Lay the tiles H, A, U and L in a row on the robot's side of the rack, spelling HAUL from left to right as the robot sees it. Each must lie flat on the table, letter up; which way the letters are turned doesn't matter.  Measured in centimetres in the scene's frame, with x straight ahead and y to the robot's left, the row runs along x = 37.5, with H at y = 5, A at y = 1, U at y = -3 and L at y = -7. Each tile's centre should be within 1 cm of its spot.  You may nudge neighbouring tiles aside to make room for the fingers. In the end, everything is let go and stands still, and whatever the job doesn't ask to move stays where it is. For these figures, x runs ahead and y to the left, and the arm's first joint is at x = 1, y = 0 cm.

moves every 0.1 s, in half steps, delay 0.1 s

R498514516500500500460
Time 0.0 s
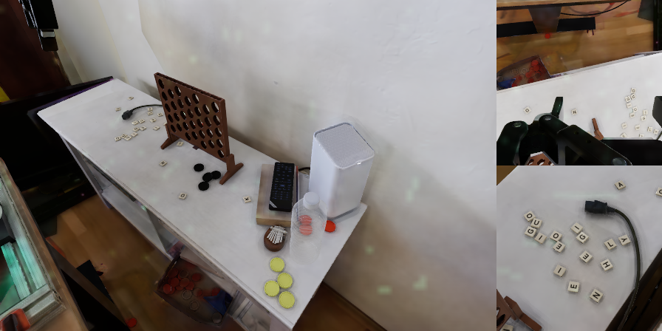C544 R405546370473596500439483578088e341448290

R498530531500500500460
R497558563500500500460
R495580587500500500460
R492604612498504496466
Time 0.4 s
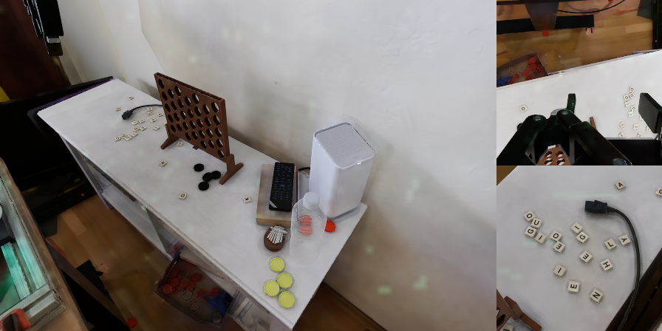C544 R405551376473596501439482577056e346446294

R493620628496506495476
R491628635495510493485
R491630639494512492495
R496628646496514491500
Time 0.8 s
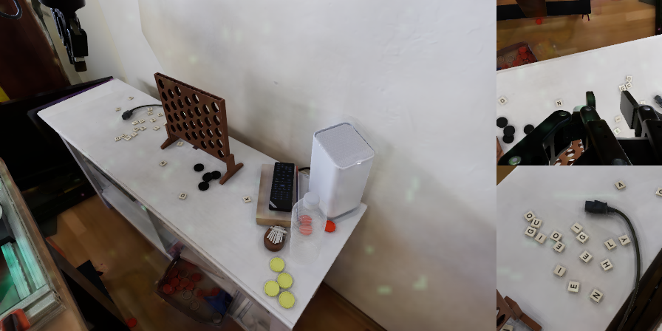C544 R403569393478598501440486579031e358442310

R498628649497514488500
R502628654497516488500
R506628654497516488500
R514628657496516486500
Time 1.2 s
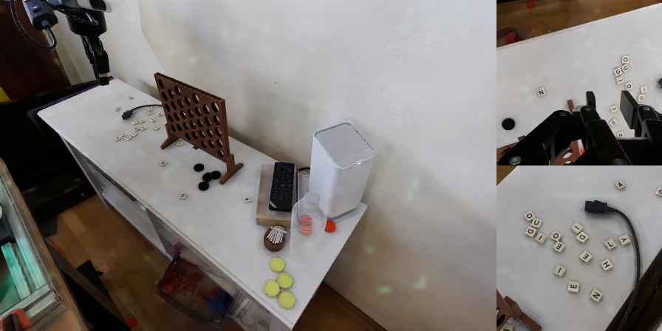C544 R402587412485599501444491583031e371445332

R520628660496516486500
R525626662498516486500
R528626664498516486500
R535626664498516486500
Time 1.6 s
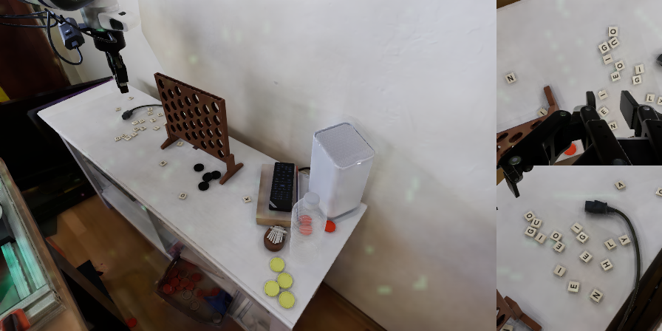C544 R403604433492600500450495586031e382456355

R536626663498514486500
R537628654498512486500
R537628643501510487500
R532624617500506489500
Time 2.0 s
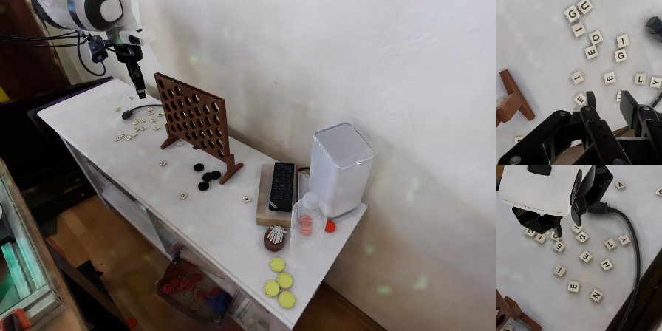C544 R406621453497600500455499589031e386472373

R528618595500504491500
R525600568499502494500
R523582547
R519558533
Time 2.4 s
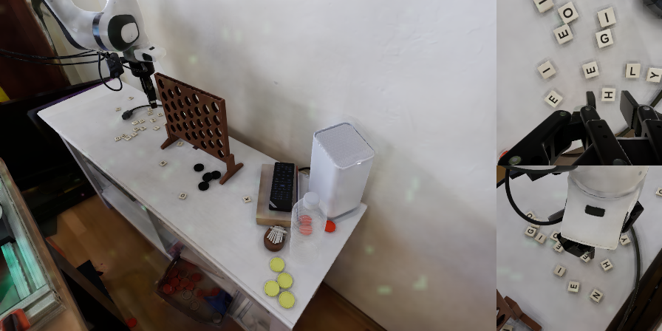C544 R408637462498600499456500590031e387487383

R518540525
R514522522502502495500
R513514520502502495500
R512506517502502495500
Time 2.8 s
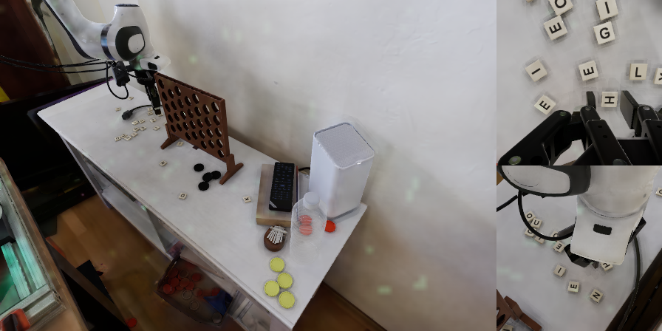C544 R408642463498600499456500590031e388493386

R511504515502502495500
R510502513502502495500
R510500513502500495500
R510500513
R510500513
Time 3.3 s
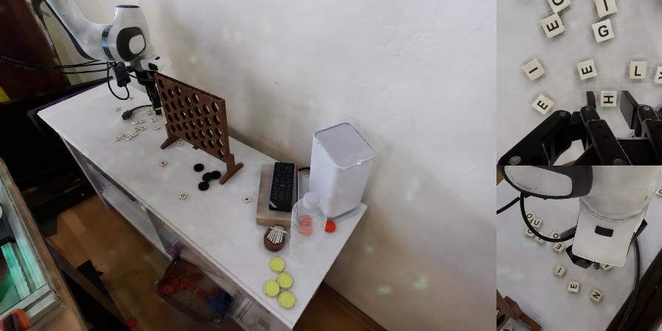C544 R409642464498600499456500590031e387494386

R507502510
R505502507
R502502504
hold
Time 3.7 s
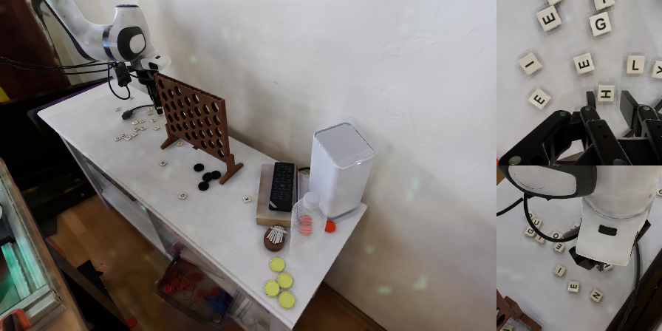C544 R410643465500600500456500590031e387495387

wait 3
R499504498
R497508499
R498512501
R498516501
R499516503
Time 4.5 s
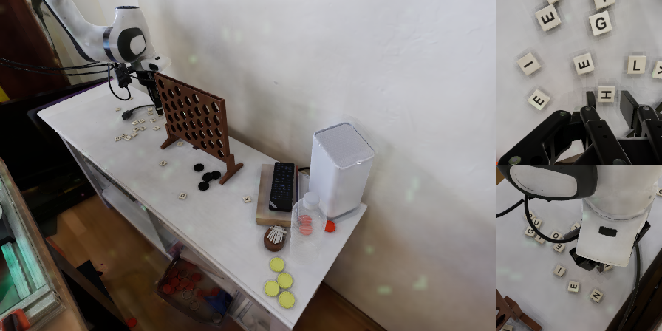C544 R410644465500600500456501590031e387496387

R499516503
R499512503
R499510503
R499506503
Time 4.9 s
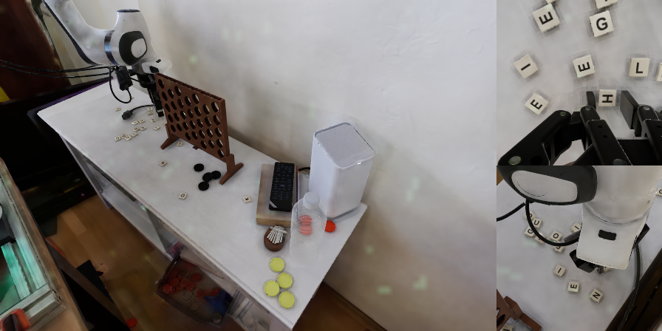C544 R409646465500600500456501590031e387497387

R499504503
hold
hold
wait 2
R500502500500500500469
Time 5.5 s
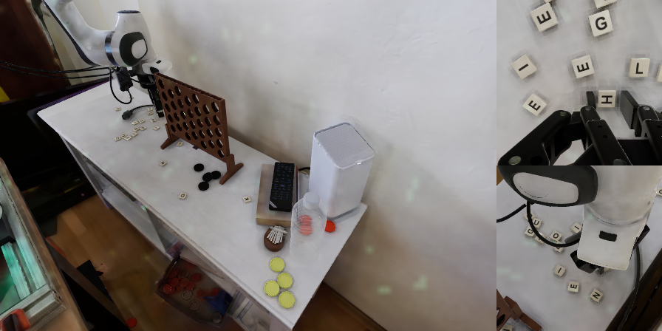C544 R409646465500600500456500590031e387498388

R500502500500502500469
R500502500500502500472
R500502500500500500482
R500488500500500500484
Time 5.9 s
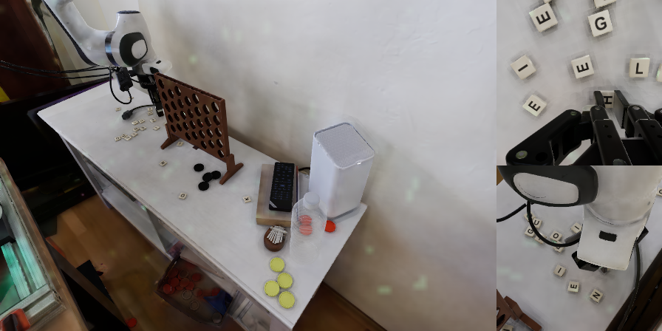C544 R409647465500600500456500590016e387498388

R499472498500500500484
R491452474500500500484
R481436447
R461436397
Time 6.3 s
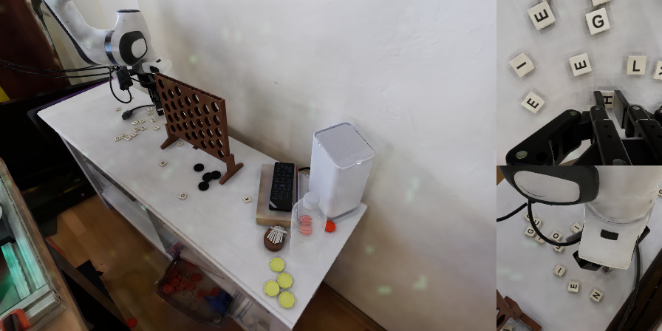C544 R409645466501600500456500590016e386495387

R447442353
R435454321
R429462302
R431464297
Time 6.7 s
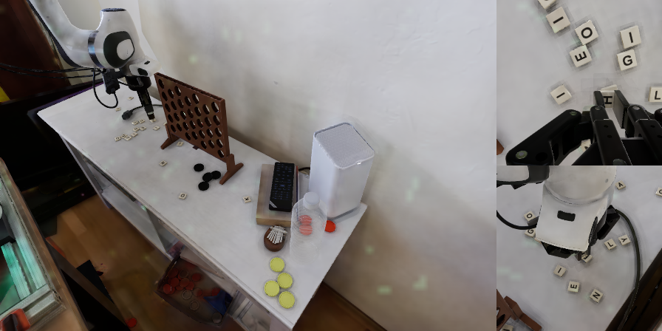C544 R403642448501600501456500590016e384485383

R434464295
R464462298
R491462299
R535462315500492500490
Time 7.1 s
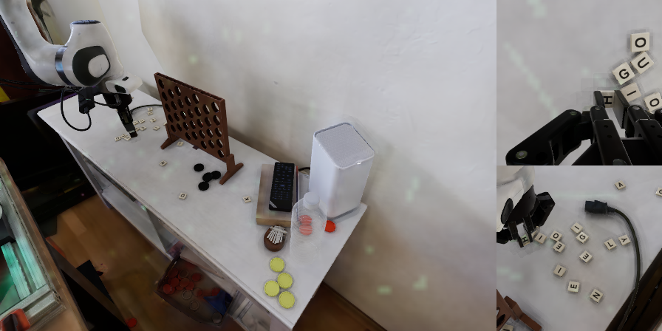C544 R397642421501600500457501590016e384477378

R567464329501484502490
R588470352502474504490
R594476371502468504490
R581490397502464504490
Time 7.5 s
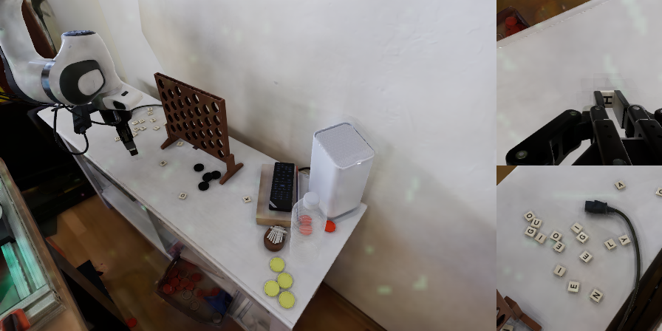C544 R409641399501600500450501586016e391473372

R562502418501460502490
R533512446501460502490
R513524466501462502490
R496526480500470504490
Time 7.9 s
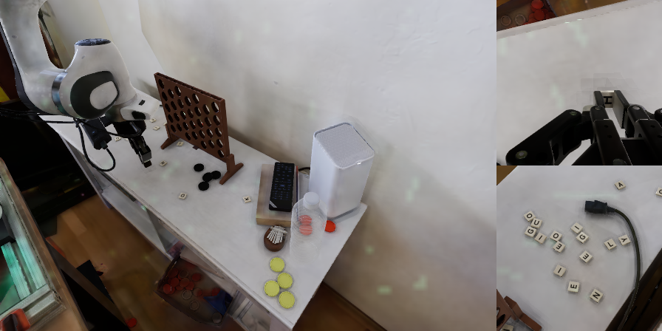C544 R418642390502600500436501577016e399474368

R493526490500478504490
R498520495501486502490
R500516496503490501490
R500510496503492501490
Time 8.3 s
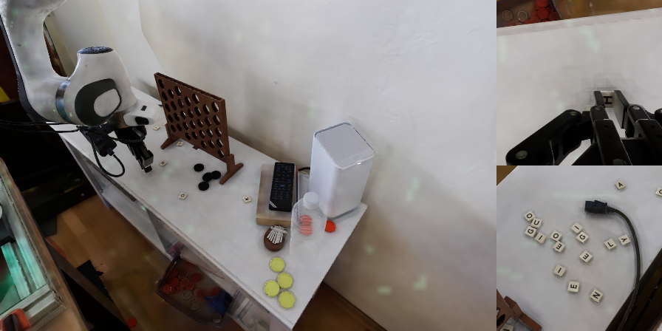C544 R418645389501600500431501572016e401477370

R499504494501494502490
R502500495501494502490
R502498495501494502490
R499498494501494502490
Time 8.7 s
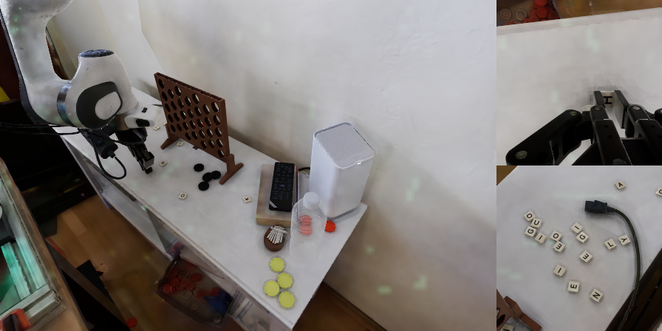C544 R418646389501600500430501572016e401478370

R499498494
R499498494
R496498495
R493498499
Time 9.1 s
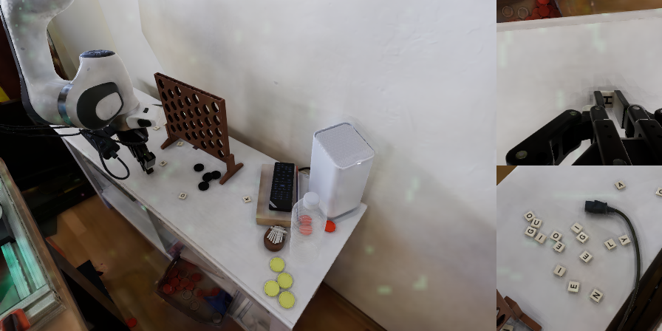C544 R419646388501600500429501570016e402478370

R491498500
R494498501
R496496500
hold
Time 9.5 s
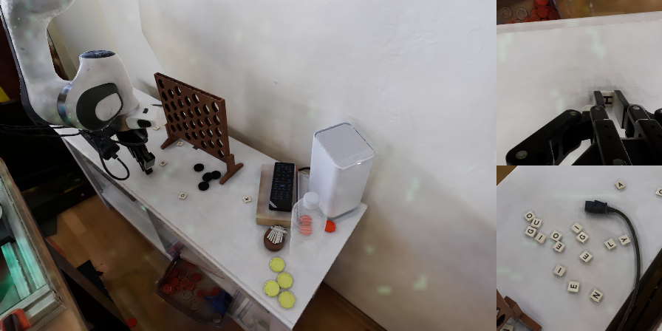C544 R418646388500600500429500570016e402478369

hold
hold
hold
hold
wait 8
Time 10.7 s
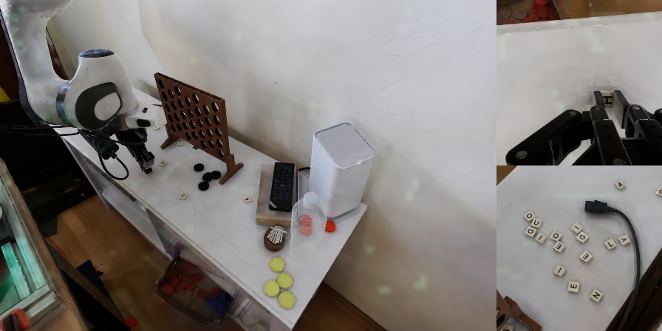C544 R418646388500600500429500570016e402478369

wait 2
R500502500500500500515
R500502500500500500515
R500500500500500500515
R500498500500500500507
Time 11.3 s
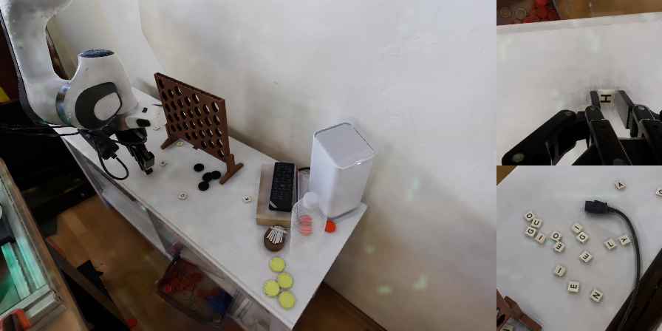C544 R418646388500600500429500570032e402478369

R500484500
R500470500
R488442512
R476420524
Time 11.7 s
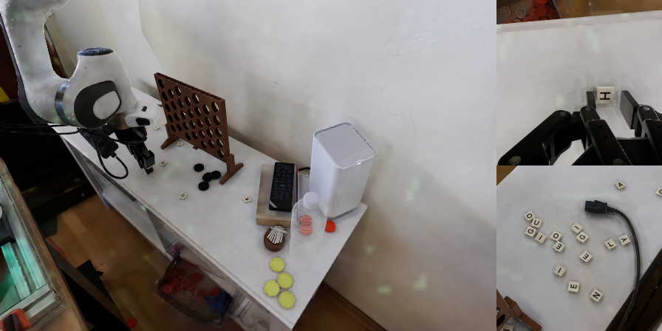C544 R418643389500600501429499570032e401475367

R443424560496504502500
R415434590496508502500
R396458616496514500500
R382480630496518500500
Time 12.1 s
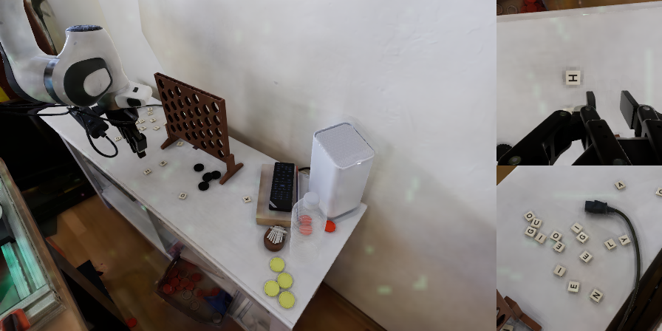C544 R409633400500600502430498571032e393468365

R385496642496520500500
R395504649496522500500
R411510655495524498500
R419518660495526498500
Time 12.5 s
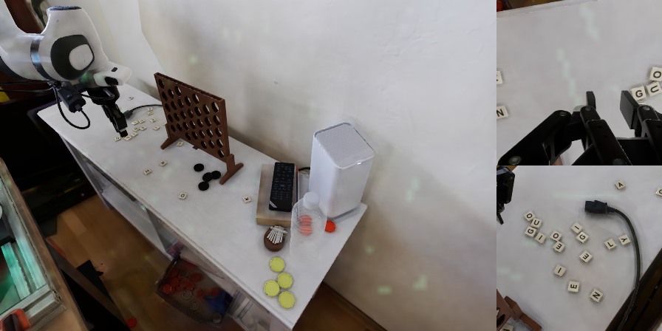C544 R392629421500600502437499577032e381467370

R422526665497526499500
R421532668497526499500
R421534668496526500500
R420536671496526500500
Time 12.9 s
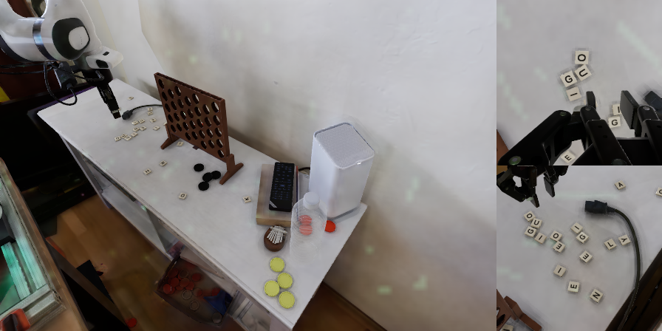C544 R380628444500600502446498584032e373471376

R423540667496524500500
R423546663496522500500
R436564639495518498500
R446580620497516497500
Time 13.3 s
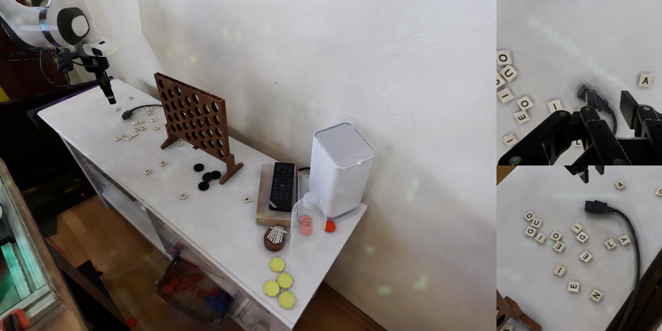C544 R369629466499600501454498589032e367481384

R463592584497512497500
R475596557497508497500
R487586534497506497500
R491572524497504497500
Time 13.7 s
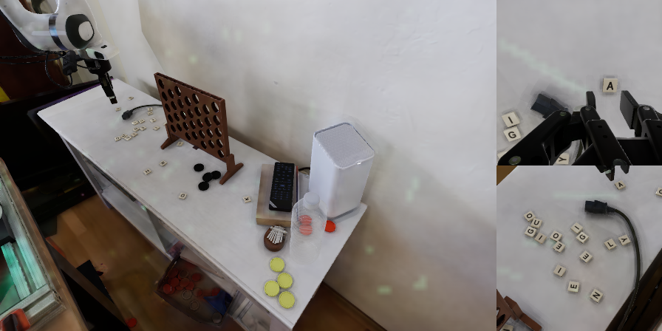C544 R365638475499600501457498590032e365491389

R492556517
R489546514
R488538512
R489534509
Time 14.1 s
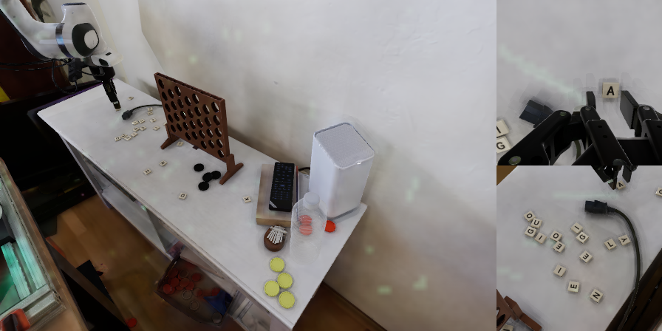C544 R366643476499600501458499591032e365496391

R488530507
R488528507
R488526507
R487526506
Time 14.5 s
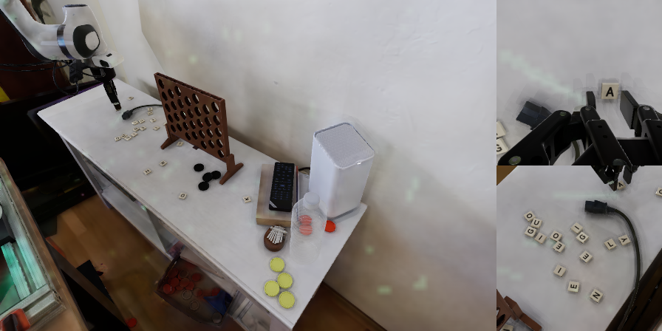C544 R365644476499600501458499591032e364498392

R489522505
R493516503
R496508502
hold
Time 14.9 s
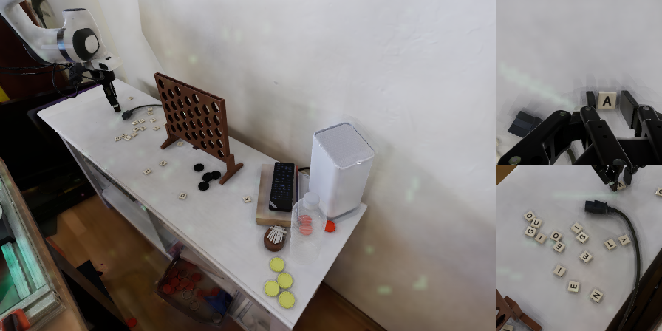C544 R364647477500600500459500591032e362500393

R504498500
R505498498
R503498497
R503498497
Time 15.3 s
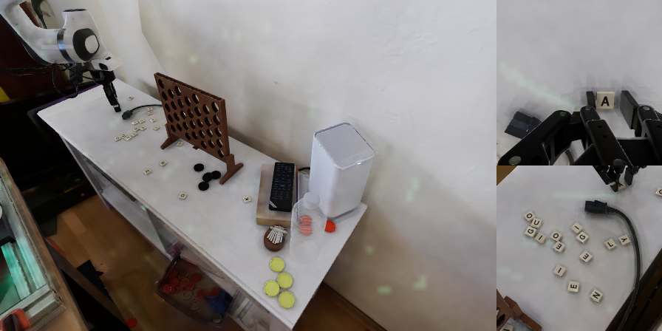C544 R364647477500600500459500591032e362501393

R501498497
R501498497
R501498497
R501498497
R501498497
R501496497500500500469
R501496497500500500469
R500496496500500500472
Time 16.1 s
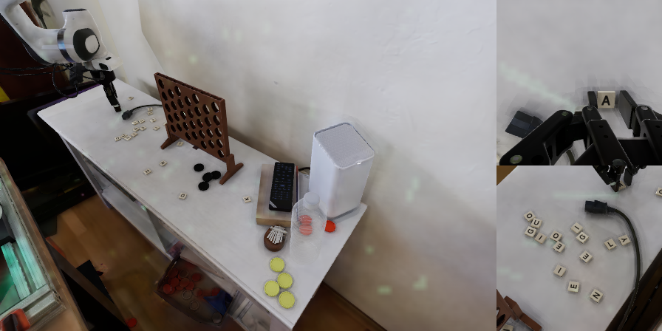C544 R364647477500600500459500591019e362501393

R500492496500500500482
R500474496500500500484
R498458496500500500484
R506430480500500500484
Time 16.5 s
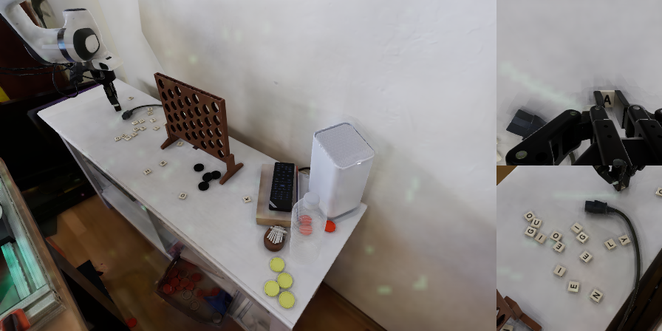C544 R364646478500600500459500591017e362499392

R514406461
R535410410498496501490
R553422367498492501490
R569446334498488501490
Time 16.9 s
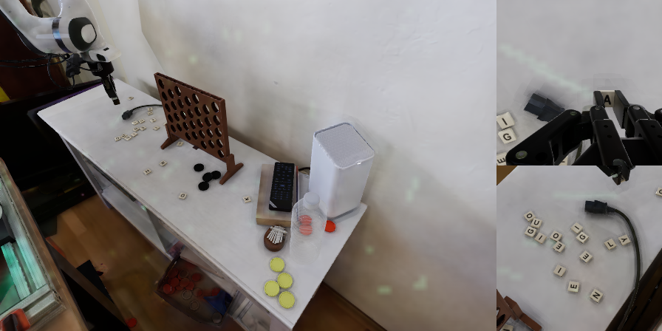C544 R368637472501600499460501591017e364490389

R576464318503484501490
R576472314503480501490
R573474313504476500490
R571472318504474500490
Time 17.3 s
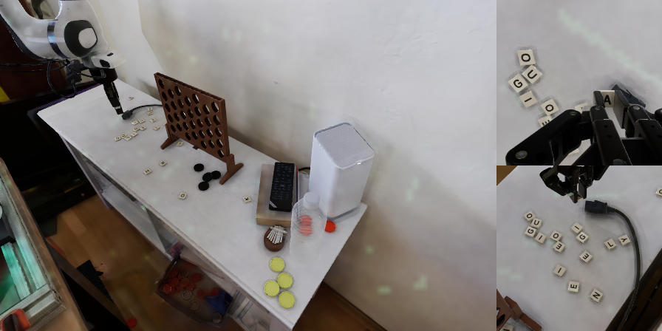C544 R381636447500600497455503589017e371478382

R569470324504472500490
R571470329507470501490
R576470336507470501490
R583470341507472501490
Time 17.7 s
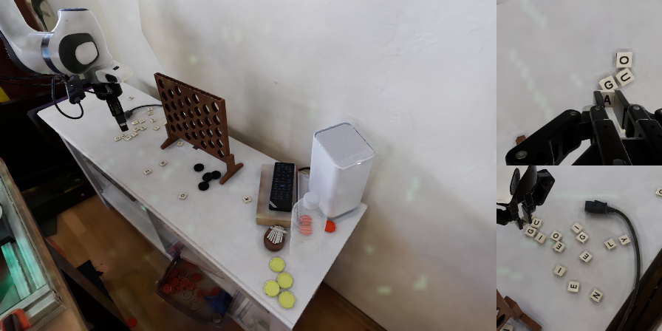C544 R394635422500600497446503584017e379471375

R589472350507472501490
R595472358506472499490
R602474364506472499490
R596482375506474499490
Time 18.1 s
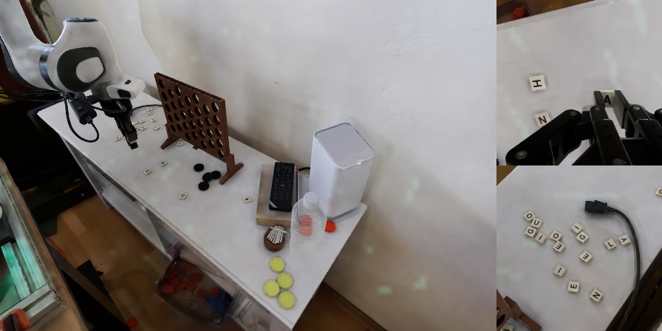C544 R410635399500600497437503578017e391468367

R588490387508476499490
R567508414508480499490
R548522435508484499490
R524536465506486499490
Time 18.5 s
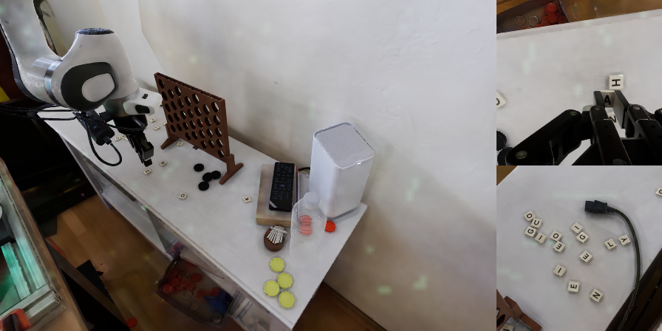C544 R423636383500600497433502574017e401468361

R511546484506488499490
R503544501506490499490
R502540510506490499490
R506532513506492499490
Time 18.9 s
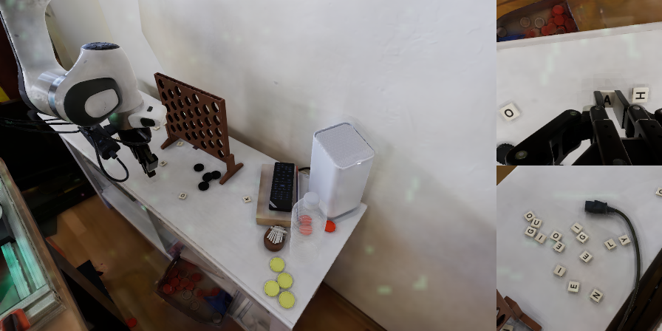C544 R424641379499600497432502573017e405472362

R506526513508492499490
R506520513507492497490
R505516511507492497490
R505510511505492498490
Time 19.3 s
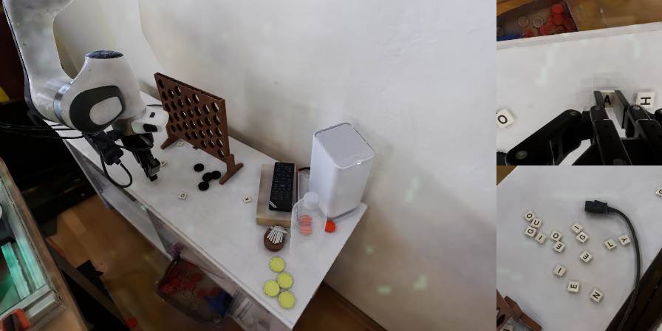C544 R424645380499600497431501573017e407476364

R505506511505492498490
R505502511505492498490
R505500511505492498490
R504500509505492498490
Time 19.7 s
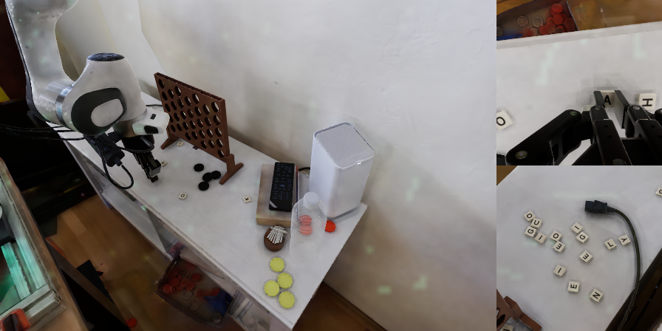C544 R424645380499600498431501572017e407477364

R503500507505494498490
R502500504
hold
hold
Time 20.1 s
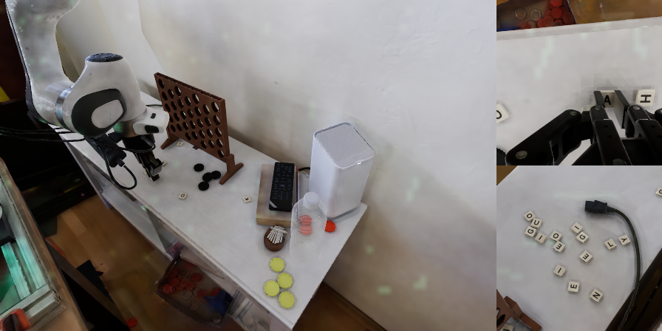C544 R425645381500600500429500570017e407477365

hold
hold
hold
R498498501500500500515
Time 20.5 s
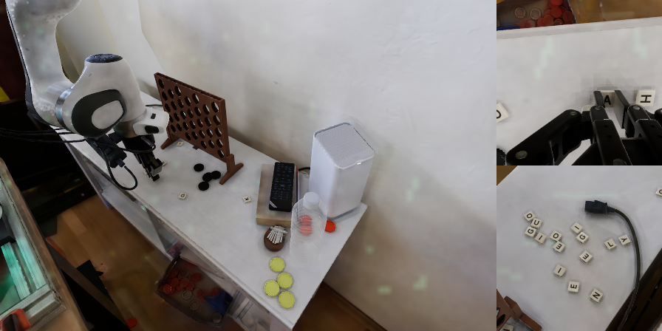C544 R425645381501600500429500570017e407477365

R498498501500500500515
R498496501500500500515
R497494499500500500507
R498482501
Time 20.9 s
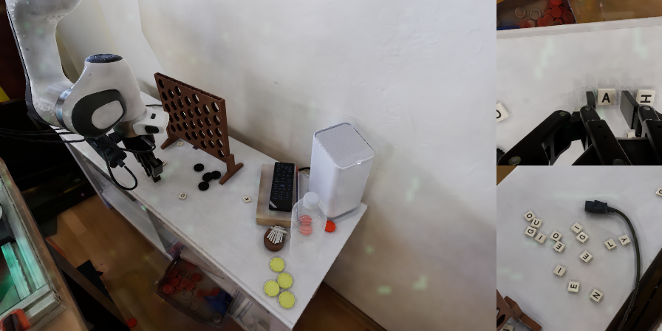C544 R425645381501600500429500570032e407477364

R498468501
R478452520
R459436540498504501500
R425440574499508503505
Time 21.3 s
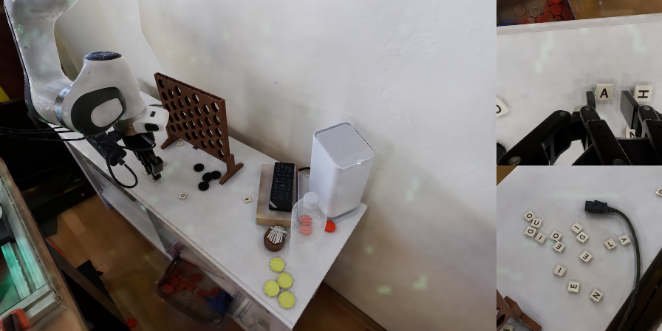C544 R425643383501600501428500569032e404475365

R397450600497516503505
R379464617495524502500
R370476622495528502500
R373486628495532502500
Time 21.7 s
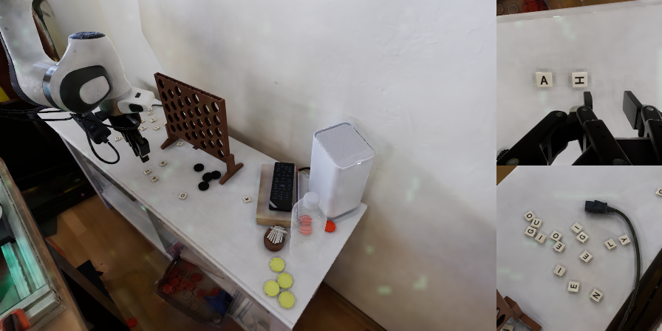C544 R410638399501600502432499574037e393471368

R377490628495534502500
R393496619495536502500
R402502611496536502500
R419512590496534502500
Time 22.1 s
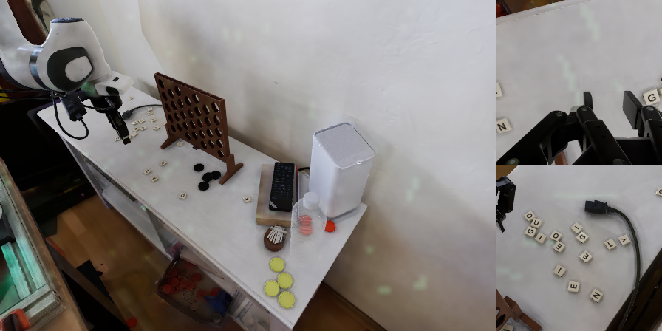C544 R392636418501600502443499582037e379471375

R432524574495534502500
R452536554495532502500
R466544541495530502500
R479546527494524501500
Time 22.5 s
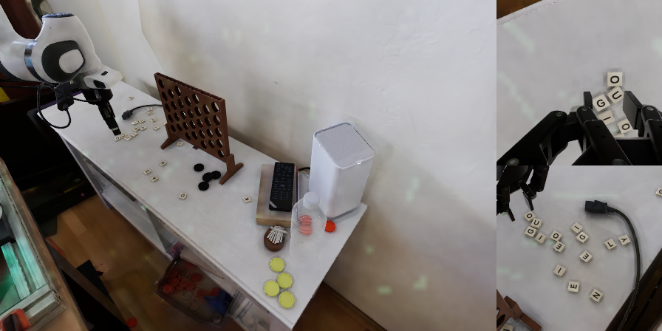C544 R383638428501600503453498588037e372474379

R486546517494520501500
R489540509494516501500
R490534507495512502500
R492528506495510502500
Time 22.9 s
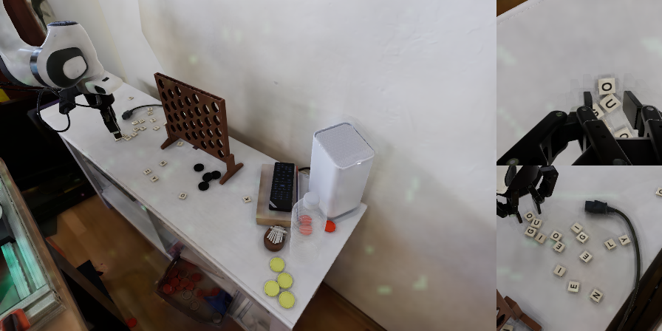C544 R382643430501600502458499591037e370478382

R492522506496510502500
R492518506496510502500
R491516504496508502500
R491512504496508502500
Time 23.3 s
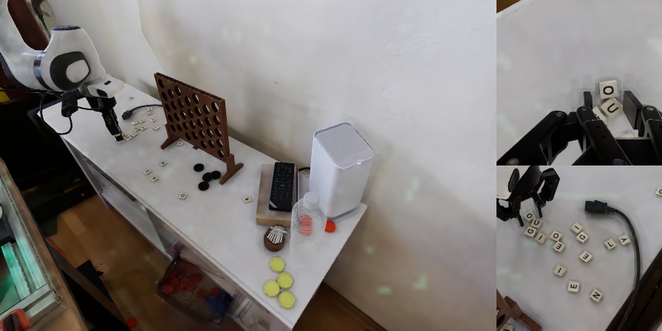C544 R383645430501600501458500591037e370480383

R491510504496508502500
R491508504497508503500
R490506502499508503500
R490506502497508503500
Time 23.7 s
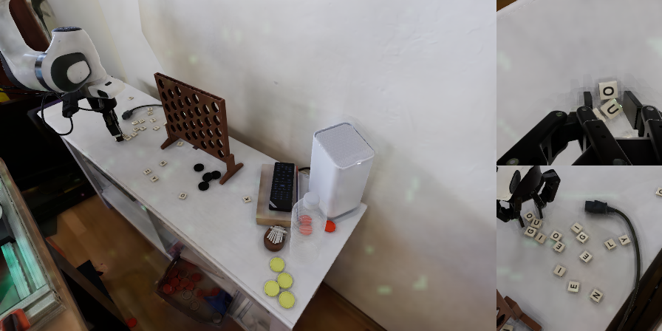C544 R383646430501600501459500591037e370481384

R488506503496508502500
R488504503498506501500
R490502502
R493502499
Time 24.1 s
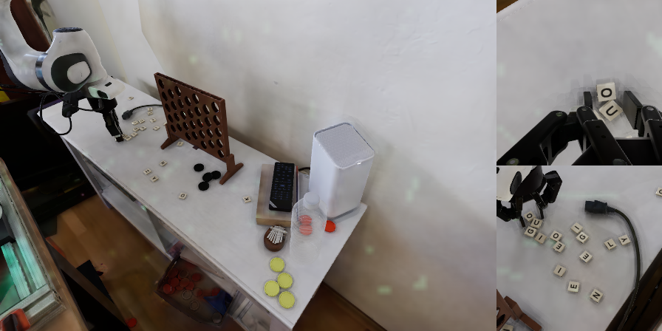C544 R382647431501600500462500592037e370482384

R497500497
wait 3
R503500501
R505500502
R506500504
R510500507
R512500508
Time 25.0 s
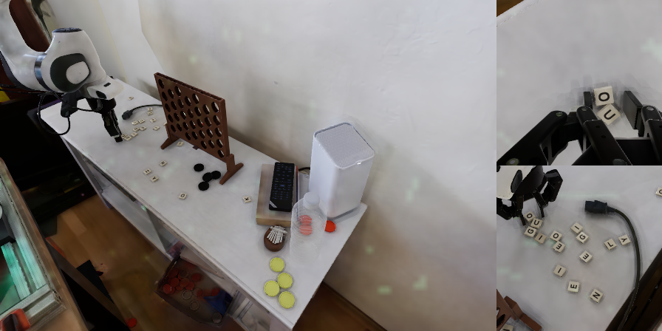C544 R381647431501600500462500592037e370482384

R514502507
R516502506
R515502504
R514504503
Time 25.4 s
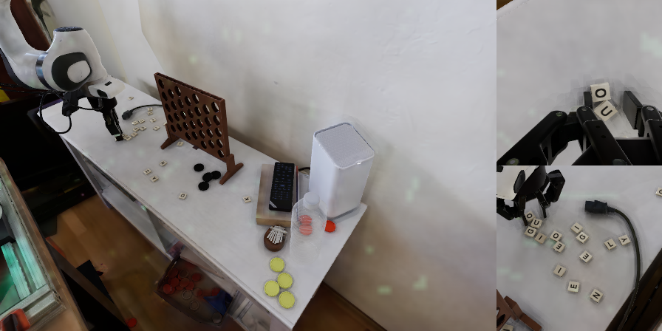C544 R382647432501600500462500593037e370482384

R512504501
R511504500
R511502500
R511502500
R509502500
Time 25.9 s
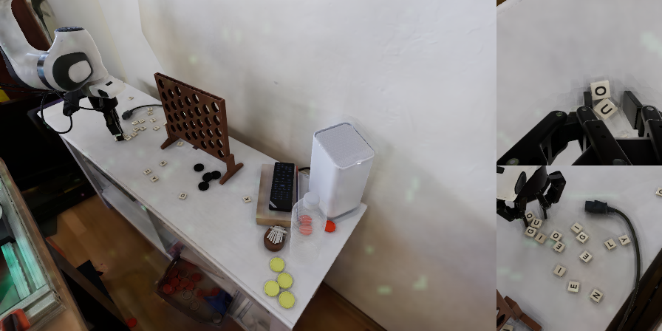C544 R382647432501600500462500593037e370482384

R506502499
hold
hold
hold
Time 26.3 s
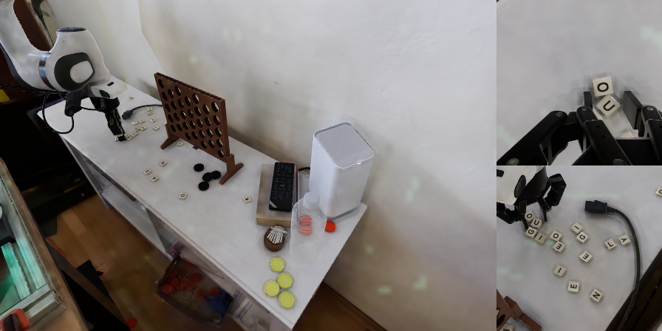C544 R383647432501600500463500593037e370482385

hold
hold
R498500501501498502463
R498498501501498502463
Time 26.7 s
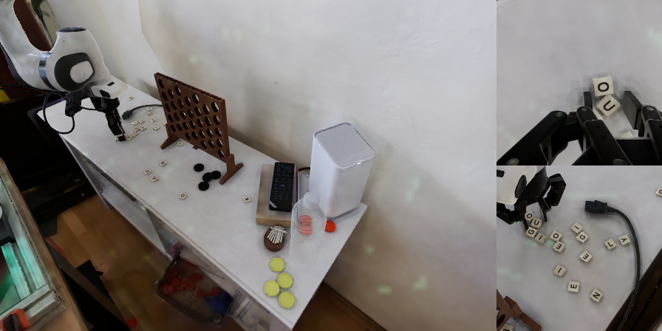C544 R384647432501600500462500592034e371482384

R498500501501500502466
R495494498501500502476
R495478498501500502477
R497462497500500500477
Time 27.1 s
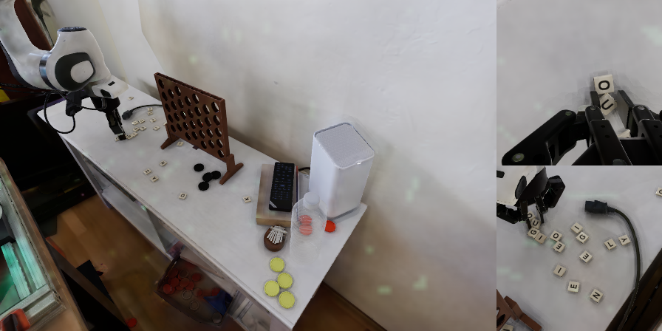C544 R384647432501600500462500592024e371482384

R512442477
R529422457
R560426413
R584436378
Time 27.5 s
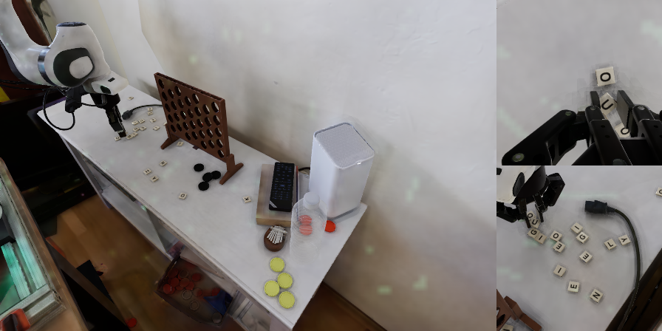C544 R387642430501600500461500592024e374478381

R602452353498488501490
R607464346503474501490
R604470348504450500490
R597474353505430502490
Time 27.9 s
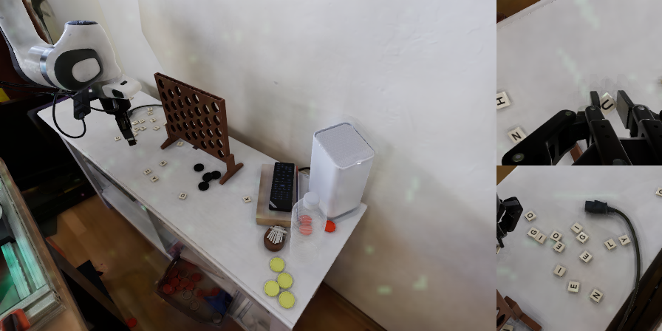C544 R405639409500600498451502587024e386472373

R592474357505412502490
R590474362505402502490
R586478373506398499490
R580482384506396499490
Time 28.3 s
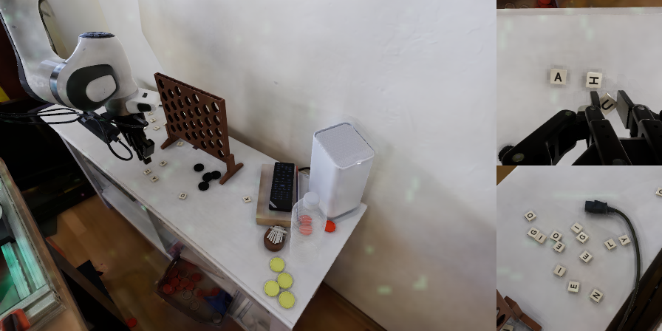C544 R422639387499600497416501554024e401471363

R562496407506404499490
R549510428506410499490
R528522459506434499490
R512534482506454499490
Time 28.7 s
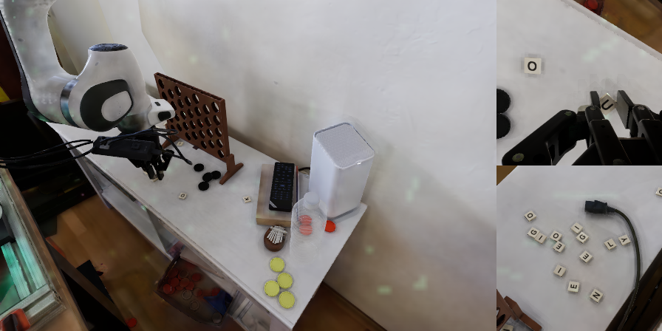C544 R432639372500600497401500510024e411472355

R503536501506476499490
R499534512506488499490
R499526513505494498490
R501518513505496498490
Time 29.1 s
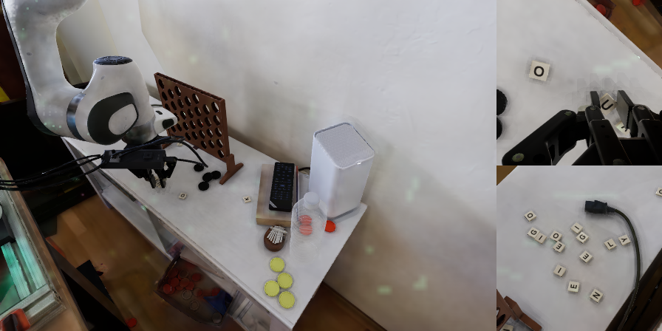C544 R432644371499600498400499501024e414476356

R501508513505498498490
R502502510505498496490
R502498510505498496490
R500496511505500496490
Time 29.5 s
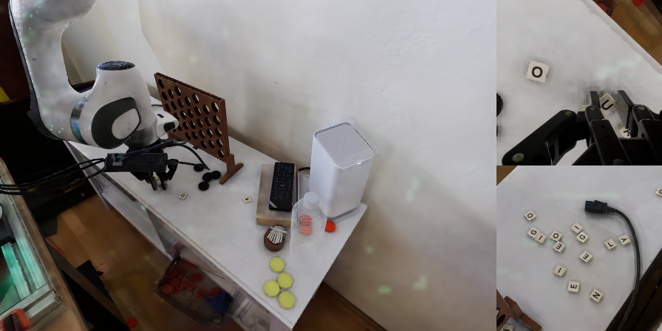C544 R432646371499600498400499500024e415478358

R500496511
R499498507
R497498503
R496498500
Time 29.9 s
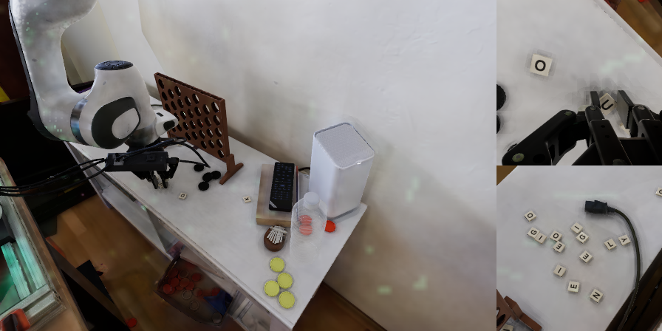C544 R432646373500600500400500498024e414478359

R495498498
R495498498
R497498499
hold
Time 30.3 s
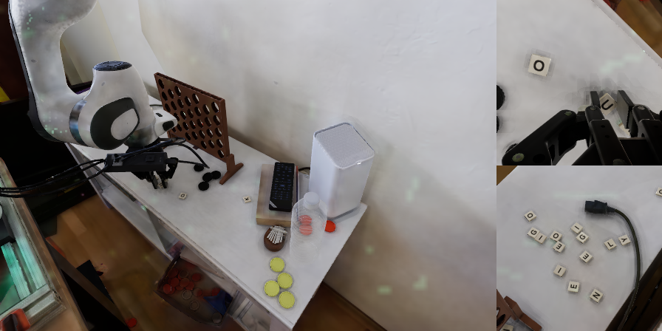C544 R432646372500600500400500499024e414478359

hold
hold
R500498500500500500514
R500498500500500500511
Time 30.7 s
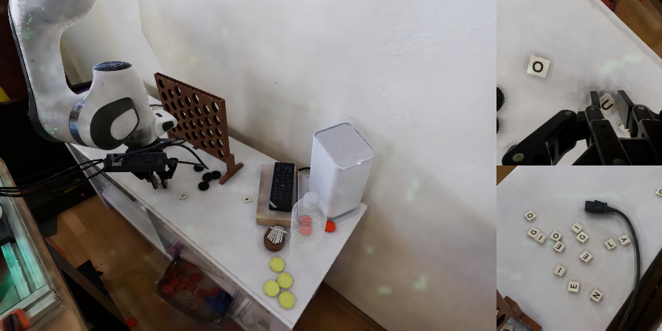C544 R432646372500600500400500500024e414478359

R498496501500500500511
R498494501
R498480501
R498466501
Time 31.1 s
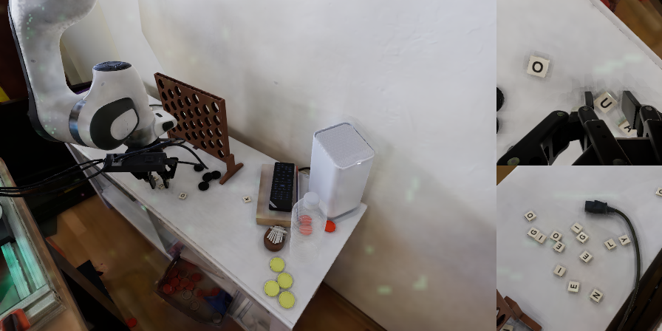C544 R432646372500600500400500500035e413477359

R478446519
R457432536
R417438565
R387450587
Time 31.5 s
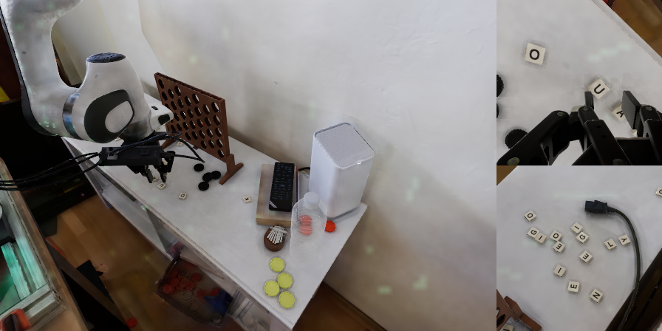C544 R428640377501600502400501500035e408474360

R365468601
R357480606495498502500
R369488614494498501500
R386492620
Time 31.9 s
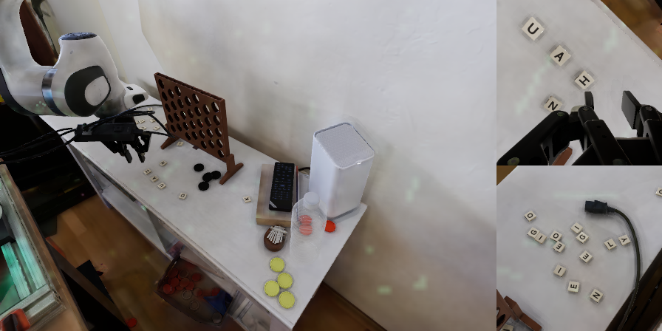C544 R406636394500600502400500499035e394469366

R423494638
R451494657
R486496672
R508502678
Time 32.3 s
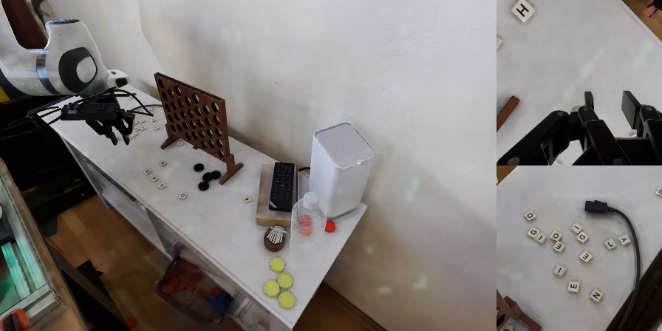C544 R394634416500600502400500499035e385470372

R520510681496494500500
R521520683496486502500
R520528679495476504500
R522532674495466504500
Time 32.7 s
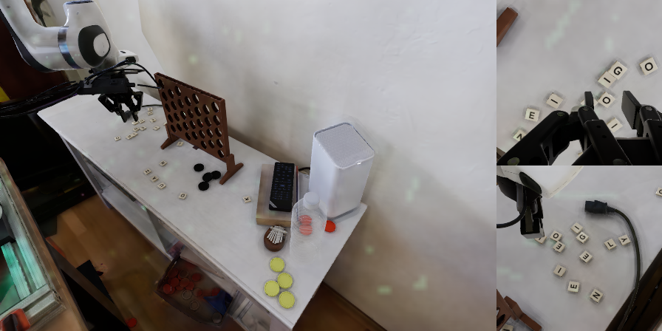C544 R396632442502600502400502494035e385475376

R522540654495460504500
R521548637497456503500
R517558604497454503500
R517564578497454503500
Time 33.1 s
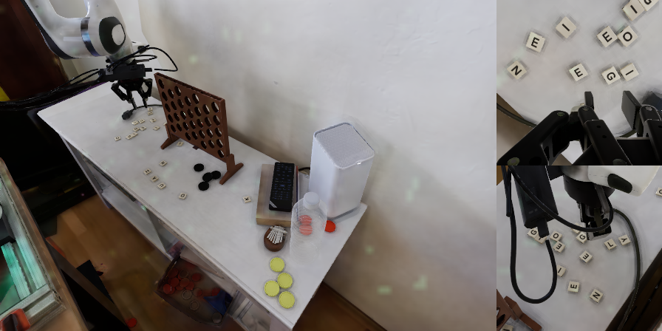C544 R397635462501600502403502475035e388485382

R516562547497458503500
R517556530496462502500
R517544519496472502500
R515532513496482502500
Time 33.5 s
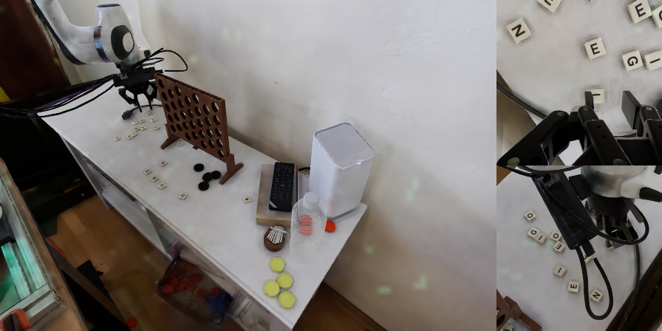C544 R397643467501600501409502459035e390494385

R511524510496488502500
R510518509496492502500
R510512507496492502500
R510510507496492502500
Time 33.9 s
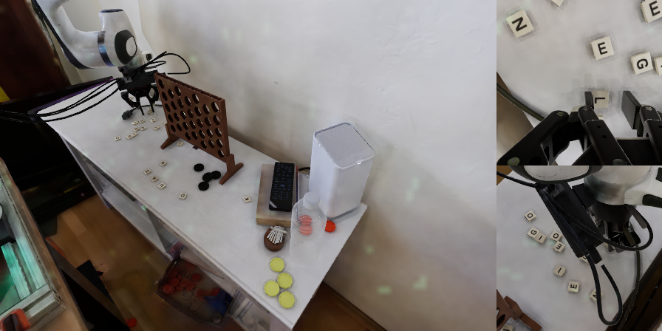C544 R397645467501600501410501457035e390497386

R510508507496494502500
R509506505496494502500
R511506504496494502500
R509506505499494503500
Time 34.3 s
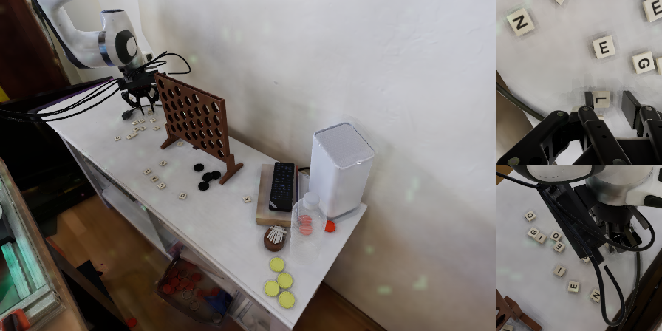C544 R398646467501600500410501456035e391497386

R508506503
R503504501
R500502500
hold
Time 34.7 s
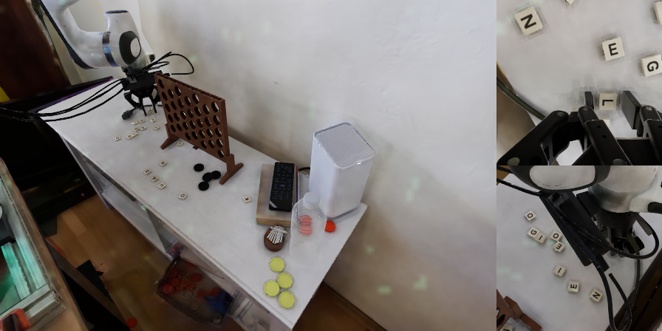C544 R399647468500600500411500454035e393499386

R496498500
hold
hold
hold
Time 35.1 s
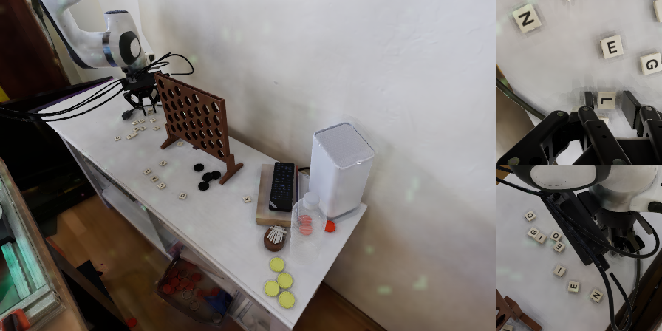C544 R399647468499600500411500454035e393499386

hold
R501498497499500498465
R501498497499500498466
R501500497499500498468
R501500497499502498479
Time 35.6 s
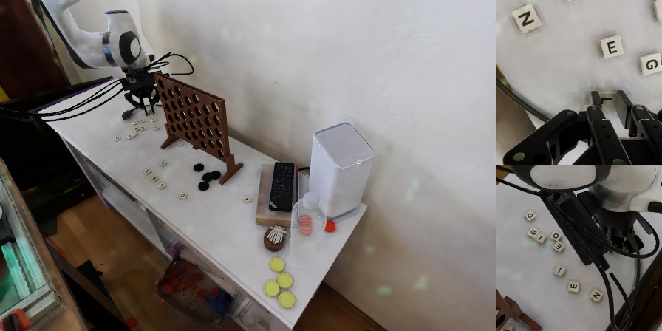C544 R399647468499600500411500454017e393499386

R501484497499502498484
R501468497499502498484
R497444473499502498484
R492426447
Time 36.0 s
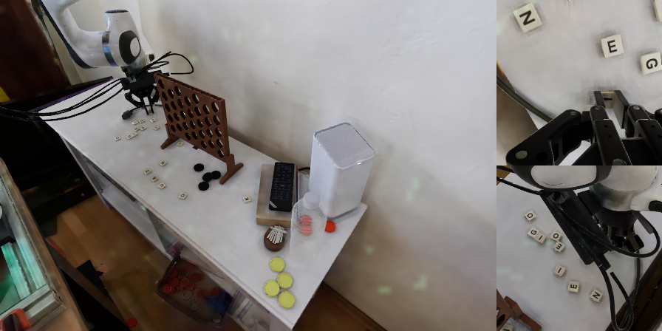C544 R399645469500600501411500454017e392496385

R483430392498512501490
R477442348498522501490
R474458317500538500490
R472470301503548501490
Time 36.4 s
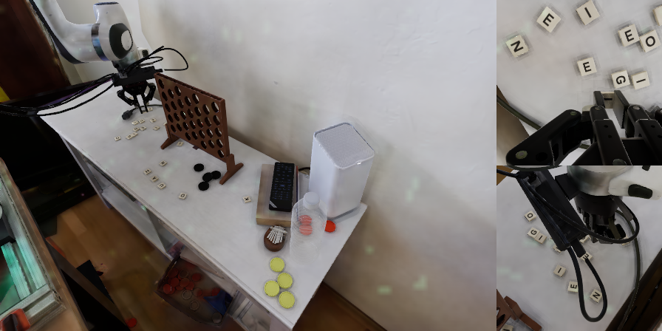C544 R396639454500600498409499460017e391486381

R472474296504558500490
R473472298504564498490
R493470304504568498490
R514468313504572498490
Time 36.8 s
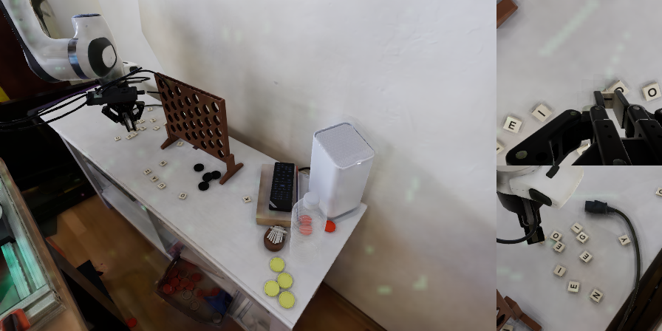C544 R394640425500600498401500486017e388476375

R552466329506576499490
R582468344506578499490
R604472358506578499490
R617474368506576499490
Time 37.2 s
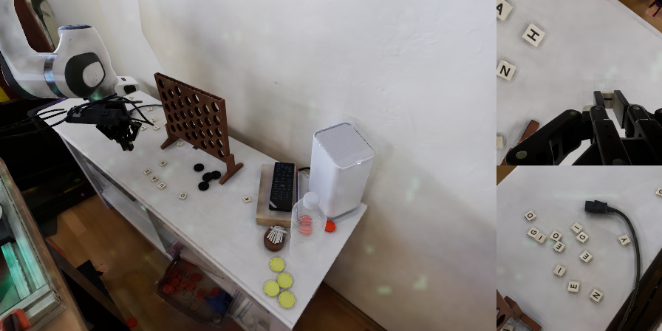C544 R405638401500600497402501522017e391471370

R621478373506574499490
R623480376506570499490
R614484387506564499490
R607488394507560497490
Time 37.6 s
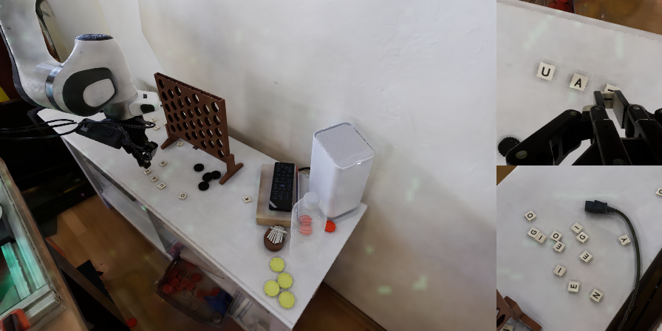C544 R424638381499600497415501552017e403469360

R586498417507548497490
R567508434505536498490
R544520457505524498490
R531532476505514498490
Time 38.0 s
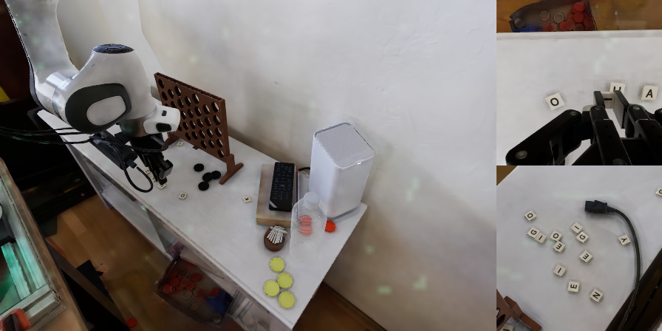C544 R436638368499600498426501568017e411470352

R520538491505508498490
R513542499505506498490
R512536501505504498490
R512532501505504498490
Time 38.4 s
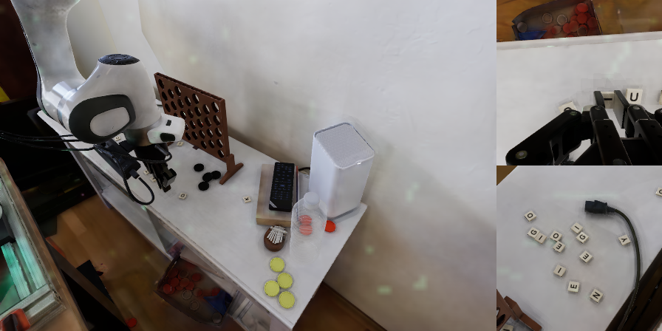C544 R437642366499600498428501569017e415474352

R512524501505504498490
R512518503505504498490
R512512501505504498490
R512508501505504498490
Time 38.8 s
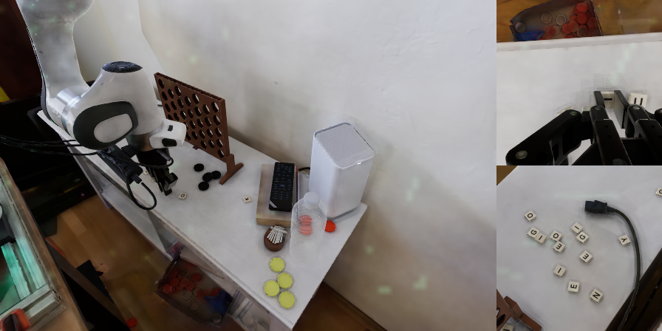C544 R437645366499600498428501569017e416476353

R510506502505504498490
R510506502505504498490
R510504502505504498490
R507506501
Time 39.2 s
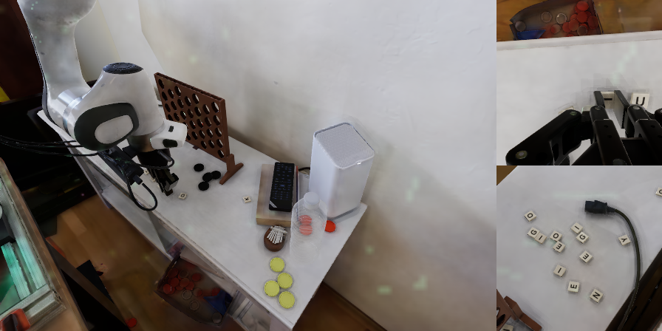C544 R438645366500600499428500570017e417477353

R503504503
R502502504
hold
hold
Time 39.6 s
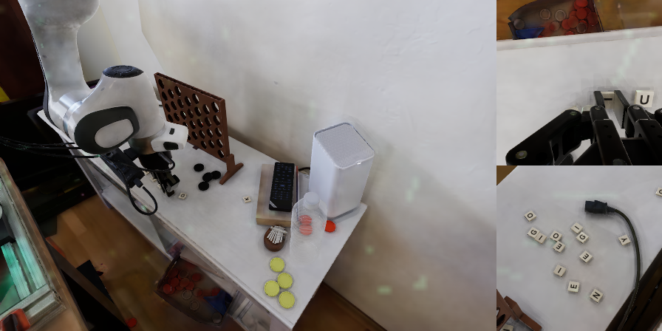C544 R439646367500600501429500571017e418478353

hold
hold
hold
hold
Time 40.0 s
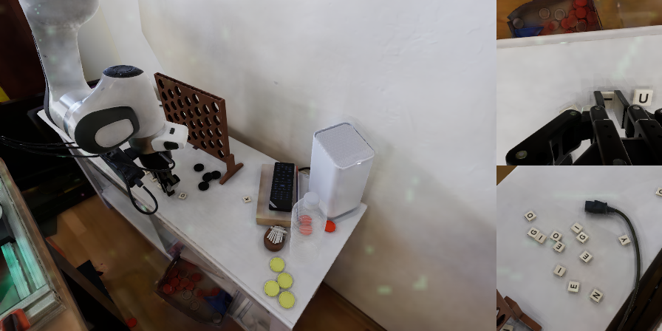C544 R439646367500600501429500570017e418478353

R499498498498500501515
R499498498498500501515
R499496498498500501515
R497494499498500501507
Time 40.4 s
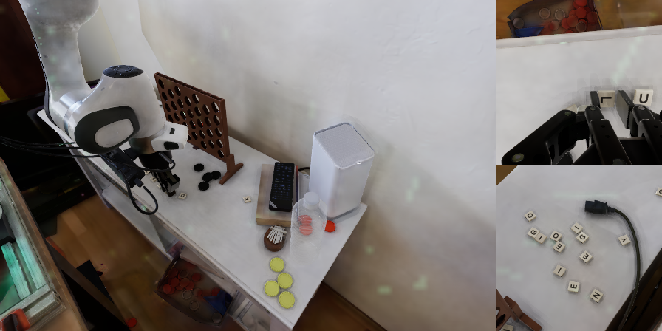C544 R439646367500600501429500570032e418478353

R497480499
R497464499
R497434499
R494406496
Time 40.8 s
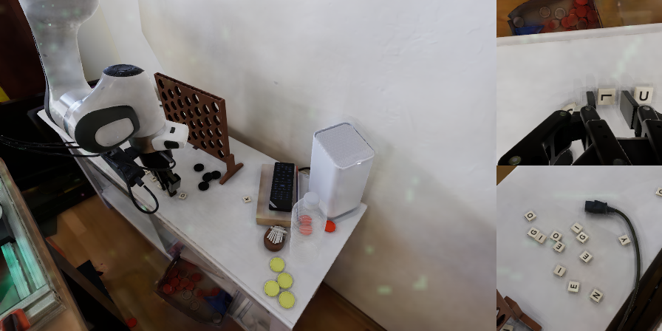C544 R440644367501600501429500570032e417475351

R490398493
R489400490
R485420487
R485442485
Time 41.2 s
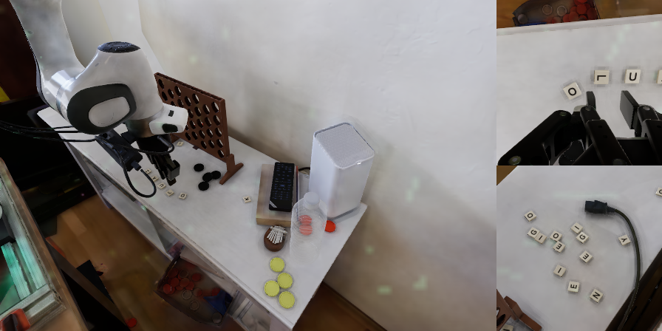C544 R441633368501600501429500571031e412467347

R483462486
R484478488
R484484489
R487488490
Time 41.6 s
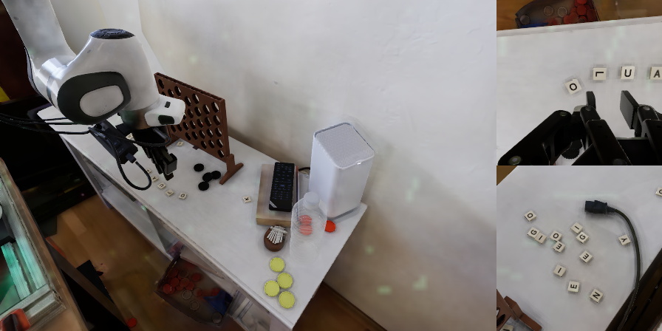C544 R440630368501600501429500571031e409463344

R489488490
R490488491
R492488492
R493488494
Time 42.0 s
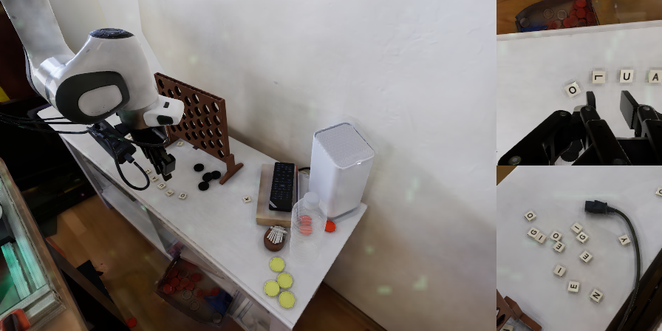C544 R439629367500600500429500571031e408462343

R497492497
R497496499
hold
hold
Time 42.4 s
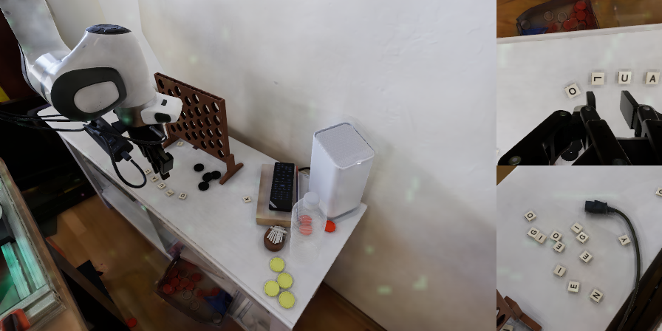C544 R439628367500600500429500570031e407461342

R501504502
R503504501
R503504501
R503504501
R503504501
R501504502
R501504502
R501504502
R501504502
R501504502
R501504502
R501504502
R501504502
R503502501
R503502503
R503502503
hold
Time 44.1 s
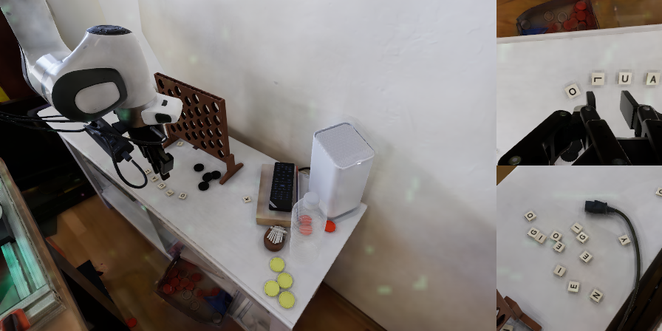C544 R439628367500600500429500570031e408461342

done
